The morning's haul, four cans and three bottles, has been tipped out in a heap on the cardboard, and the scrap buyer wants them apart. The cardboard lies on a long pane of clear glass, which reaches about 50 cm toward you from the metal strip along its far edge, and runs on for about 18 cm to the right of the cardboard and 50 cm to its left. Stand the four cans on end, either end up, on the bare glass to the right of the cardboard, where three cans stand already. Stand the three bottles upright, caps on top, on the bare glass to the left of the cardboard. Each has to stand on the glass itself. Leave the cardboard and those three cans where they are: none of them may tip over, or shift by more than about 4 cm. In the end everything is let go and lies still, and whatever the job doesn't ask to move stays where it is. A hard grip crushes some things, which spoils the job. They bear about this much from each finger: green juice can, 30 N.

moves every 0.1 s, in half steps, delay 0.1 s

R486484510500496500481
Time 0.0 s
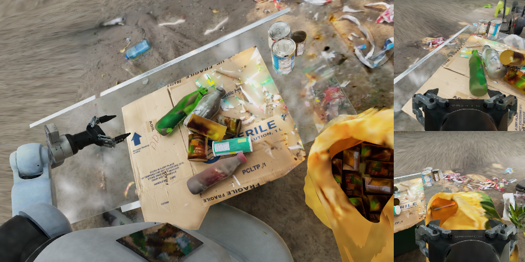C564 R582640238503559581600503494104e518606113 L381681332560560553568495427104e353650205

R472466519498490499481
R436450543498474496485e540444501
R409442561496464495500e560426505
R389464572496454492500
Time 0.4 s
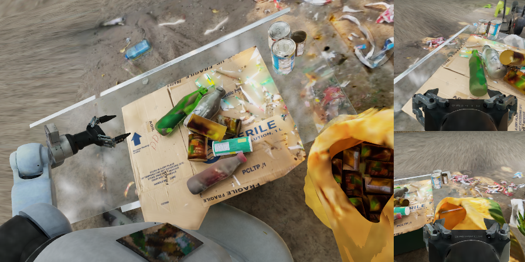C564 R571631246492560580600501509085e526601114 L381681332560560553568495427104e353650205

R381482576498448492500
R379504579502446494500e600456545
R379518579503446495500e607454557
R381538573504448498500
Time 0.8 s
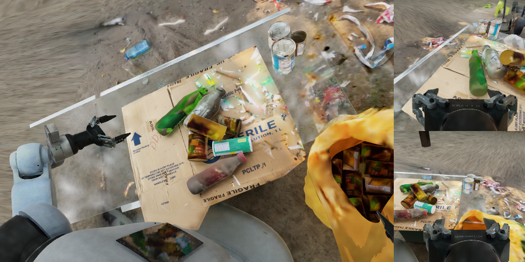C564 R547630263467560573589495545085e544593123 L381681332560560553568495427104e353650205

R384546573506450499500
R388554570507454500500
R390560570508456498500
R393568567509460501500
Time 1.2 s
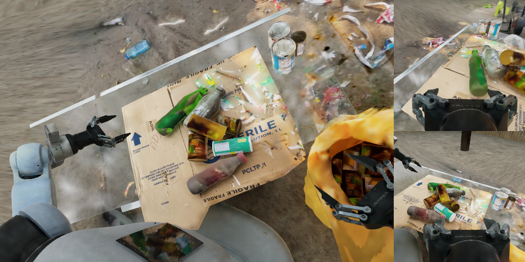C564 R527638276447556563572490569085e563589139 L381681332560560553568495427104e353650205

R396572566508462503500
R401578562508468503500
R402580564508472503500
R402586561503480502500
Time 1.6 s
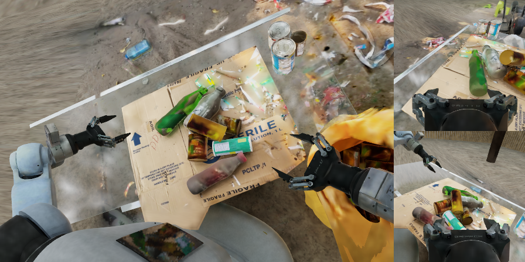C564 R502653292430551550550484585085e580588171 L381681332560560553568495427104e353650205

R405588563502486501500
R406592559502494501500
R410594559
R416590551e485520641
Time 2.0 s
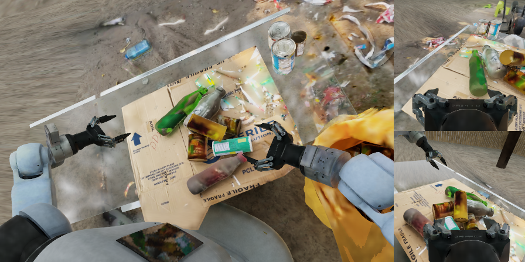C564 R483670305427549548546482587085e583593201 L381681332560560553568495427104e353650205

R424584547e476512637
R453564533
R470544523
R488522511
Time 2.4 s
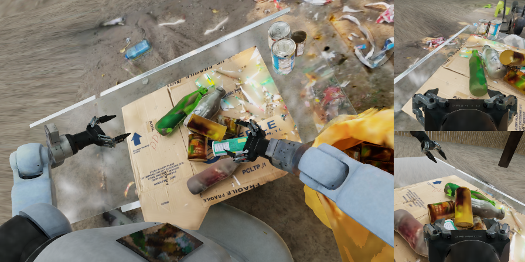C564 R472683313427549548545483587085e580597220 L381681332560560553568495427104e353650205

R495508504e495490518
Re498486513
hold
hold
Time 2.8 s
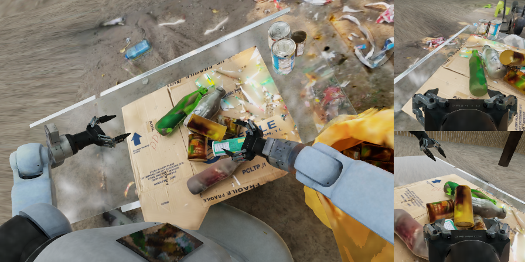C564 R471684313427550547545483587085e579597224 L381681332560560553568495427104e353650205

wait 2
R486510510
R471522521500498500500
R449536531e466510576
R443544540e454510590
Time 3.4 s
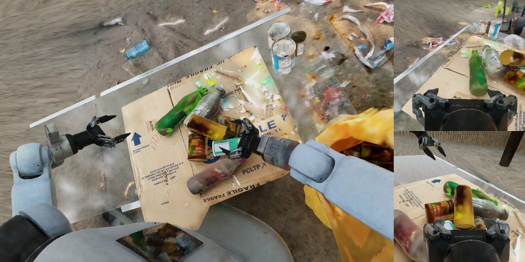C564 R465687317427549547545483588085e576599231 L381681332560560553568495427104e353650205

R448542532
R465534526
R475526519
R478518514e472488544
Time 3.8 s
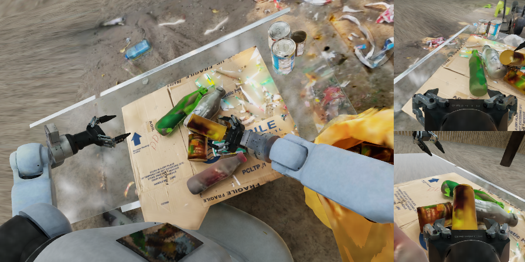C564 R457693322427549547544483588085e569601242 L381681332560560553568495427104e353650205

R486514510e475478543
R490510508
R498506506
hold
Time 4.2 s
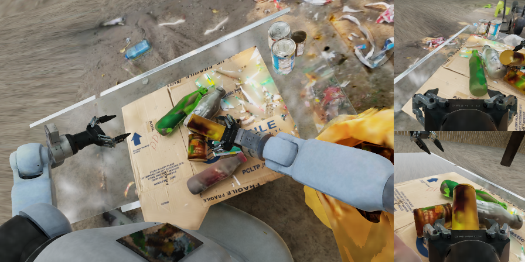C564 R454695324427549547545483588085e565600248 L381681332560560553568495427104e353650205

hold
hold
R503502499500500500460
R503502499500500500460
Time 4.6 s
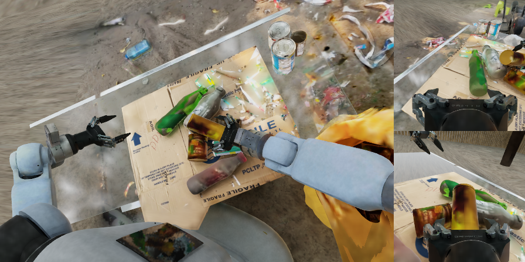C564 R454696325427549547545483588075e565600248 L381681332560560553568495427104e353650205

R500500500500500500460
R500500500500498500460
R500500500500498500460
R500500500500500500460
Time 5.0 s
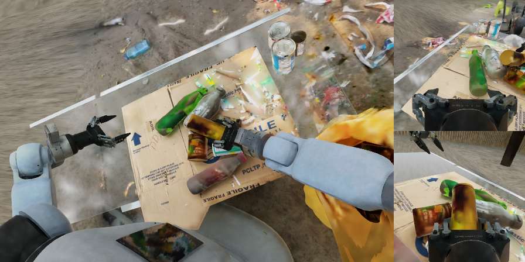C564 R454696325426549546544483588056e565599248 L381681332560560553568495427104e353650205

R500484500
R500470500
R499440502
R499420502e512440494
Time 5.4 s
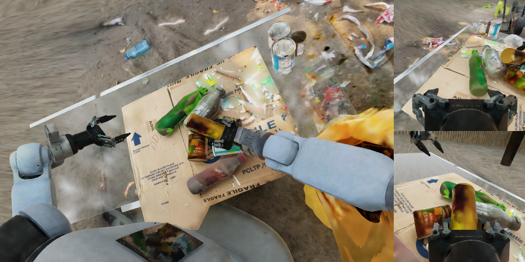C564 R454692324427550547545483588056e566597248 L381681332560560553568495427104e353650205

R497416501e511438491
R498426499
R499458497
R497480501
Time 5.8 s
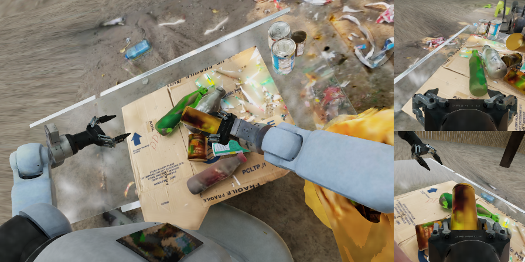C564 R454678324427550547545483588056e568588246 L381681332560560553568495427104e353650205

hold
hold
hold
R516486509503498492490
R530474516506496485490
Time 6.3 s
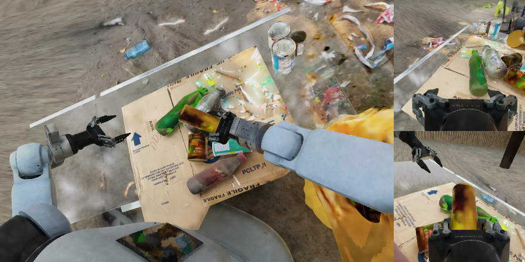C564 R455677324427551546544482588056e569583245 L381681332560560553568495427104e353650205

R565454528514488466490
R592448532520482450490
R606444544527478443490
R605456539527472441490
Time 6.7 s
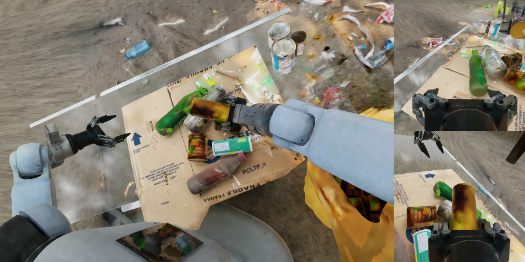C564 R471668330440566546524460589056e568568242 L381681332560560553568495427104e353650205

R603470538527468441490
R602474542526468442490e481438489
R600482542524466444490e481452496
R596486547526464445490
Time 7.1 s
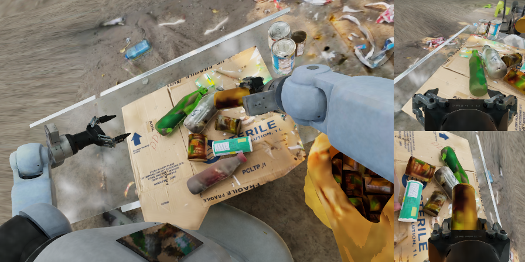C564 R492663338460579547481443580056e564553240 L381681332560560553568495427104e353650205

R592492550526462445490
R592498550525462447490
R592502554525464447490
R594506558525464447490
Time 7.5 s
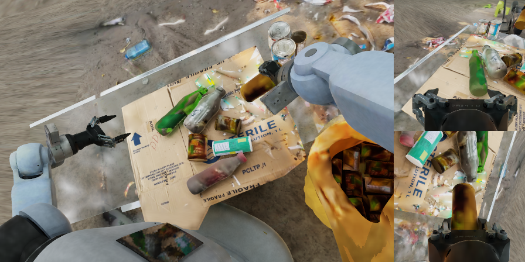C564 R510663348478582553439446557056e558547243 L381681332560560553568495427104e353650205

R589512562526464445490e479500527
R591518566528466446490e482510529
R586534569525468447490
R589544572524470444490
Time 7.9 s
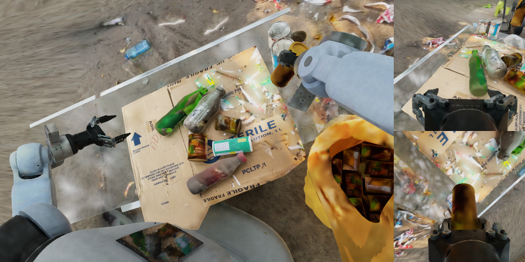C564 R528666361494575565409468528056e553548249 L381681332560560553568495427104e353650205

R584556578526474445490
R584570578525478447490e484586562
R561584562515486464490e500600549
R547586548507496483490
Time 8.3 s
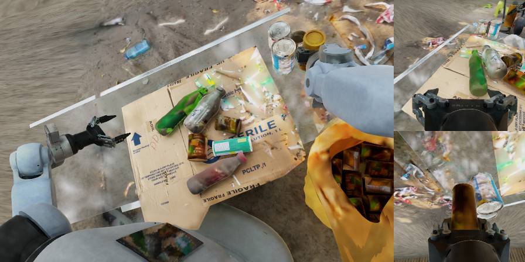C564 R544678376507563577400499510056e549559260 L381681332560560553568495427104e353650205

R523568533503498495490
R512556518e510564510
R508544506e517552500
R503538502
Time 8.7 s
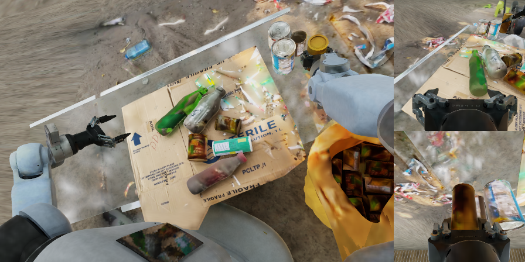C564 R547690380508562578400501509056e549573264 L381681332560560553568495427104e353650205

R502526501
R499518502
R496510502e508518496
R494506501e509514494
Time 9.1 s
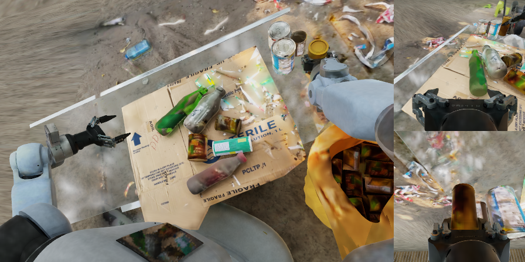C564 R547693381508562578400502508056e551577264 L381681332560560553568495427104e353650205

hold
hold
hold
hold
hold
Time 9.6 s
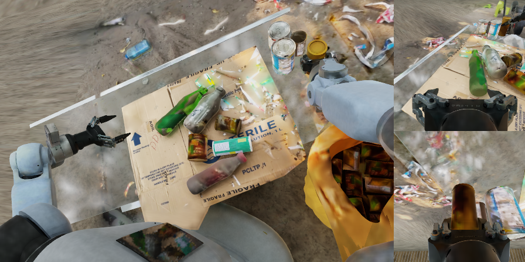C564 R547694380508562578400501509056e551578263 L381681332560560553568495427104e353650205

hold
hold
R500500500500500500522
R500500500500500500522
R500500500500500500519
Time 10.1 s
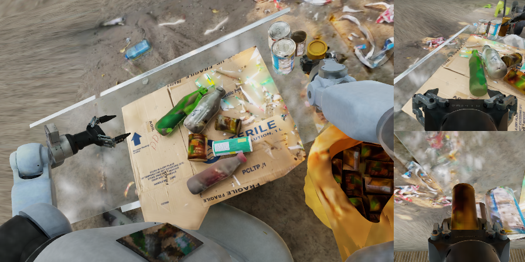C564 R547694380508562578400501509063e551578263 L381681332560560553568495427104e353650205

R500500500500500500506
hold
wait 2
R500490490
R498482482
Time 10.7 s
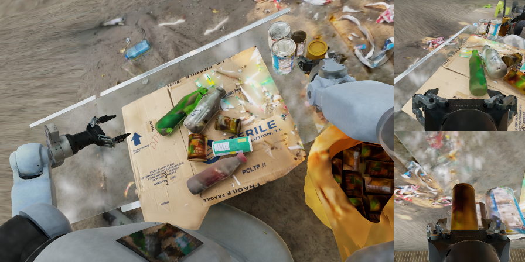C564 R547694380508562578400501509076e552576262 L381681332560560553568495427104e353650205

R497462466
R495452455
R493450454e531454458
R489456456e530462460
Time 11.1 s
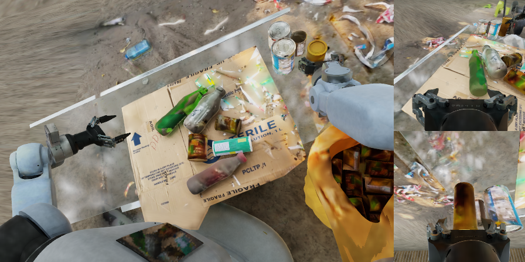C564 R547685372508562578400502509076e556570258 L381681332560560553568495427104e353650205

R489476473
R491490492
R497496501
R499496502
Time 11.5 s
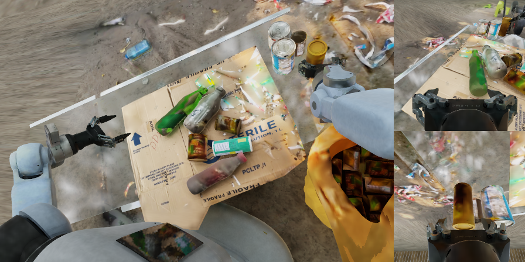C564 R546683369508562578400501509076e558567254 L381681332560560553568495427104e353650205

R499496502
R499496502
hold
hold
hold
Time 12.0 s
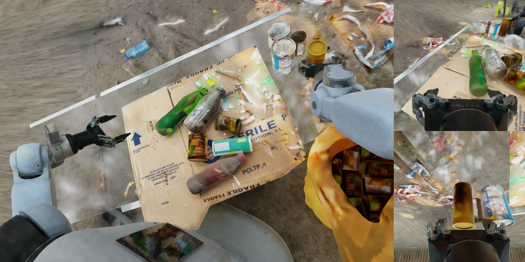C564 R546682369508562578400501509076e559567254 L381681332560560553568495427104e353650205

hold
R489500492498504510509
R476500486495508521509
R456500472489516541507
R440502461484524557500
R434498459481528562500
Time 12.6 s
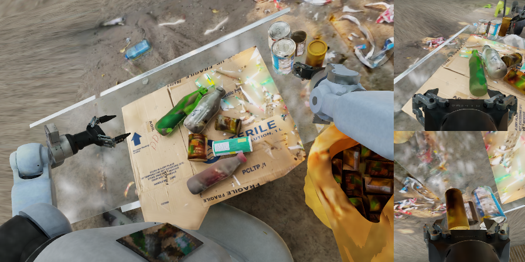C564 R538682364499568573406475522084e563568249 L381681332560560553568495427104e353650205

R433504456477528562500
R434502459475530561500
R439504458471532560500
R436504458467534558500
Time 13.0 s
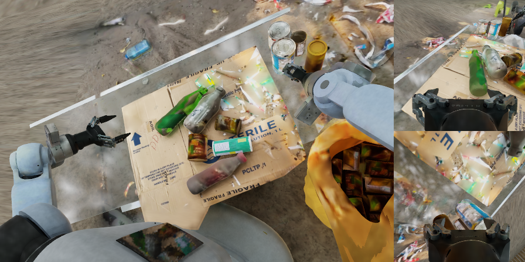C564 R525683355481577561432445549085e569571242 L381681332560560553568495427104e353650205

R443502463466534552500
R441504462465534551500
R444504461461536549500
R443506460458536546500
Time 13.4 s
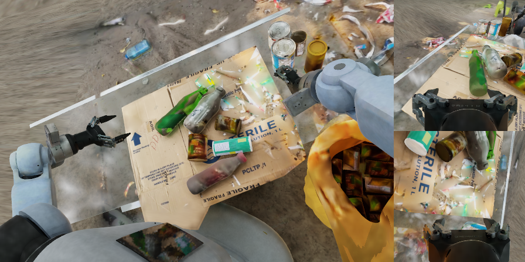C564 R513683346465582546471444577085e571576240 L381681332560560553568495427104e353650205

R443506463456538542500
R443510463453538540500
R436512463451536539500
R434514462447536534500
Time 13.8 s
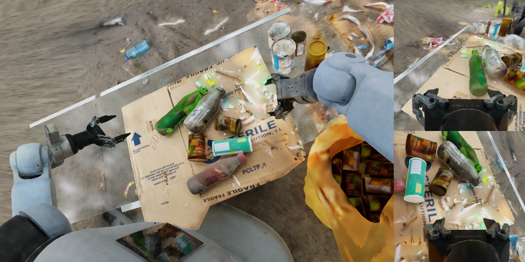C564 R500684338451582530509471595085e570582242 L381681332560560553568495427104e353650205

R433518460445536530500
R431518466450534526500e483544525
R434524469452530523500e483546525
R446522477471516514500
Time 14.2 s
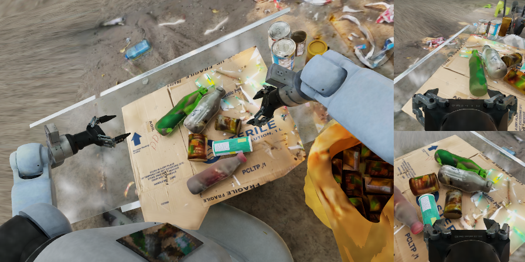C564 R486687330440579513535512593085e568588246 L381681332560560553568495427104e353650205

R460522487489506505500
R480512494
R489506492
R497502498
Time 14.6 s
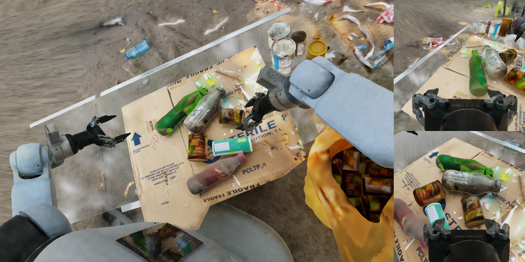C564 R482690329439578511537516591085e566592249 L381681332560560553568495427104e353650205

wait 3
R497514515506494499500
R494526530514488497500
R479550537522482496500
R469570537528478495500
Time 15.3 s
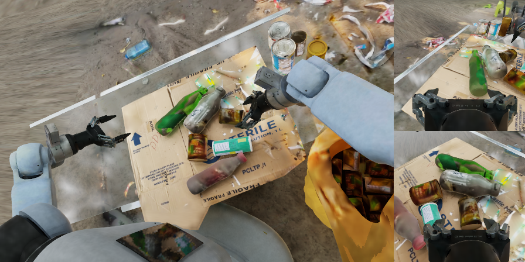C564 R480694334439578514530506595085e563594252 L381681332560560553568495427104e353650205

R464566521516486499500
R469552510e466518532
R479538510e472504527
R484530506
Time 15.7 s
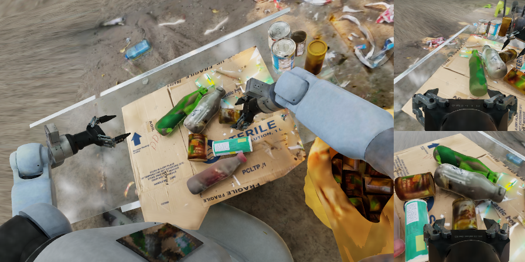C564 R472705337438577515524500597085e557599258 L381681332560560553568495427104e353650205

R491518506
R492516502
R494510501
R499506502
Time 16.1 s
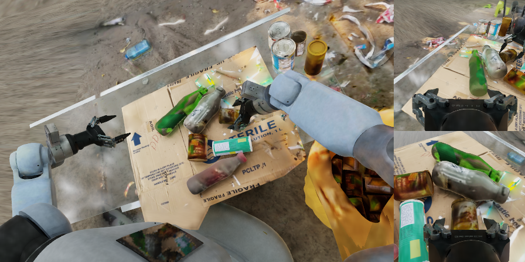C564 R471708338439577516524500597085e555601260 L381681332560560553568495427104e353650205

hold
hold
hold
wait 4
R499500497500500500460
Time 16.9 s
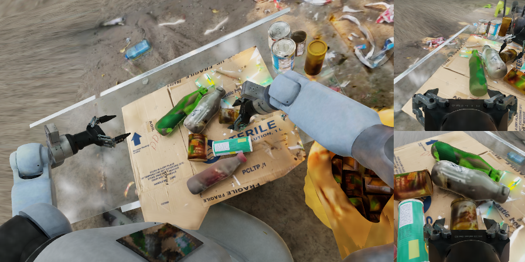C564 R471708338439577516524500597085e554601260 L381681332560560553568495427104e353650205

R501500498500500500460
R500500500500500500460
R502500501500500500460
R502500501500500500460
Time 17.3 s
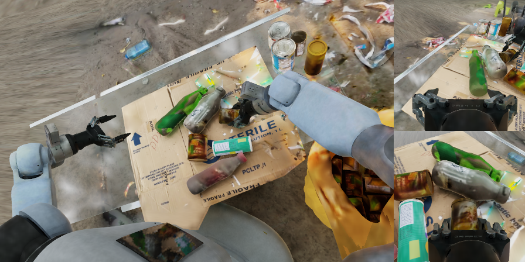C564 R470708338439577515524500597056e554601260 L381681332560560553568495427104e353650205

R500500500500500500460
R500484500
R500470500
R501438503
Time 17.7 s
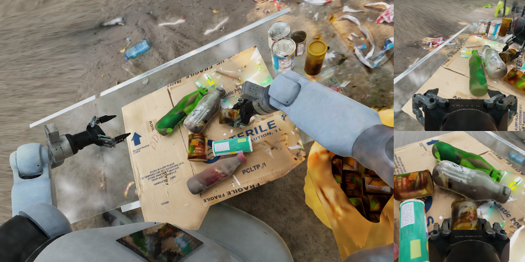C564 R471706337439578515524500597056e555599259 L381681332560560553568495427104e353650205

R499418504
R497414505
R496424502
R497456501
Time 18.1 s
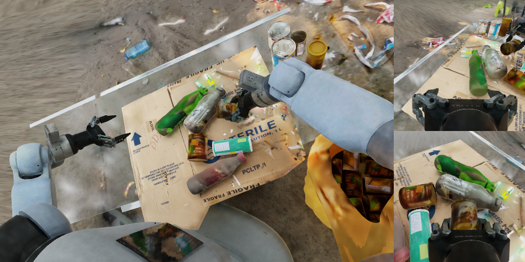C564 R471692338439578515524500597056e558592258 L381681332560560553568495427104e353650205

R499482502
R498496499
hold
hold
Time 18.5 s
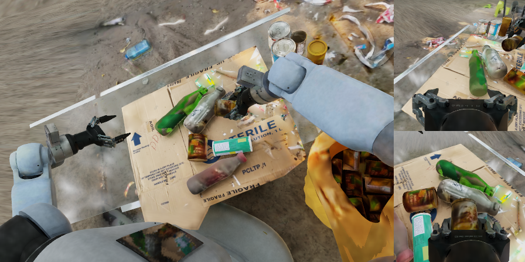C564 R471689338439577515524500597056e559589257 L381681332560560553568495427104e353650205

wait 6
R521496505508496491490
R542492510517494485490
R581488517533486470490
R605490517542478456490
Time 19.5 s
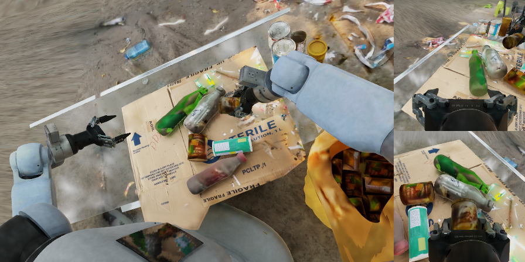C564 R480689340448582523518484597056e561584255 L381681332560560553568495427104e353650205

R610488518543474449490
R606492515539472447490
R605498517536472442490
R608500517534472441490
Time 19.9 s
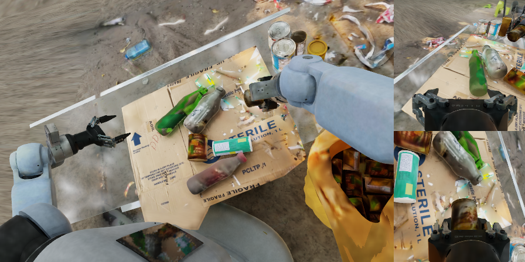C564 R504686346476587542487454588056e563572250 L381681332560560553568495427104e353650205

R602504515529472437490e487460501
R603508513523474436490
R597510514517474434490
R603512516514474431490
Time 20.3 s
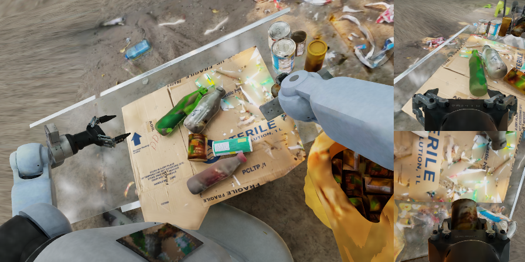C564 R526687350507582556449454573056e558564253 L381681332560560553568495427104e353650205

R602518518510476429490
R603522516506478429490
R599532515500482430490e444534556
R597542514496486432490e450562555
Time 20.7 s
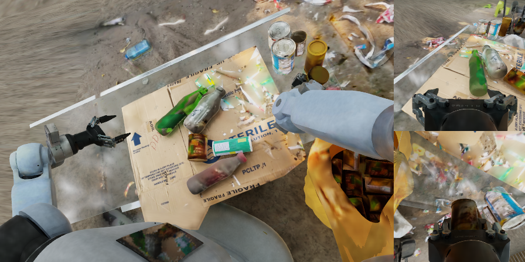C564 R547690354536568564421485560056e547564263 L381681332560560553568495427104e353650205

R568556508497494462490
R540556506500498486490
R525546503
R504540501e530554489
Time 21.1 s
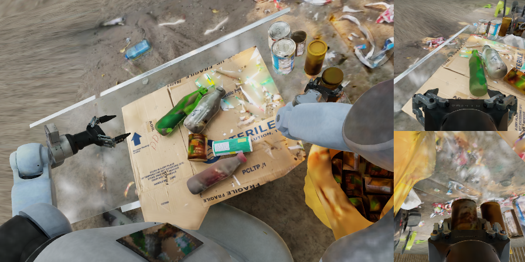C564 R557700355546561564419500558056e544574268 L381681332560560553568495427104e353650205

R498528503e538548480
R503528495
R497516501
R497506501e508508496
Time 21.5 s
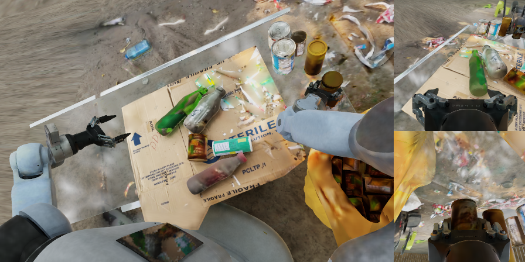C564 R557704355546561565419500558056e548581266 L381681332560560553568495427104e353650205

R497502501e508506496
R499506497
R498506496
R497506498
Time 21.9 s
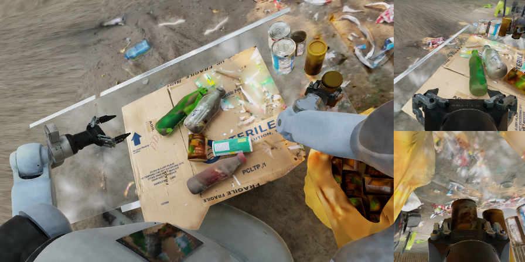C564 R557703356546560565419500558056e548582266 L381681332560560553568495427104e353650205

R498504499
hold
hold
hold
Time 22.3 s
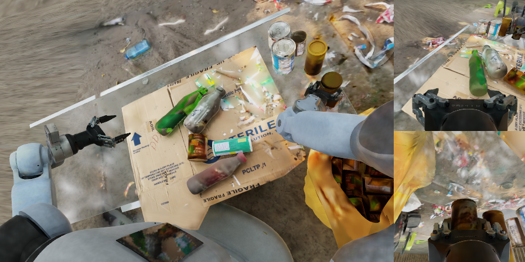C564 R557704355546561565419500558056e548582266 L381681332560560553568495427104e353650205

R500500500500498500522
R500500500500498500522
R501500498498500499520
R501500498500500500507
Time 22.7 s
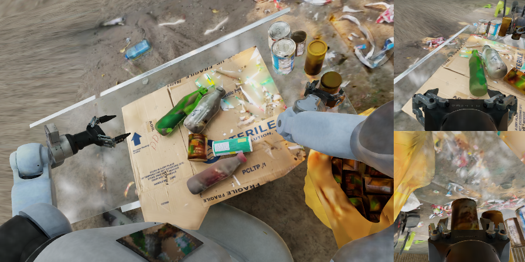C564 R557704355546561565418500557076e548582266 L381681332560560553568495427104e353650205

hold
hold
hold
hold
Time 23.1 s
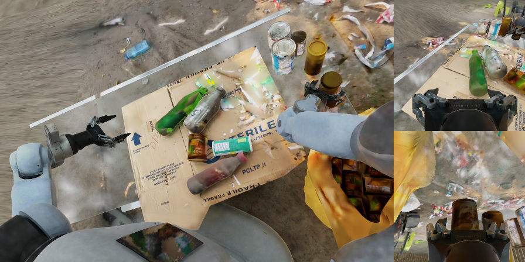C564 R556704355546561565418500557077e548581266 L381681332560560553568495427104e353650205

R496490492
R490480486
R479466474
R470454462e536478469
R470454459e543486462
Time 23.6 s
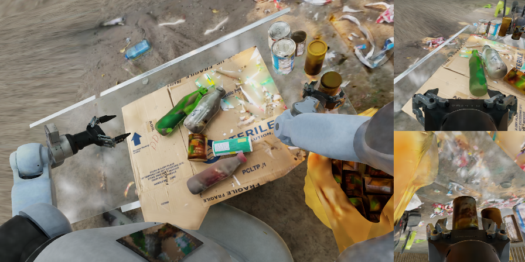C564 R554697351546560566418501557077e550577264 L381681332560560553568495427104e353650205

R469464461
R475480480
R489492495e507500493
R498498499e509506494
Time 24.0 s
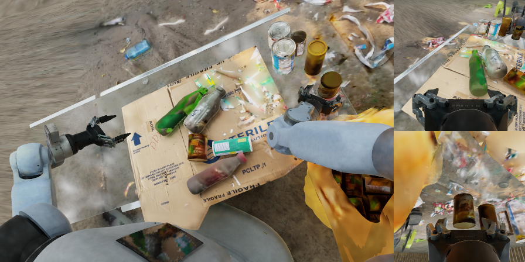C564 R550692346546560565418500557077e555575260 L381681332560560553568495427104e353650205

R497502498
R496504499
R498504499
hold
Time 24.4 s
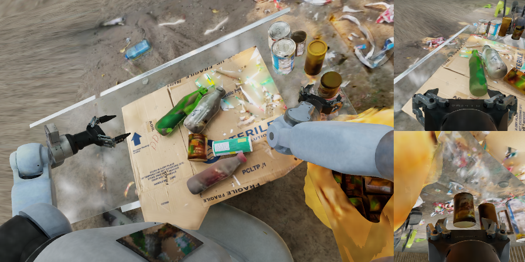C564 R550693346546561565418500557077e555575259 L381681332560560553568495427104e353650205

hold
hold
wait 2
R500482500 L511488498502508508480
R500464500 L522476496506516516480
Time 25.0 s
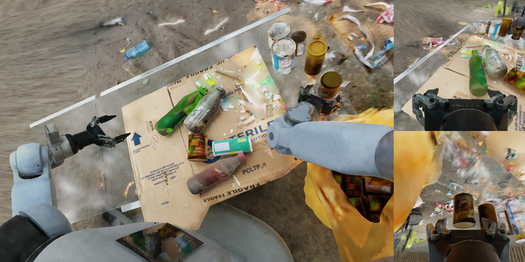C564 R550692346546561565418500557077e556573258 L381681332560561552567497426099e350648206

R499422502 L545462492510534531484
R499394502e533450452 L558460487512548542500e402422539
R498388506e535454446 L568462486514558546500e390404560
R496404502 L566478482512562545500
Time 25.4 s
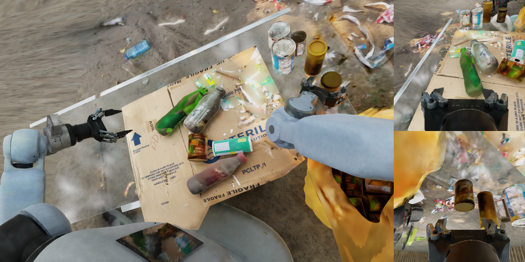C564 R551675346546561565418501558077e559566252 L391673331556572540541518411083e337638214

R493434503 L563486483510564541500
R497454501 L562488485510566538500e428408611
R499482497 L561494486508568535500e437398622
R500490500e511510491 L559500485507568532500
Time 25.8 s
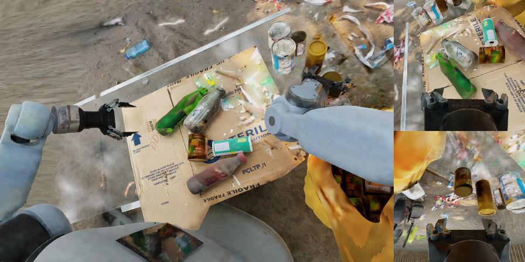C564 R550666346546561565418500557077e562561247 L403670329549585522489531405083e323620235

Re513518492 L555504484505570528500
L554506486503570527500e491396642
L554510489501570523500e508384649
L554514489500572522500
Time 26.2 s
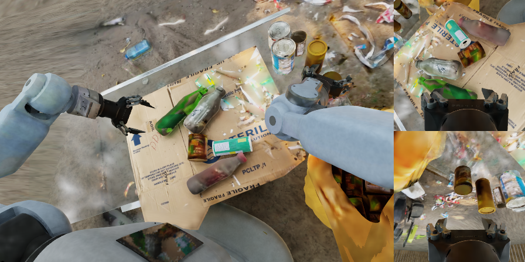C564 R550665346546561565418500557077e563562246 L415670326539592503440528425083e321600263

L552520488497572518500
L552524488495572514500
Re509516494 L551534487493572510500
Re511518495 L551538489492572509500
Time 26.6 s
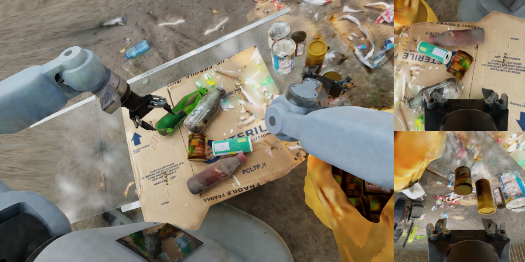C564 R550665346546560566418500557077e564563246 L428674323527595483408520467083e333578291

R499504497 L548548487489566505500
L548552487489560502500
L536548491494534501500
L526540494499512502500
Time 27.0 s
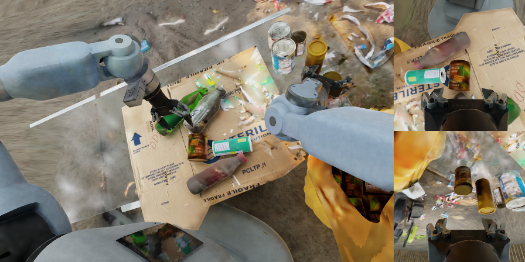C564 R550665346546561565418500557077e565564245 L437683320515594469402517505083e351569309

L511522495
Re507512497 L506508499
Re507512497 L502500504
hold
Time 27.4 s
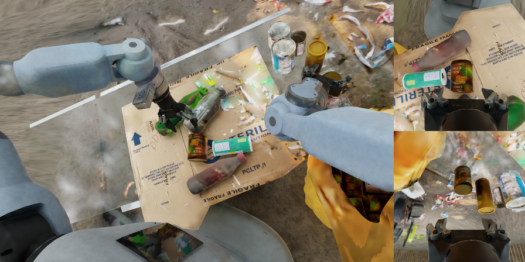C564 R550665346546561565418500557077e565565245 L438686320514594469402517506083e356570312

hold
hold
L505522496498498499500
L507544490
L506568477
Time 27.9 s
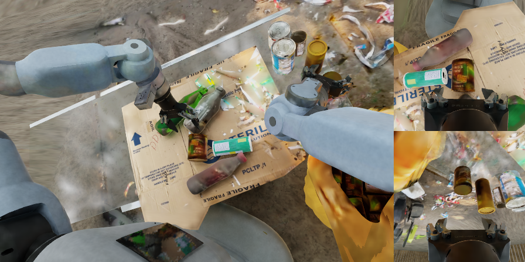C564 R550665346546561565418500557077e565565245 L439690319515594469402518505083e357572313

L509582470496498502500
L507572469
L504558476
L503540485
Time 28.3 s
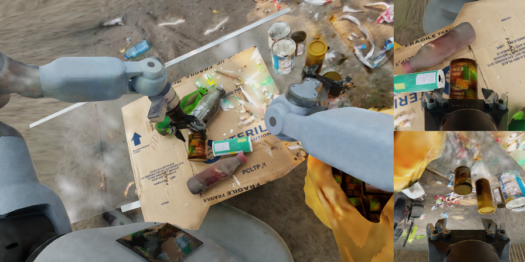C564 R550665346546561565418500557077e565565245 L441703315515593468402517504083e362577317

L502532487
L503522492
L503518492
L501510496
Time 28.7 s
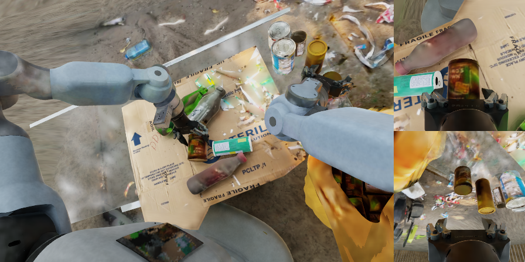C564 R550665346546561565418500557077e565565245 L442708313515593467402517504083e364579318

L498504499
hold
hold
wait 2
L500500500500500500460
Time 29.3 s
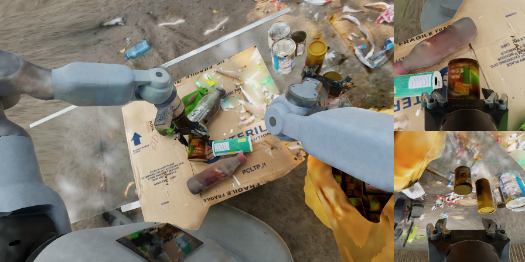C564 R550665346546561565418500557077e565565245 L442709313515593467401517504083e364580319

L500500500500500500460
L500500500500500500460
L500500500500500500460
L500500500500500500460
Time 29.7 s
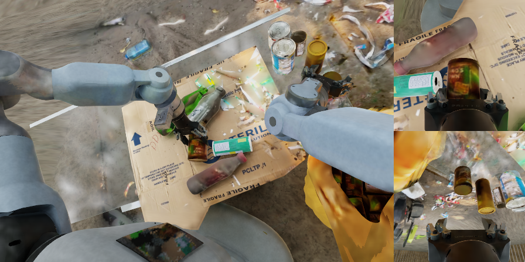C564 R550665346546561565418500557077e565565245 L442709313515593467402517504068e364580319

L500500500500500500460
L500486500
L500470500
L501440498
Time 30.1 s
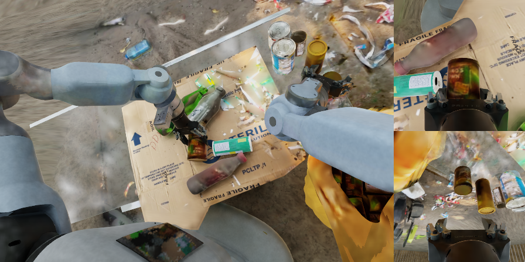C564 R550665346546561565418500557077e565565245 L442706313514593467401517504068e363578318

L503422499
L504420501
L504428501
L503458499
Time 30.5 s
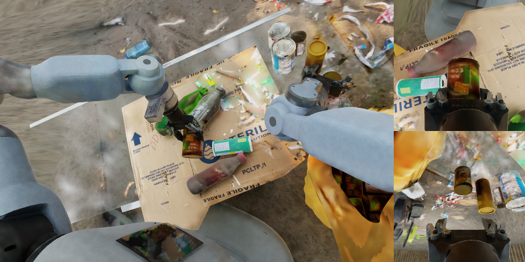C564 R550665346546561565418500557077e565565245 L441692313514593467401516503068e359574315

L504482501
L499496497
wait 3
L517486507505504493490
L533472516506508487490
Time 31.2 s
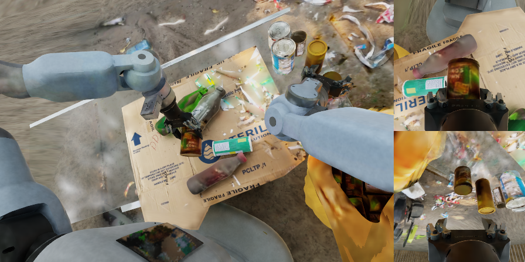C564 R550665346546561565418500557077e565565245 L443689313515593468402518505068e357572314

L570452536517516473490
L596442555528520463490
L613442559534524458490
L617450559537528457490
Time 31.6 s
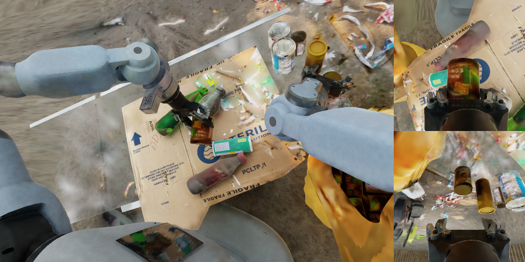C564 R550665346546561565418500557077e565565245 L460679323534592482410538524068e357572313

L610466555537526460490
L606476551541524463490
L604486550544524465490
L607490545544524468490
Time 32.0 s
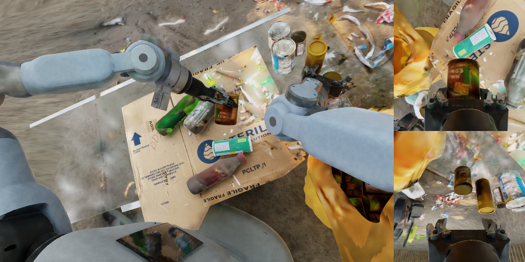C564 R550665346546561565418500557077e565565245 L482673336557582501430548553068e359576315

L608500548548522470490
L609504554553520469490
L610518552557518471490
L610528552560516473490
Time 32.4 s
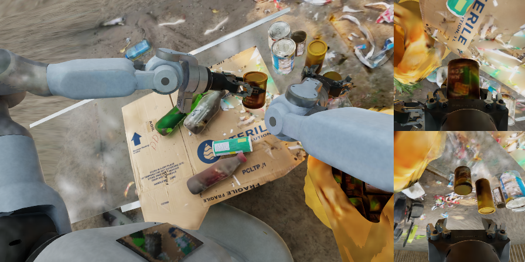C564 R550665346546561565418500557077e565565245 L505672348575563521449534579068e371583321

L607550550561512479490
L603566552561508482490
L582584543545504488490
L560598537532502493490
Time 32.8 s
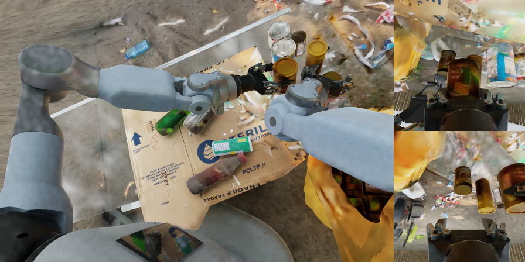C564 R550665346546561565418500557077e565565245 L525679357584540536458508590068e388593326

L532586527517500497490e579552499
L512574514e557534496
L504552508
L501542503
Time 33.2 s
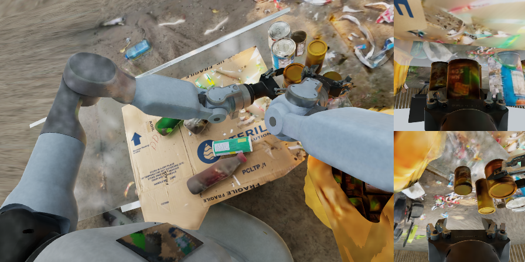C564 R550665346546561565418500557077e565565245 L531695361585534539458500591068e403604326

L500530500
L501522498
L502512497
L502506497e510494500
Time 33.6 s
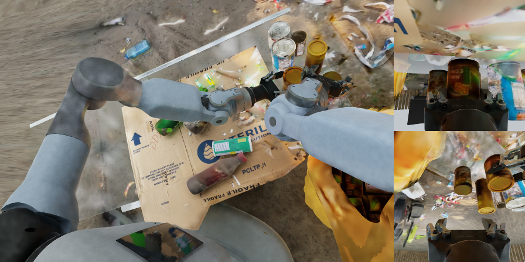C564 R550665346546561565418500557077e565565245 L531699362585534540458500591068e405607325

L501506496e509494501
L501506496
L499504494
L499504494
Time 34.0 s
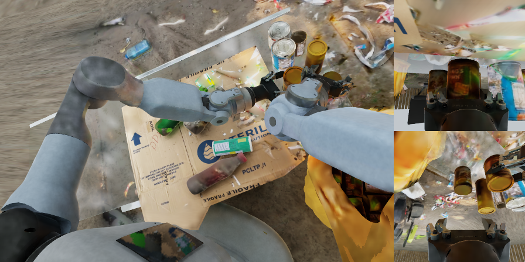C564 R550665346546561565418500557077e565565245 L531699362585534540458499591068e406607326

L499504494
L501504496
L499504497
L499504497
L499504497
L499504497
L499504497
L499504497
L499504497
L499504497
L499504497499500502522
L499504497499500502522
L499502497500500500520
L503490507501498498506
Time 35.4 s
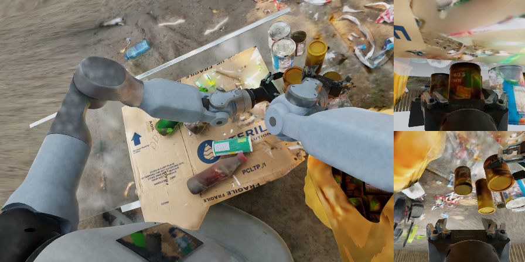C564 R550665346546561565418500557077e565565245 L531701360585535539459500591088e406607326

L503492507
L502492504
L502494504
L491490499
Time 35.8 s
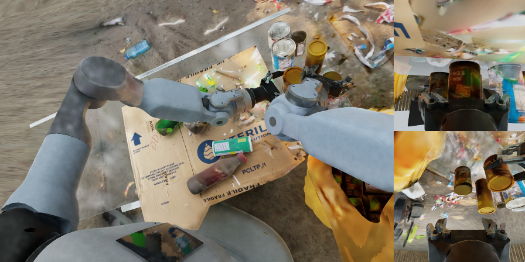C564 R550665346546561565418500557077e565565245 L531700361585535539458499591089e405606326

L480486494
L458476483
L445470474
L445470474
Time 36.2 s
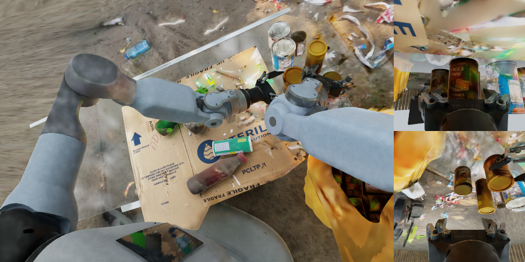C564 R550665346546561565418500557077e565565245 L524695358585535540458499591089e400603326

L451472473
L470486484
L487496494
hold
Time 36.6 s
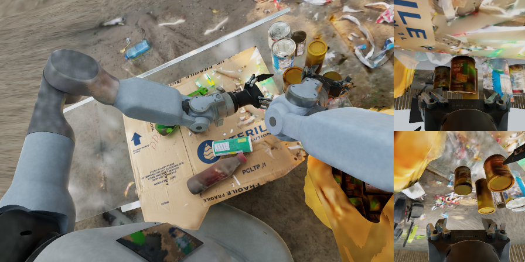C564 R550665346546561565418500557077e565565245 L518692355585535539458500591089e393598327

hold
hold
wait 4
L489500485498500506500
L476498468495498514500
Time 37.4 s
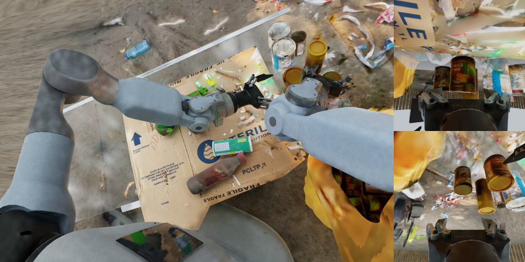C564 R550665346546561565418500557077e565565245 L518692355585536540458499591089e393597327

L449490433488496531500
L430482405482494543500
L427468384480496550500
L424464379478496553500
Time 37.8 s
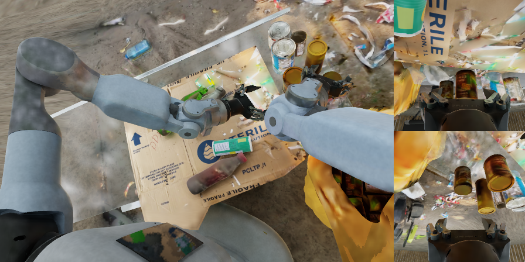C564 R550665346546561565418500557077e565565245 L503691339567564539453496588089e389583326

L429462385480496550500
L438462396482498546500
L443470404484500545500
L446472413485498543500
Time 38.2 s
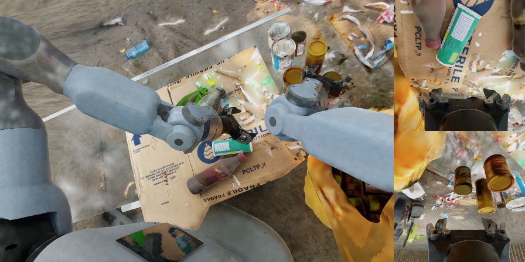C564 R550665346546561565418500557077e565565245 L486687318537588529452491587089e392568324

L446476416486498541500
L447478419484498540500
L441486417483496542500
L438490418485496543500
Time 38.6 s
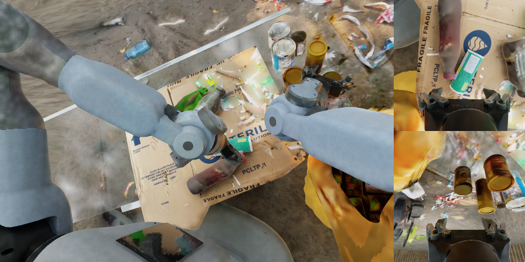C564 R550665346546561565418500557077e565565245 L472684301505598518452487587089e403559323

L437502419485498543500
L437510422484498540500
L454518446491498523500e537532506
L470522469498500510500e507542515
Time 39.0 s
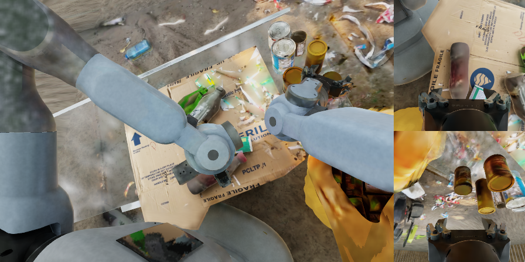C564 R550665346546561565418500557077e565565245 L460685287479597510454482587089e415557321

L486514478
L498504489
L502500497
L502500497
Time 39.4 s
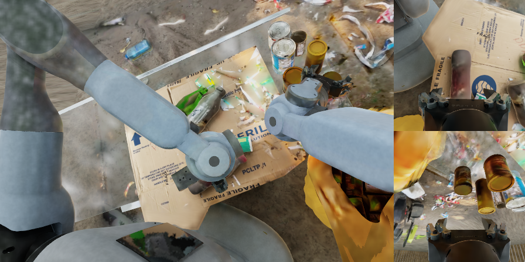C564 R550665346546561565418500557077e565565245 L458687284478597508454482587089e416562323

L501500496
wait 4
L494522501
L489542505
L481568504498498503500
L477582506e492578519
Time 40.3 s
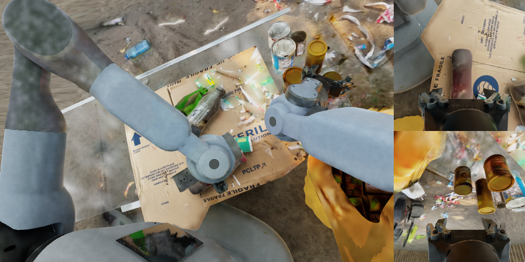C564 R550665346546561565418500557077e565565245 L457694285478597509454482587089e416567324

L478574504e486576517
L480558501
L488540504
L491534503
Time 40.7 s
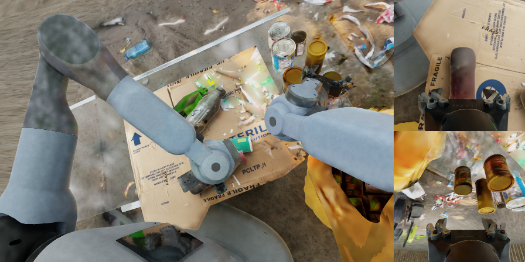C564 R550665346546561565418500557077e565565245 L454706286477597508454482587089e415578326

L492524504e485528504
L493520503e482528505
L496510502
hold
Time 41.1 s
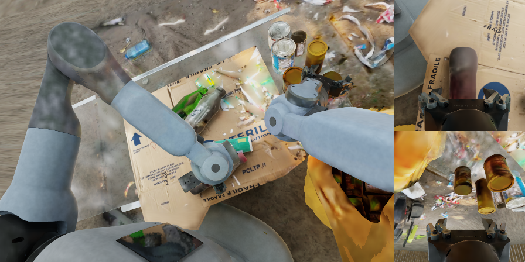C564 R550665346546561565418500557077e565565245 L452710286477597508454482587089e414583327

L502500504
hold
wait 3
L499500502500500500460
L499500502500500500460
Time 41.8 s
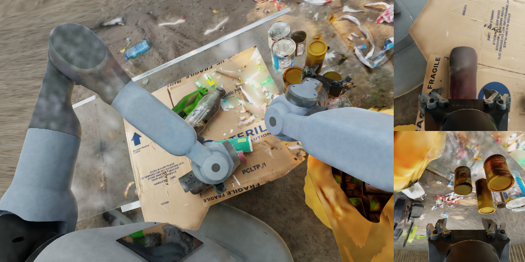C564 R550665346546561565418500557077e565565245 L453710286477597508454482587080e414583327

L500500500500500500460
L500500500500500500460
L500500500500500500460
L500500500500500500460
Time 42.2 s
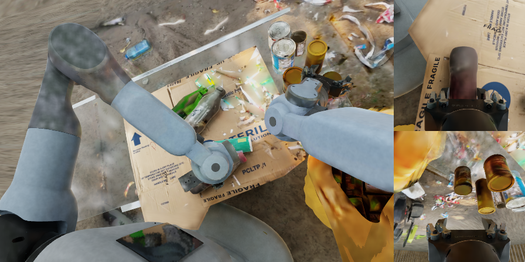C564 R550665346546561565418500557077e565565245 L452710286477597508454482587058e414583327

L500500500500500500460
L500486500
L500470500
L500442500
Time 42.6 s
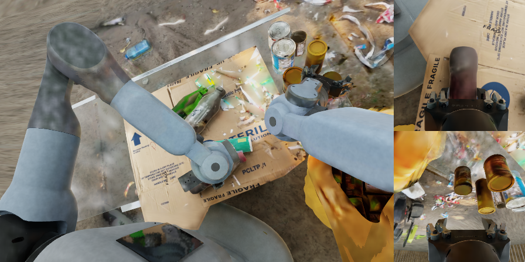C564 R550665346546561565418500557077e565565245 L452707286477597508454482587057e413580327

L500422500
L504420501
L504428501
L502460501
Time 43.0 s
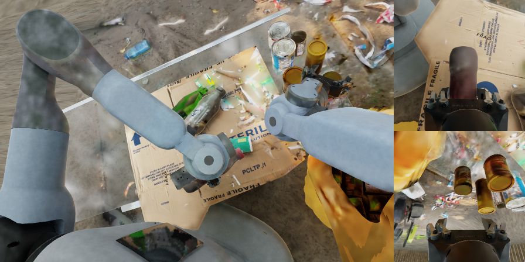C564 R550665346546561565418500557077e565565245 L452693286477597507454482587057e410572326

L502486501e498478496
Le502488497
hold
hold
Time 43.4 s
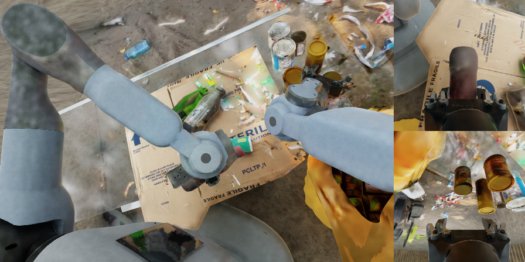C564 R550665346546561565418500557077e565565245 L453691287477597508454482587057e409568325

hold
hold
hold
hold
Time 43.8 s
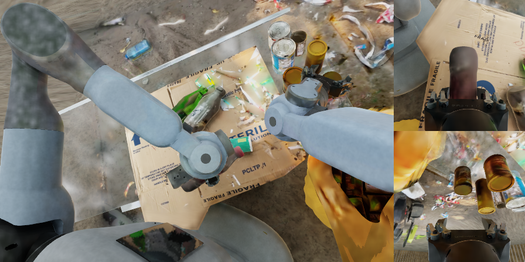C564 R550665346546561565418500557077e565565245 L453691286477597508454482587057e406567325

hold
L480492511501498498490
L461486521502496497490
L431478554512480494490
L411474579521468490490e367460478
L403476598525462488490e350464464
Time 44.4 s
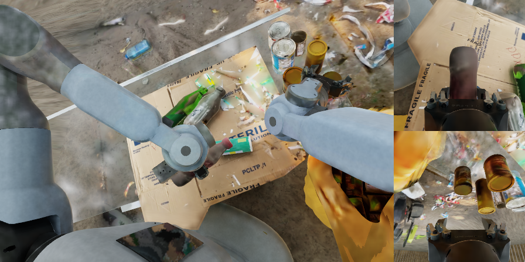C564 R550665346546561565418500557077e565565245 L441687296480597513442478579057e390564323

L405480602525462488490
L404486606522458489490
L405488609522458489490
L405490612525456488490
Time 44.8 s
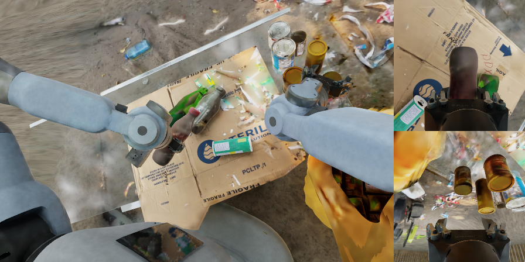C564 R550665346546561565418500557077e565565245 L422684318484596524421473555057e361563312

L405490612525456488490
L401492607524456490490e402532424
L399494607524454490490e415538426
L394494604527454489490
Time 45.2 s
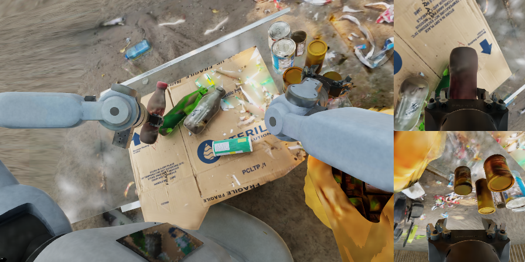C564 R550665346546561565418500557077e565565245 L403682339482592536407473524057e339571297

L389496600527454489490
L384498590526454491490
L381496588527454492490
L373498577528454495490
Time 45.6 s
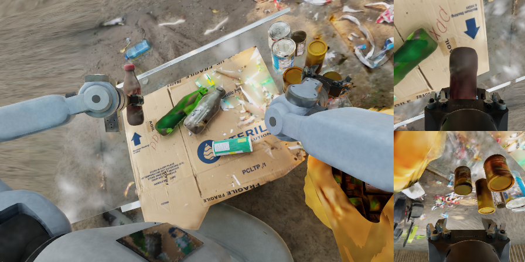C564 R550665346546561565418500557077e565565245 L384682356477586545403477493057e328581285

L369500570529454496490
L362502555530458499490
L358502543529460501490
L355504526530462502490
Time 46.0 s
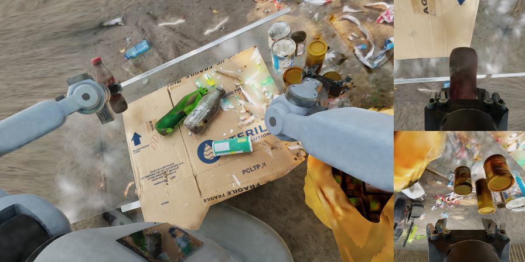C564 R550665346546561565418500557077e565565245 L358681370463576554410485460057e322592273

L352502517534464504490
L352508492531468507490
L353506480531474512490
L357510461530478513490
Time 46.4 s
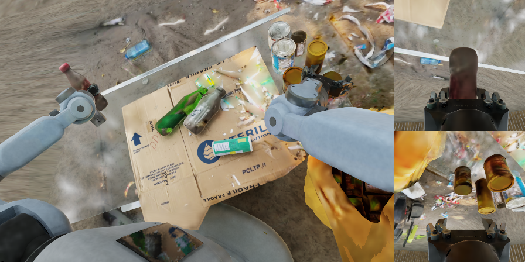C564 R550665346546561565418500557077e565565245 L326681372446557561423495437057e318604257

L357512449529482515490
L362516436527486517490
L363516427526490518490
L371522413523494519490
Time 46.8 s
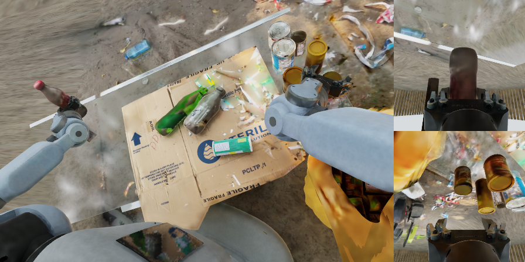C564 R550665346546561565418500557077e565565245 L300682362435536567429502430057e318610239

L374524405522496520490
L391530405515498517490e529546398
L404534411510500514490e537556401
L430536432505496506490
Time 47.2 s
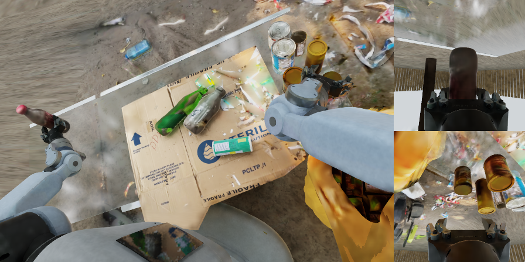C564 R550665346546561565418500557077e565565245 L279687345433519571428503431057e322616223

L450534453
L479532481e529548472
L488536486e538560470
L492526494
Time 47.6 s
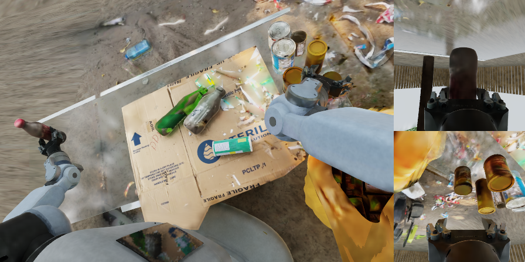C564 R550665346546561565418500557077e565565245 L274694339432518571429502430057e327623215

L493516500
L497510498e521528488
L498504496e517522485
L493500495
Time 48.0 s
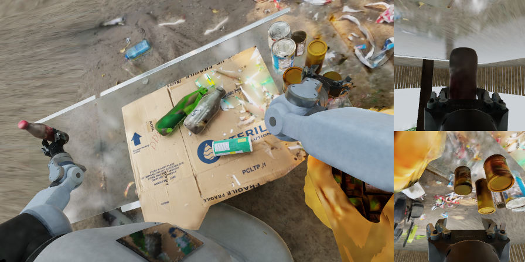C564 R550665346546561565418500557077e565565245 L274696339431518570429503430057e330629213

L496498499
L497500498
L495500497
L495500497
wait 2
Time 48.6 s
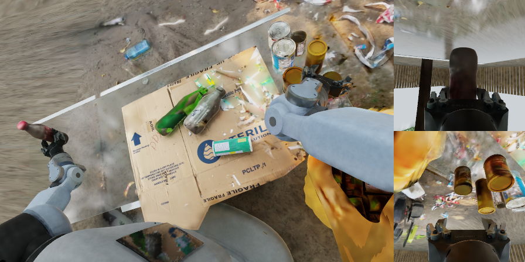C564 R550665346546561565418500557077e565565245 L273696339431518570429503430057e331630213

hold
L500500500500500500526
L500500500500500500526
L500500500500500500523
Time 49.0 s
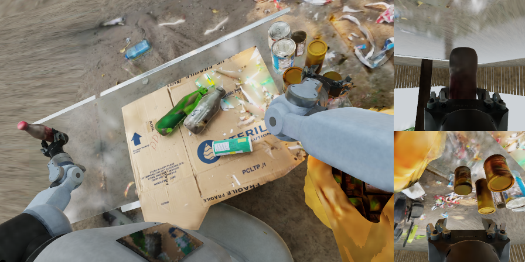C564 R550665346546561565418500557077e565565245 L273696339431518570429503430075e331630213

L500500500500500500507
hold
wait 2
L508496491
L517492483
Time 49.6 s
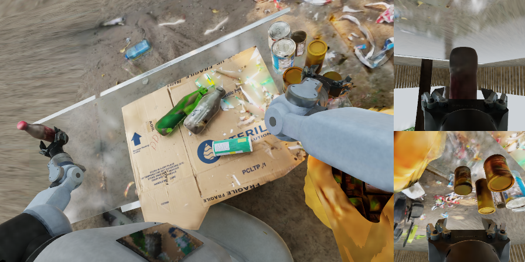C564 R550665346546561565418500557077e565565245 L273696339431518570429502430082e332630211

L534484465e525506449
L545476456e536508435
L545478453
L542476464
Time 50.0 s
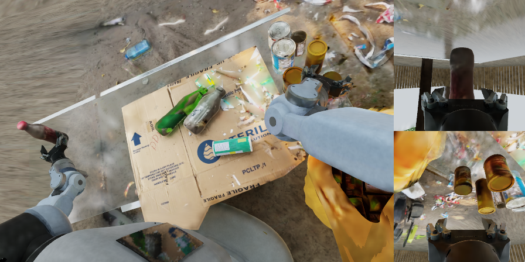C564 R550665346546561565418500557077e565565245 L281692331431518570429502429082e336630203

L525486478
L509496494e513508485
Le513512492
hold
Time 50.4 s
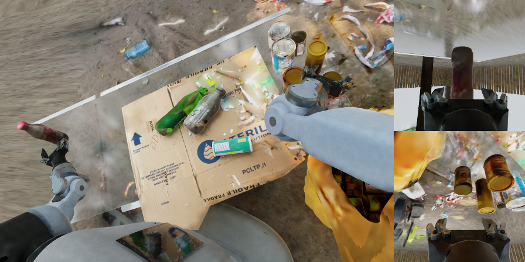C564 R550665346546561565418500557077e566565245 L284691328431518570429502430082e338629198

hold
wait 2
R489490495498502510500
R478480487498502520500
R458470480497504539500
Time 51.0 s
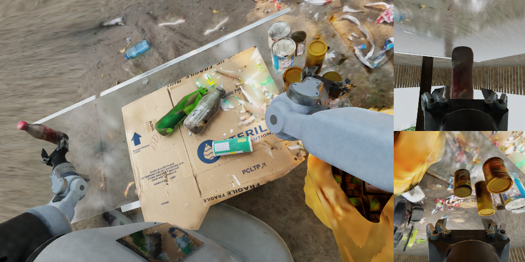C564 R548664344542565564419495558077e568565240 L284691328431518570429503430082e338630198

R442474467493504556500
R437480468491508562500
R438492467487510564500
R438508467483512563500
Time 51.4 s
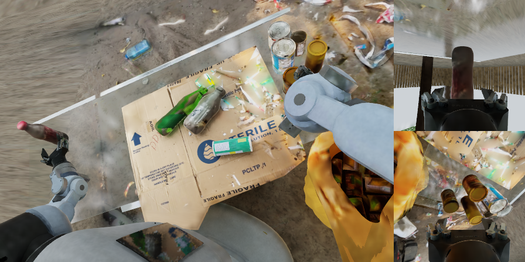C564 R534662336512582556431467564077e575568228 L284691328431518570429503430082e338630198

R448516466479516561500
R445526467475516561500
R447530468472516558500
R447536468467518555500
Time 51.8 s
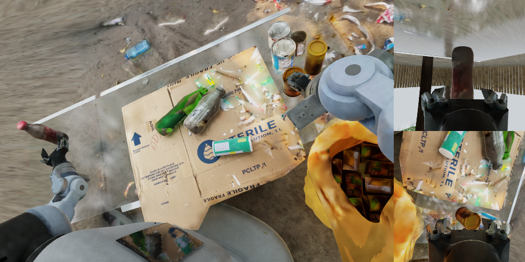C564 R522667328479589540457455578077e579575223 L284691328431518570429503430082e338630198

R448542466462518554500
R445550467459516552500
R444554466457516548500
R436562465454514546500
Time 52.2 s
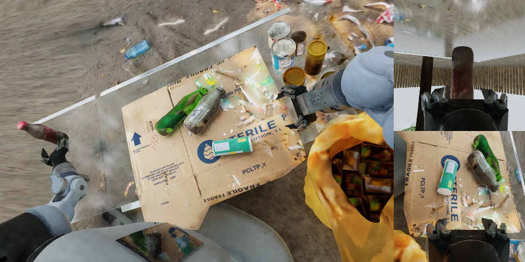C564 R509675320448584518482469593077e578585227 L284691328431518570429503430082e338630198

R435570464450512543500
R438574469456510535500
R443572473463508525500
R459554481478504514500
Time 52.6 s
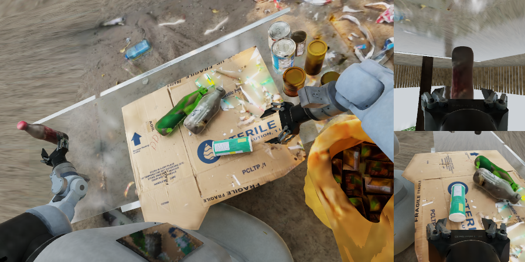C564 R495688313428570498494496600077e574595236 L284691328431518570429503430082e338630198

R472540491492500504500e483502527
R488518496e493486517
R497506498
hold
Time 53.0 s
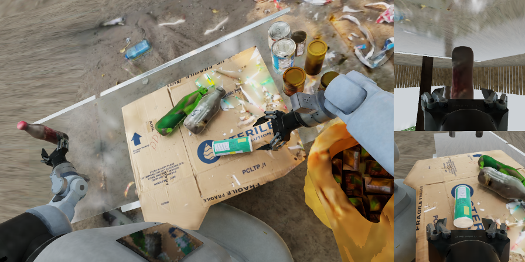C564 R492693311427568495494500600077e571598241 L284691328431518570429503430082e338630198

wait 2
R484512499
R467526499
R444546490
R433558488e472512537
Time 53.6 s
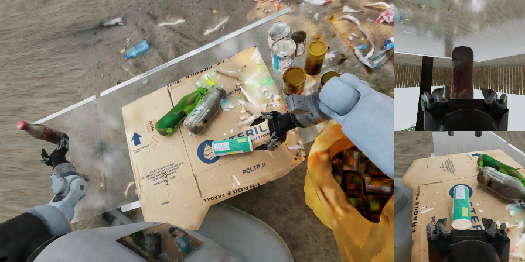C564 R486697312427568497494499600077e569600243 L284691328431518570429503430082e338630198

R440554488e474504538
R458542490
R475528497
R477524494
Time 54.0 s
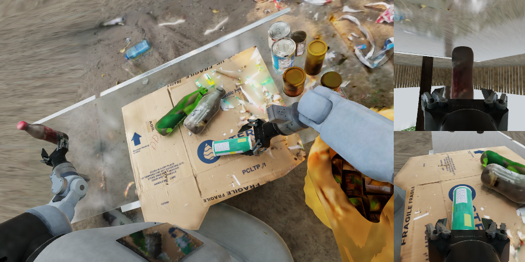C564 R477706311427568496494499600077e565601249 L284691328431518570429503430082e338630198

R483520496e485488521
R485516497e483480525
R497508498
hold
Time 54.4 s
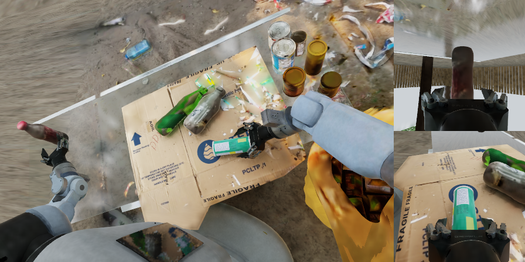C564 R474709310427568495494500600077e562601252 L284691328431518570429503430082e338630198

hold
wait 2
R500500500500502500492
R500500500500502500492
R501500498500500500485
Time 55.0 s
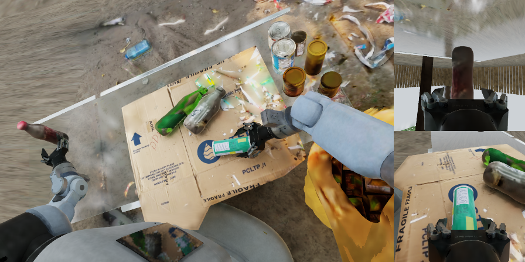C564 R474709310427568496494500600073e562600252 L284691328431518570429503430082e338630198

R502500501500500500485
R502500501500500500485
R499500502500500500485
R499500502500500500485
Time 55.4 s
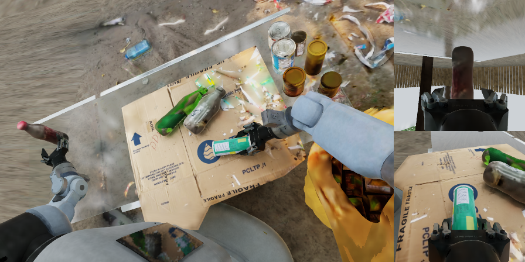C564 R474709310427568496494500600052e562600252 L284691328431518570429503430082e338630198

R499500502500500500485
R500500500500500500492
R500500500500500500492
R500486500500500500492
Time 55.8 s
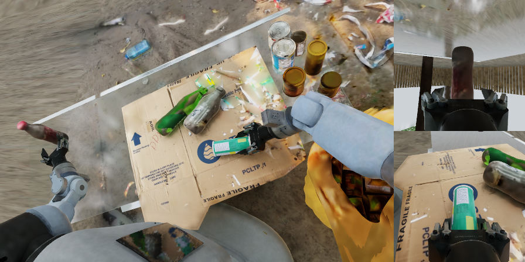C564 R474709310427568496494500600052e563600252 L284691328431518570429503430082e338630198

R500470500
R499440502
R500422500e514442490
R497420501e514440490
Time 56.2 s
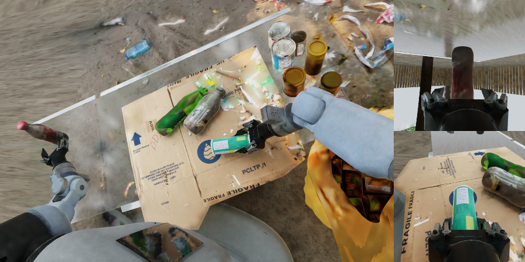C564 R474701311427568496495500600052e564596251 L284691328431518570429503430082e338630198

R501430496
R501462496
R498484499
hold
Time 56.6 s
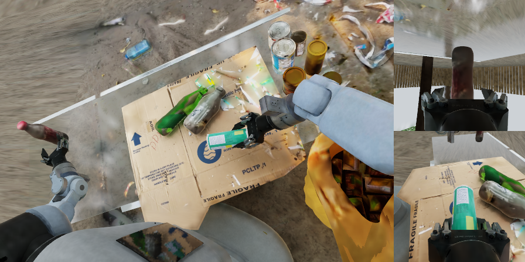C564 R474690311427568496494499600052e566587249 L284691328431518570429503430082e338630198

hold
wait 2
R515490506509498494490
R531480512516498487490
R556468524530494475490
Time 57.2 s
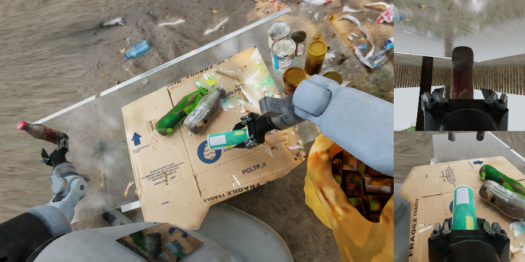C564 R477688312430572500493494600052e567583247 L284691328431518570429503430082e338630198

R570464529542488464490
R578464532547484457490
R575470528545482453490
R574480527540480450490
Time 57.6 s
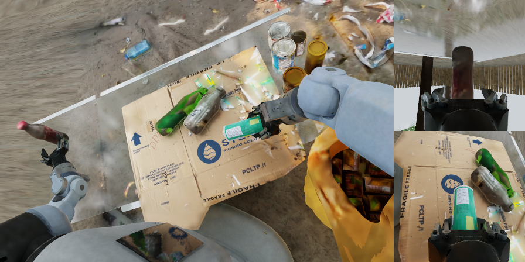C564 R494683319454587519477467592052e569570241 L284691328431518570429503430082e338630198

R574484527538480446490
R572490526534478444490
R569492524530478443490e476456510
R569498526526478442490e467462526
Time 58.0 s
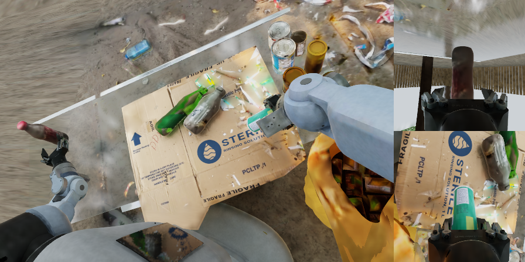C564 R510680327487591539449460577052e565558242 L284691328431518570429503430082e338630198

R569502524522478440490
R571508525517480437490
R572514523514482434490
R571524525508484435490
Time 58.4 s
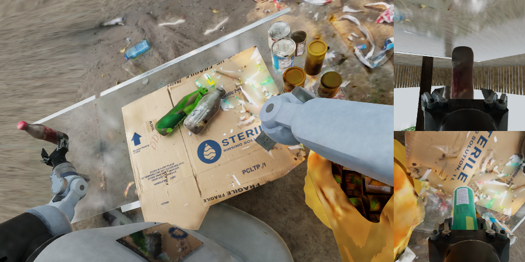C564 R525681333521582552425479563052e554553251 L284691328431518570429503430082e338630198

R569532524506486436490e425530580
R548540519502492462490e477554547
R525552505500498490490
R515540503
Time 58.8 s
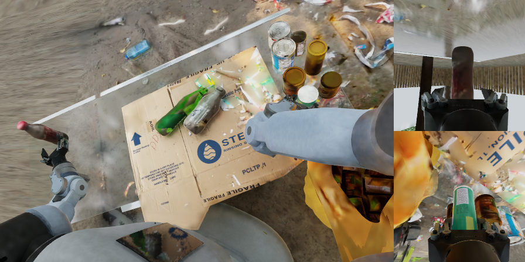C564 R535687336540572556418500557052e545557262 L284691328431518570429503430082e338630198

R506534499e528548498
R500526500e535548492
R499524497
R497512501
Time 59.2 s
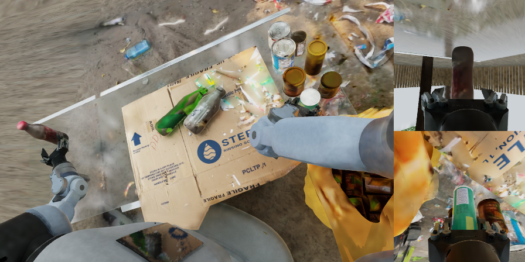C564 R536693336540572557418500558052e550566262 L284691328431518570429503430082e338630198

R499504502e509512497
Re511510495
R499504497
hold
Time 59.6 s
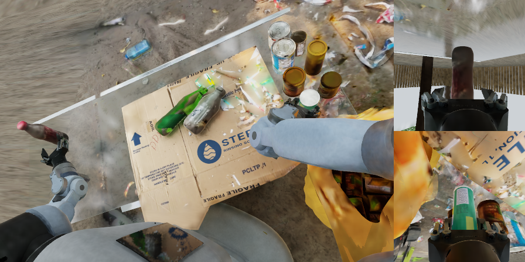C564 R536693337540572557418500558052e551567261 L284691328431518570429503430082e338630198

hold
R498502499499500502521
R500502500499500502521
R500500500500500500517
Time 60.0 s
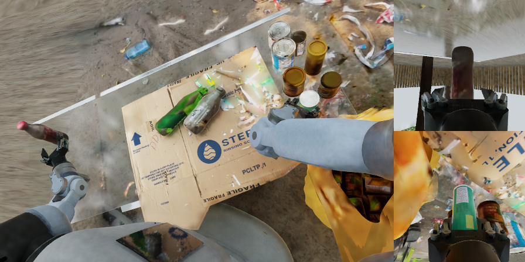C564 R536693337540572556418500558067e551568261 L284691328431518570429503430082e338630198

R500500500500500500505
hold
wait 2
R495490494
R489480488
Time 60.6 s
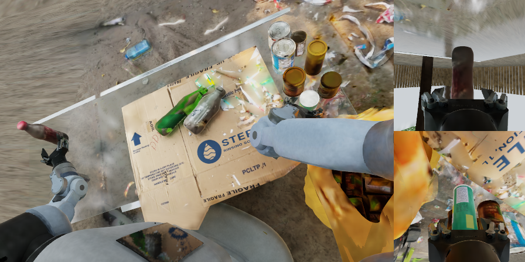C564 R536693336540573556418500557072e552567260 L284691328431518570429503430082e338630198

R483458479e523490477
R477444470e531488470
R472446466
R473450472
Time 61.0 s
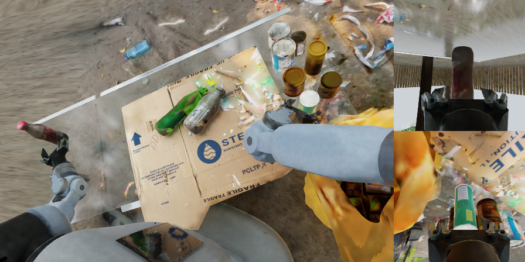C564 R532685330540573556418500558072e555565257 L284691328431518570429503430082e338630198

R487470484e513492485
R496488495e511506491
R499500497
hold
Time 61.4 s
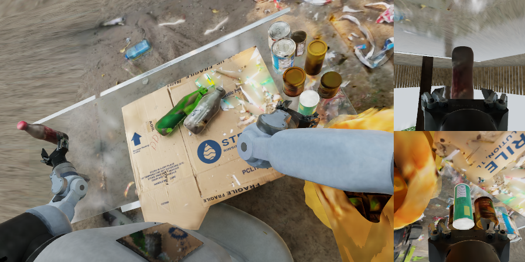C564 R530681328540572556418500557072e556563254 L284691328431518570429503430082e338630198

hold
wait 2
L521490505500504500522
L540480509498506499522
L577460526490512498516
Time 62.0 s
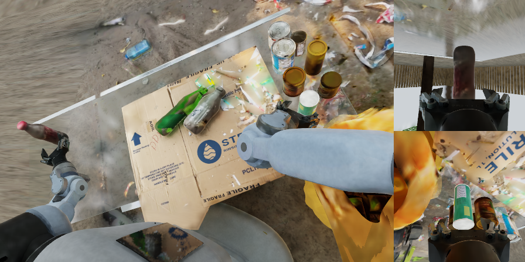C564 R530681328540573556418500558072e557563254 L287689329432518571428502431100e337628198

L604446543485518497500e480462498
L621432565485526497500e469458513
L621436565482528497500
L622436566481530504500
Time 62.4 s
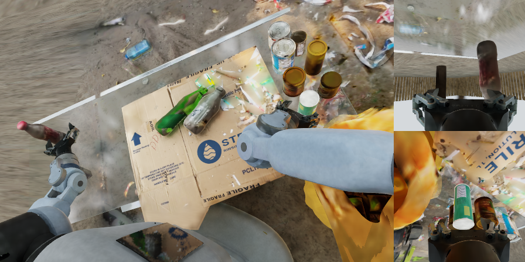C564 R530681328540572556418500558072e557563254 L308680339444530577418495443103e332621200

L624440564479530505500
L629446560477530506500
L633448558477532508500
L636452553475534512500e457464594
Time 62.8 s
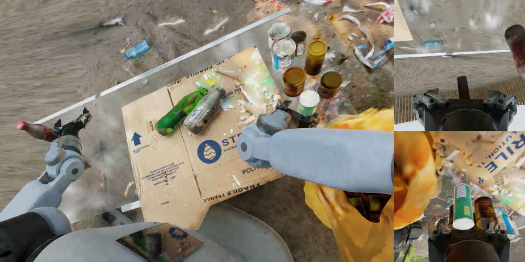C564 R530681328540572556418500558072e557563254 L333670350459542581409482463103e324614213

L636458546474534513500e460466611
L641462539473534515500
L641470532471532517500
L638472525474530516500
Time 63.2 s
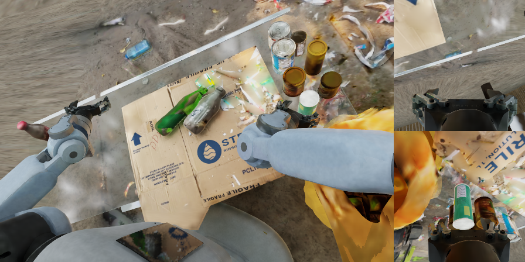C564 R530681328540572556418500558072e557563254 L356666357470555578406469486103e318608233

L631480518474530516500
L620490510475526514500e514416666
L608492507475522514500e531398663
L599498501475520514500
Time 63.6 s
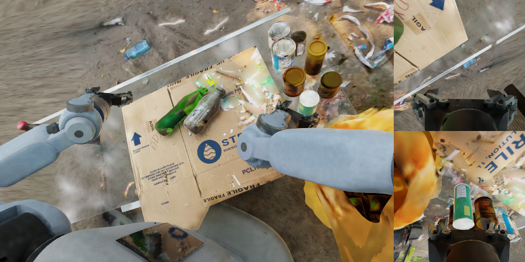C564 R530681328540572556418500558072e557563254 L384664359479569569410459513103e321594268

L594498502478518514500
L594504495476518513500
L596506491474518513500
L608512488471516514500
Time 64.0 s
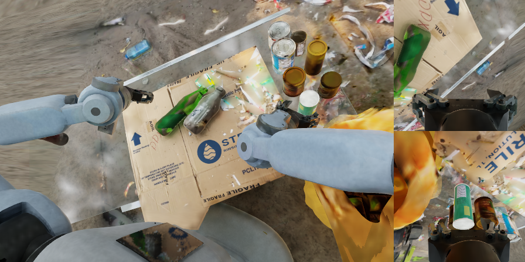C564 R530681328540572556418500558072e557563254 L404665356480580557416456533103e338574295

L617516486471516514500
L626524480468516512500
L628532474465514512500e673430574
L630540474466512510500e680446560
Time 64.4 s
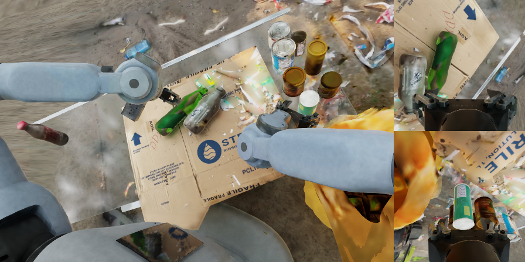C564 R530681328540572556418500558072e557563254 L429671350479590537424461552103e366561313

L622542478470510511500
L611550480481506506500
L604554484492502502500
L571546489
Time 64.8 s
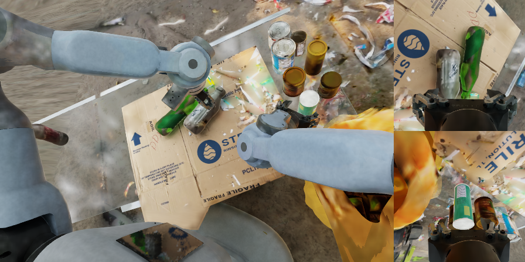C564 R530681328540572556418500558072e557563254 L452680345476594525429465561103e394558322

L546534498
L520518502e532502500
L508508498e518494498
hold
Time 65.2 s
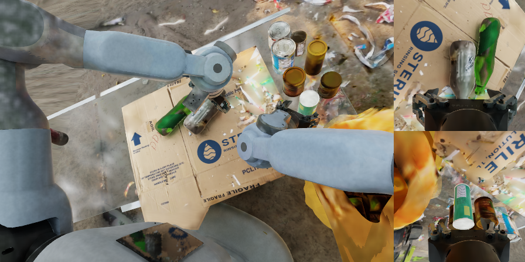C564 R530681328540572556418500558072e557563254 L457685345476594524429466562103e403561323

hold
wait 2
L495520504
L489542509
L478568514
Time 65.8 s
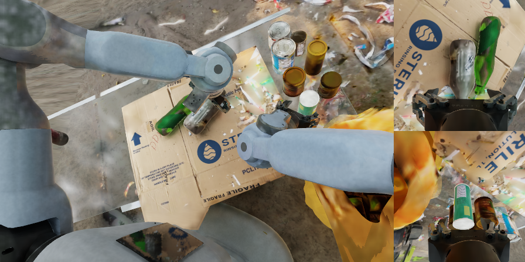C564 R530681328540572556418500558072e557563254 L457688346476594525429466562103e403563324

L473582518
L475572514
L480558511e513526506
L488540511e513514502
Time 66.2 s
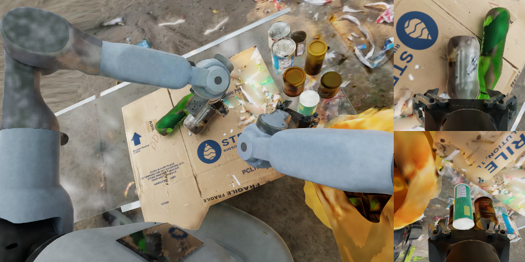C564 R530681328540572556418500558072e557563254 L453702349476594524429466561103e404570326

L487530508
L491522506
L495518504
L498510503
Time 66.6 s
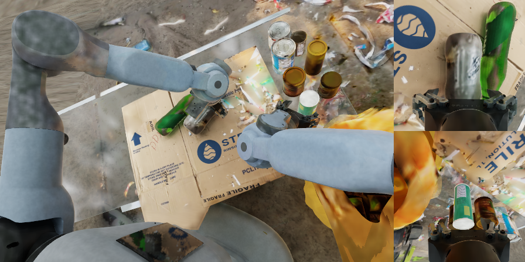C564 R530681328540572556418500558072e557563254 L451707350476594524429466561103e406572326

hold
Le508494498
Le508494498
hold
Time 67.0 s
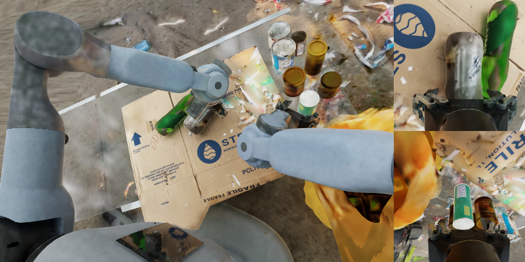C564 R530681328540572556418500558072e557563254 L451707350476594524429466562103e406572326

hold
hold
L500500500499500502460
L500500500499500502460
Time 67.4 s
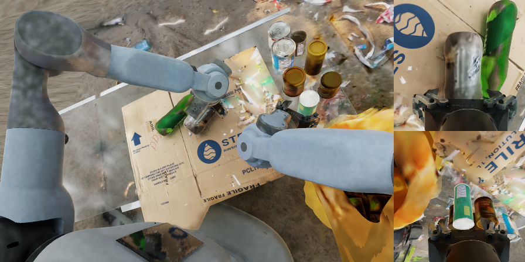C564 R530681328540572556418500558072e557563254 L451707350475594524429466561095e406572326

L500500500500500500460
L498500499500500500460
L498500499500500500460
L500500500500500500460
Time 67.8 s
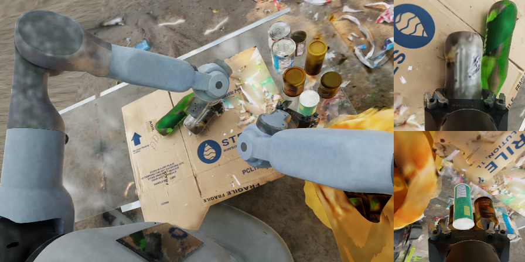C564 R530681328540572556418500558072e557563254 L451707350475594524429466561077e407571326

L500484500
L500470500
L501440503
L502422501
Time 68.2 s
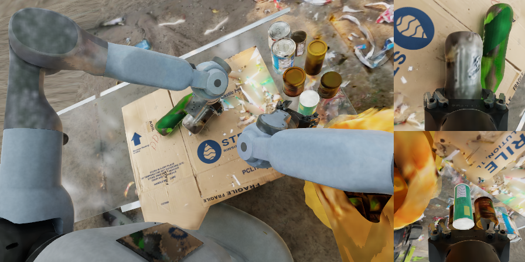C564 R530681328540572556418500558072e557563254 L450702350475594523429466562077e405568325

L507418505
L505426503e491442482
L505456503e499460487
L502482504
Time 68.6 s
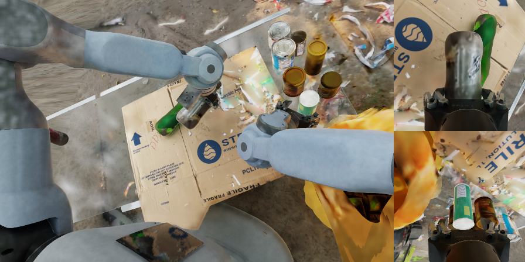C564 R530681328540572556418500558072e557563254 L451688351476594524429466561077e402559323

hold
hold
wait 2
L483488503501500496490
L465478508502500494490
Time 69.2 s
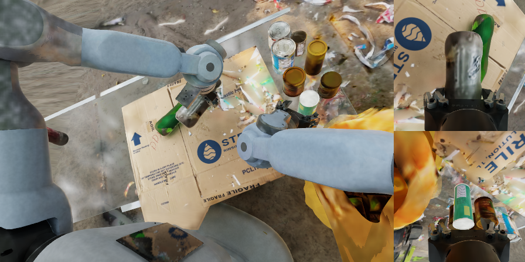C564 R530681328540572556418500558072e557563254 L451688350477594524429466562077e397557321

L427464532511494481490
L407456550517490468490
L388458563521486463490
L393464567522484462490e311522418
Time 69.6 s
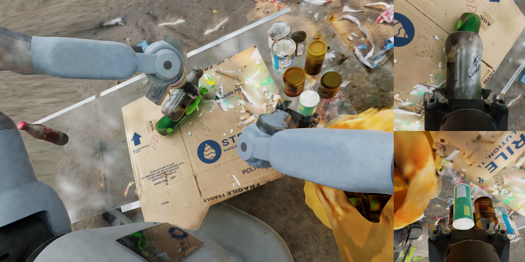C564 R530681328540572556418500558072e557563254 L434680361493594534420474554077e370557313

L389470572522480464490e328542405
L389472576524480466490
L392478568523478467490
L393482562523478470490
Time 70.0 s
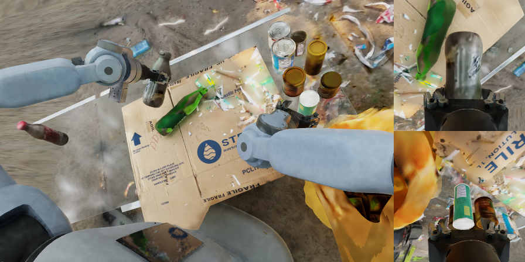C564 R530681328540572556418500558072e557563254 L414675374508588548410485542077e340567297

L407484553523480474490
L417488542520480478490
L418488538521482480490
L410486538523480482490
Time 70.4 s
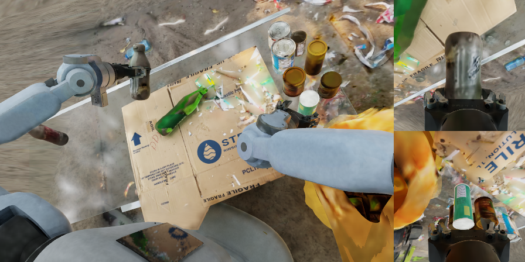C564 R530681328540572556418500558072e557563254 L393672385515576564404496527077e323594272

L390486533528476481490
L371486527534474480490
L356496507535474481490
L353498495536476486490e506548380
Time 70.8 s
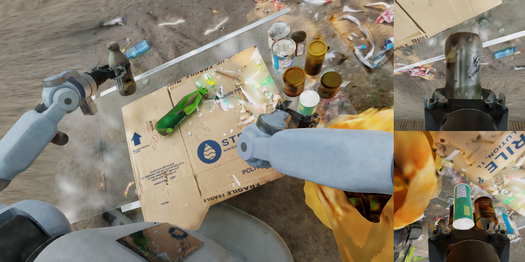C564 R530681328540572556418500558072e557563254 L370669390513557581401505512077e320615249

L353504473536478491490e511530383
L357508461536482493490
L362514443537488496490
L366516434536492501490
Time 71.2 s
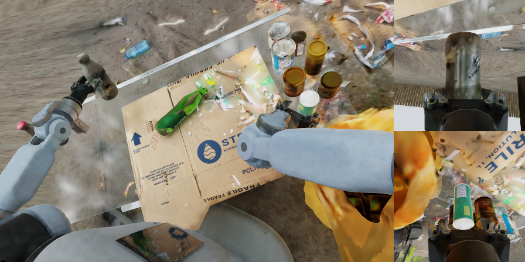C564 R530681328540572556418500558072e557563254 L343669383506531595400509504077e324623227

L369522421534496504490
L374524415533498506490
L381532408528502505490e528520453
L391538405527504507490e531532470
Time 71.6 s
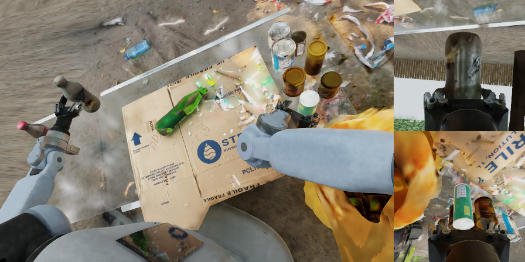C564 R530681328540572556418500558072e557563254 L322672367508507599400506507077e330628213

L405542412518502505490
L418548418508500503490
L445542442e534542490
L459540461e539550493
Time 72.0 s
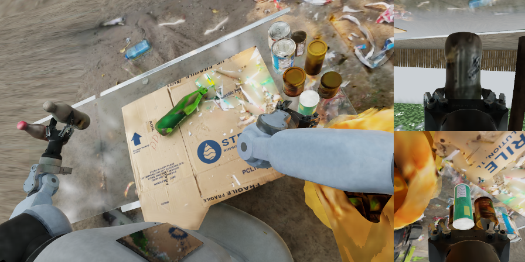C564 R530681328540572556418500558072e557563254 L308681351511500599401502511077e335634209

L477530484
L486524495
L496522499
L498520499e529536508
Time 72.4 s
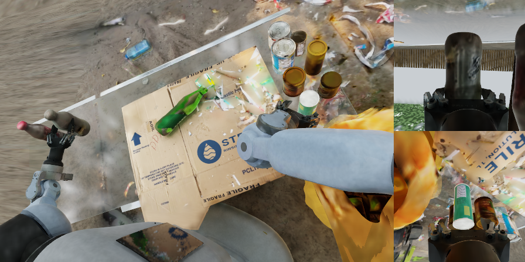C564 R530681328540572556418500558072e557563254 L305687349510499600401503510077e340640210

L498510499e528532502
L493500500
L495502497
L495502497
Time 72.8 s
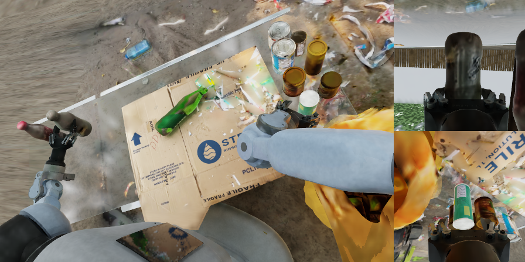C564 R530681328540572556418500558072e557563254 L305688350510498599401503510077e342644211

L495502497
L495502497
L497502498
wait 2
L498502499500498500520
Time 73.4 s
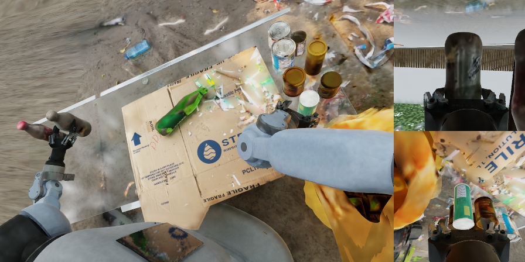C564 R530681328540572556418500558072e557563254 L305688350510498599401502510077e342644210

L498502499500498500520
L501500498500500500518
L503498502502502501506
L503498502
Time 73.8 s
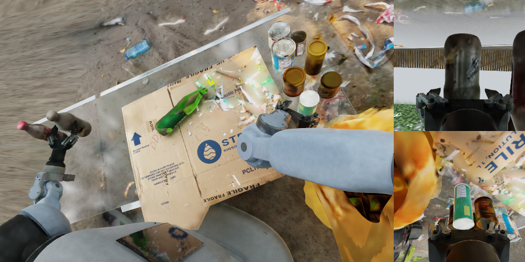C564 R530681328540572556418500558072e557563254 L305688349510498600400502510096e343644210

hold
hold
L501496488
L498494474
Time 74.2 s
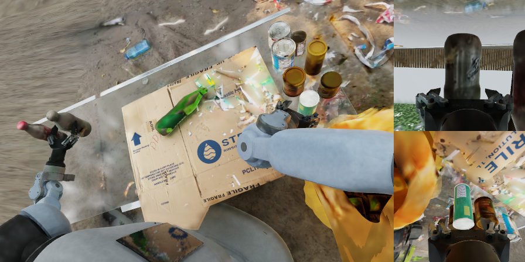C564 R530681328540572556418500558072e557563254 L305688349510498599401502510096e343644209

L494494449
L491492433e530502453
L490492430e536506452
L489488439
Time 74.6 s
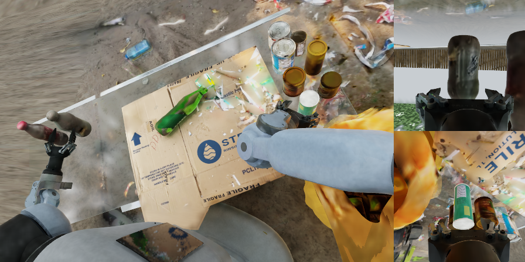C564 R530681328540572556418500558072e557563254 L304687337510498599401502510096e346643203

L494492467
L496496488
hold
hold
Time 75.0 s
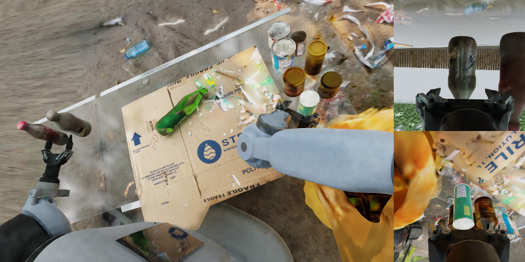C564 R530681328540572556418500558072e557563254 L303686333510498599401502510096e348643199

hold
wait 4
L510492500497498498500
L520484499492496497500
L542474495486494495500
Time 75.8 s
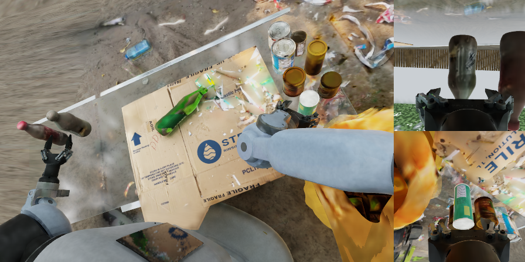C564 R530681328540572556418500558072e557563254 L304685333508500600400504508096e349640195

L559466492480492494500e520450426
L582468484473490493500
L594472477470490494500
L613484471462494495500e496392432
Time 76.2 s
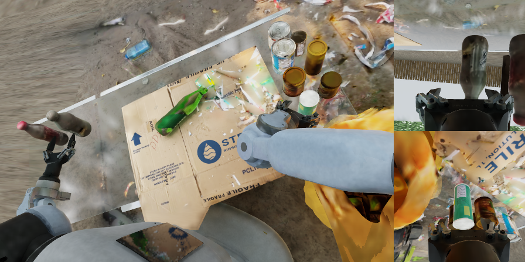C564 R530681328540572556418500558072e557563254 L316681330499519598401510497096e352628182

L622494468456496496500e475376451
L642502467453502501500
L651506471451506505500
L655500484453512509500e434424532
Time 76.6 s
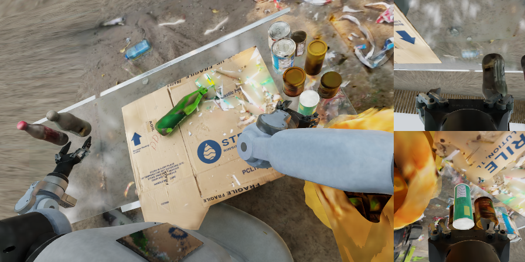C564 R530681328540572556418500558072e557563254 L336683323495547588401508490096e349612176

L655494494456518514500e414450564
L646498500459524517500
L632492509467526516500
L613486520474526516500e412516636
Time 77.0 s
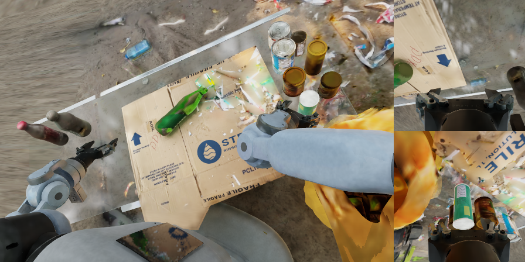C564 R530681328540572556418500558072e557563254 L366684321497575566400494502096e333606192

L599486522479524517500e415506660
L587490519480524518500
L580490522483524515500
L575488525485522514500e461470690
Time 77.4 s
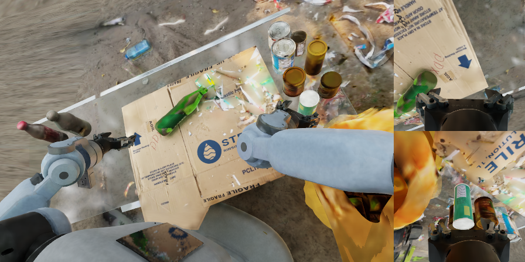C564 R530681328540572556418500558072e557563254 L381683324497584555402486517096e321608219

L568488528486522517500e470430711
L561494525486522520500
L555492529487522518500
L557492530487522518500
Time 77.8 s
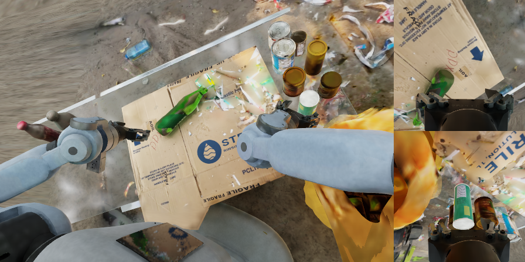C564 R530681328540572556418500558072e557563254 L397681328495590544409478535096e320596262

L556492534489522519500e569396674
L559494538488524521500
L560496539487524522500
L567496547486526524500
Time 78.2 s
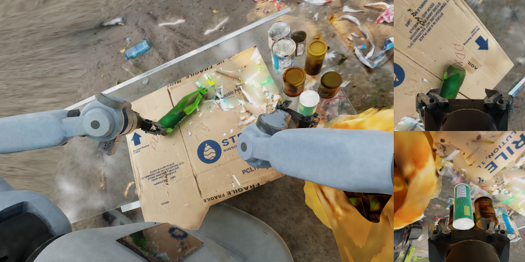C564 R530681328540572556418500558072e557563254 L410680333490593535420471552096e336577293

L572502547485528526500
L569514551486526524500
L567524547487524522500
L548528533493514514500e612466549
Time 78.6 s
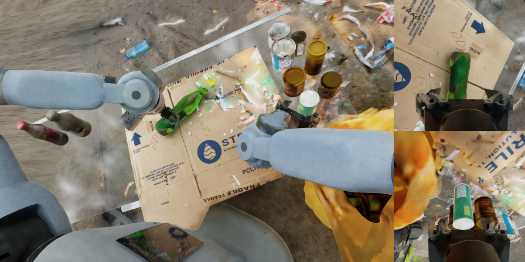C564 R530681328540572556418500558072e557563254 L424683341480594527437466570096e361564313

L531528522498506506500e581470527
L505516513
L499504509
L497502505
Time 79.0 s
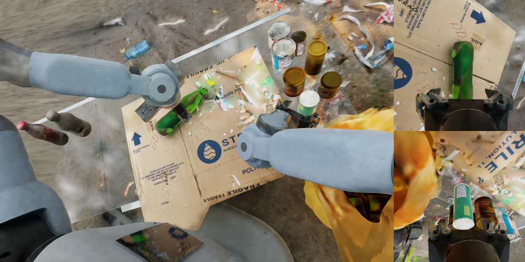C564 R530681328540572556418500558072e557563254 L428686343478594526439466572096e373560318

L498502503
hold
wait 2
L495516507
L490534510
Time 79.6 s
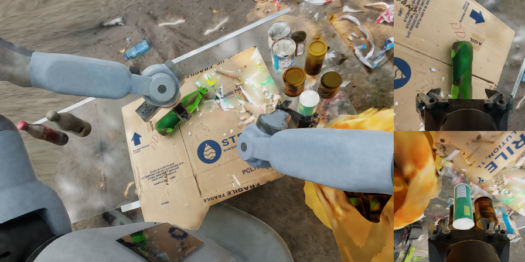C564 R530681328540572556418500558072e557563254 L428687344478594527440465572096e374561318

L483562515
L477582518e532522517
L477576516e537512516
L479556517
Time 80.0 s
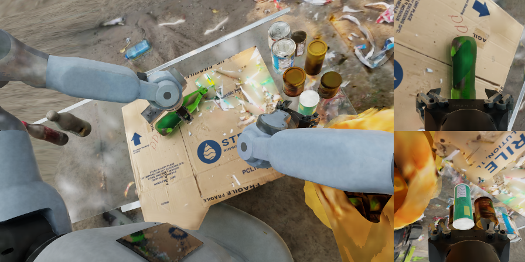C564 R530681328540572556418500558072e557563254 L425701347479594527439466572096e377566321

L486540512
L490532508
L494522505e528492505
L495516504e531484504
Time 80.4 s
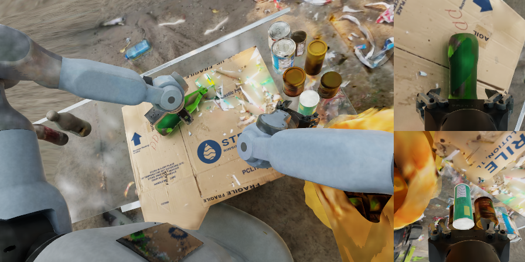C564 R530681328540572556418500558072e557563254 L424708349479594527439466572096e381568323

L494506505
L496502502
hold
hold
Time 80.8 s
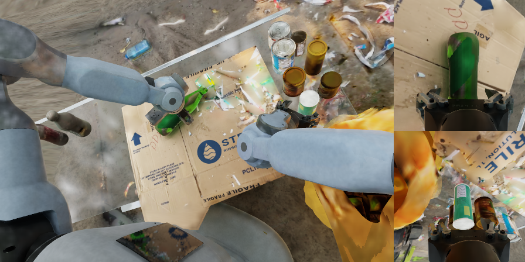C564 R530681328540572556418500558072e557563254 L423709350478594527440465572096e384567323

hold
L500500500500498500460
L500500500498498499460
L499500502500500500460
L500498500500500500460
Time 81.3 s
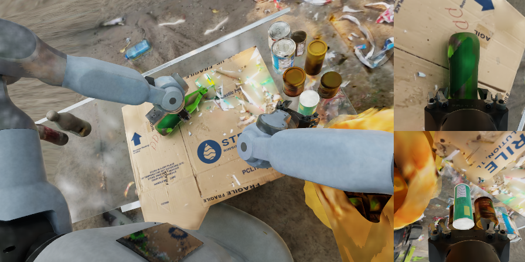C564 R530681328540572556418500558072e557563254 L423709350478594526439466572060e384567323

L500498500500500500460
L500500500500500500460
L500500500500500500460
L500484500
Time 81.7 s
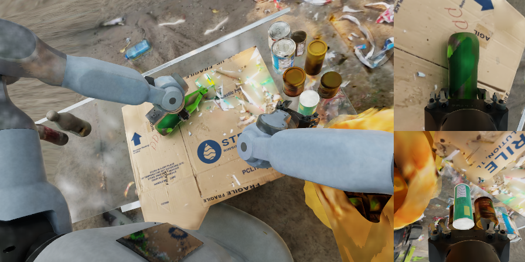C564 R530681328540572556418500558072e557563254 L423709350478594527439466571059e383566323

L500470500
L502442501
L500424500e493432475
L501422503e499424473
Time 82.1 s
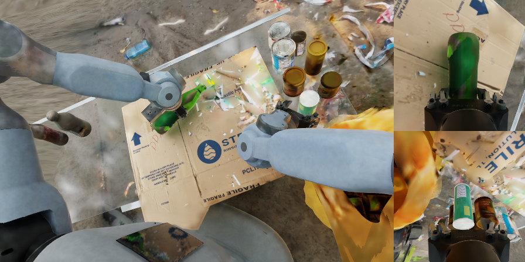C564 R530681328540572556418500558072e557563254 L423699350478594526439466571059e381560320

L501428503
L500460500
L502486501
hold
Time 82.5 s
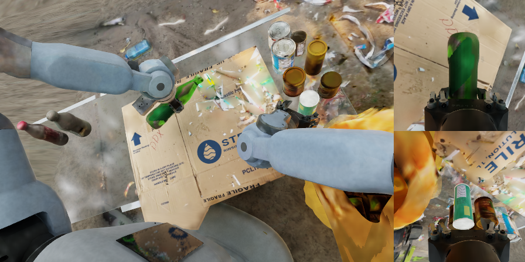C564 R530681328540572556418500558072e557563254 L423690350478594527439466572059e380551317

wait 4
L483488500
L466474500
L448458501510498500490e463454462
L437448500520496499490e460444453
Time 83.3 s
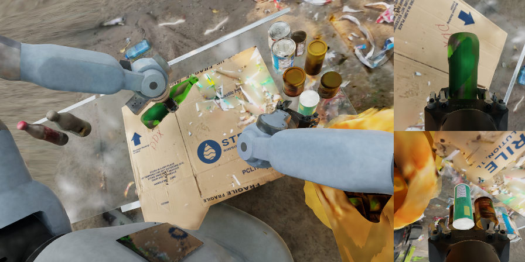C564 R530681328540572556418500558072e557563254 L417685350478593529438464570059e374549313

L439456497533496498490
L449470496542492495490
L454484485541490490490
L456490486541492487490
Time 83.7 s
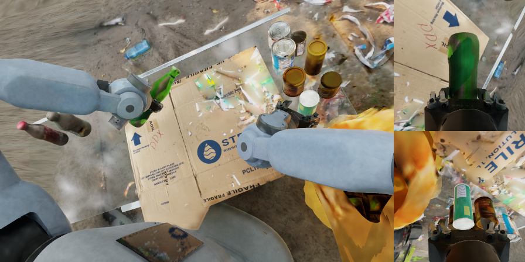C564 R530681328540572556418500558072e557563254 L406677352479582553433448553059e365546307

L452496489539490483490
L450500487535488481490
L445502488535486478490
L444504490534486475490
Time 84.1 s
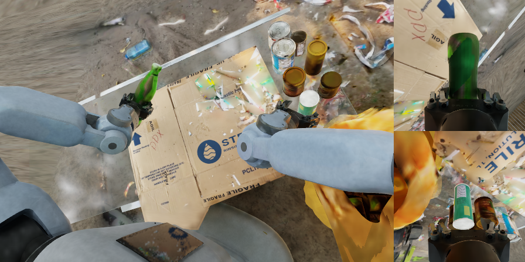C564 R530681328540572556418500558072e557563254 L397675353485565575422446531059e354554304

L439508489532486476490
L437508493529486476490
L435508496528484478490
L434508500528484478490e416582439
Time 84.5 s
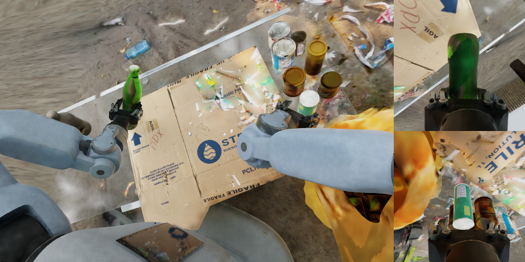C564 R530681328540572556418500558072e557563254 L386674352488548587410457511059e342566299

L437510500528484478490e407590420
L431508501528480478490
L436506504525482481490
L441506505524484483490e447570419
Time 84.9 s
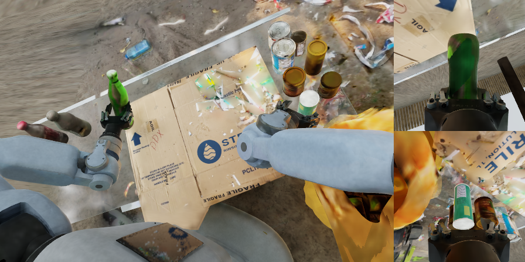C564 R530681328540572556418500558072e557563254 L374675353484532593404471494059e328581285

L447504507523486484490e455570415
L451506507520486485490
L437504510525482486490
L428506509527480485490e473598374
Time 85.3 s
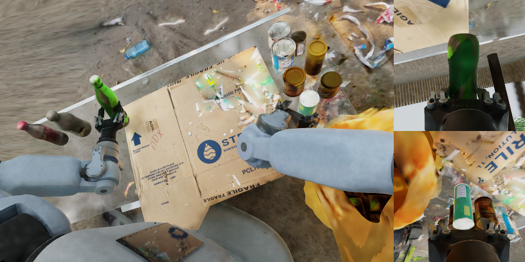C564 R530681328540572556418500558072e557563254 L363676353477519595403484480059e321597267

L404512511533472484490e489618358
L380512514539466483490
L384518517527474489490
L394518516515486496490
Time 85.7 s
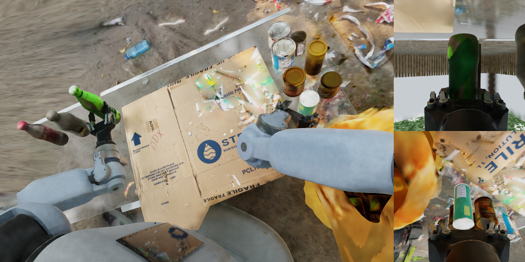C564 R530681328540572556418500558072e557563254 L344679355461502592408501461059e320617244

L414518511507492500490e523552407
L430524503502494501490e523540436
L463524504
L482524502
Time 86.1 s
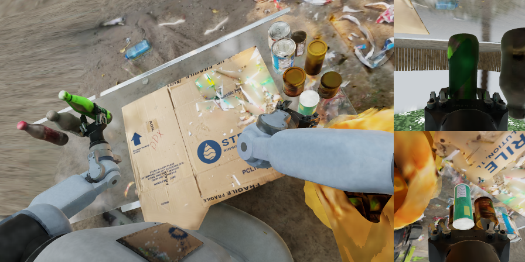C564 R530681328540572556418500558072e557563254 L332684357458501591409503458059e325627229

L496522502e528542466
L500518500e535548454
L493506500
L493498503
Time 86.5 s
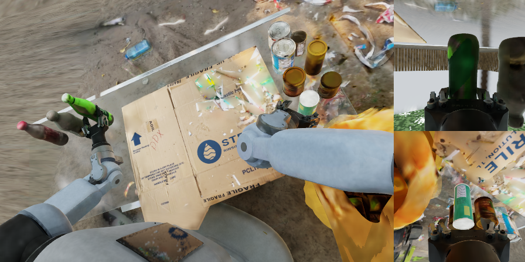C564 R530681328540572556418500558072e557563254 L332688357458500591409503458059e329633225

L496498502
hold
hold
L497498501502500501526
L499498502502500501526
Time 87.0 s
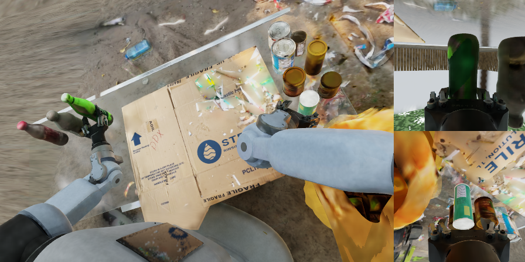C564 R530681328540572556418500558072e557563254 L331688357458500591409503458061e329633224

L500500500500500500523
L500500500500500500507
hold
hold
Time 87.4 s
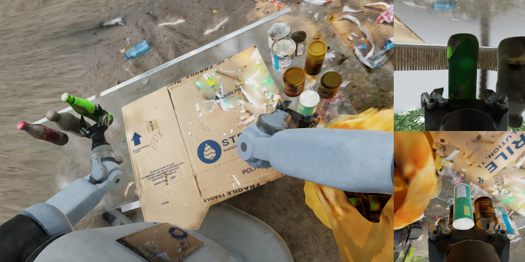C564 R530681328540572556418500558072e557563254 L331688357458500591409503458084e330634223

hold
L505498489
L512496476
L521494452e528512432
L528490435e540514408
L531484417
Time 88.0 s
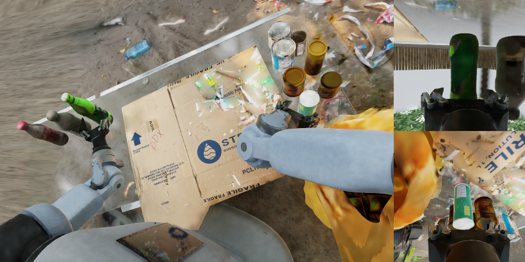C564 R530681328540572556418500558072e557563254 L336687349458500591409502458084e333634214

L538474414
L537470419e538480407
L534468426e546480405
L519470448
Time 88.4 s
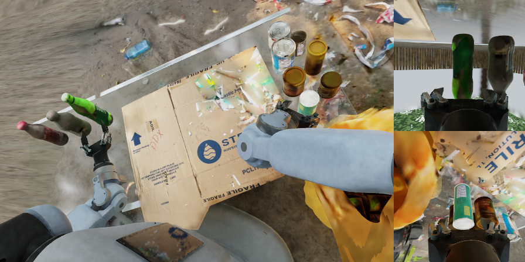C564 R530681328540572556418500558072e557563254 L343681333458500591409503458084e339631199

L513478468
L505488486e518496474
L500496493e516502480
hold
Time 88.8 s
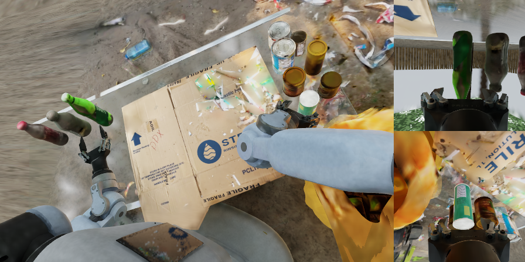C564 R530681328540572556418500558072e557563254 L344678329458500591409503458084e343629192

hold
hold
hold
hold
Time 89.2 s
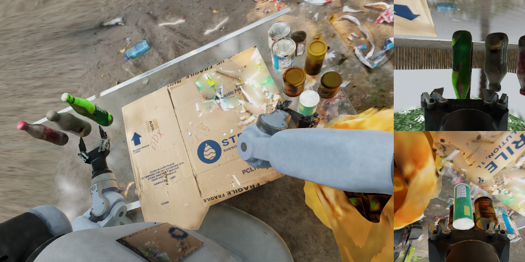C564 R530681328540572556418500558072e557563254 L344678329458500591409503458084e344630191

hold
hold
hold
hold
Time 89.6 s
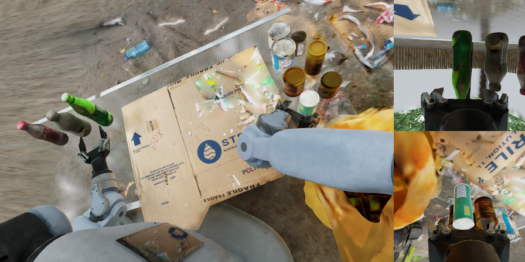C564 R530681328540572556418500558072e557563254 L344678329458500591409503458084e344630191

hold
hold
hold
hold
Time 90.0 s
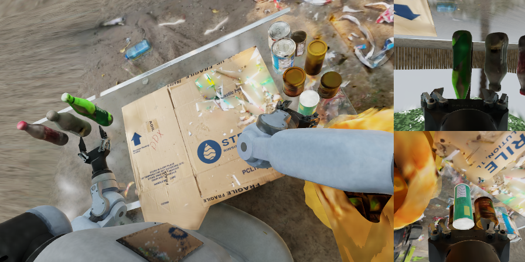C564 R530681328540572556418500558072e557563254 L344678329458500591409503458084e344630191

done
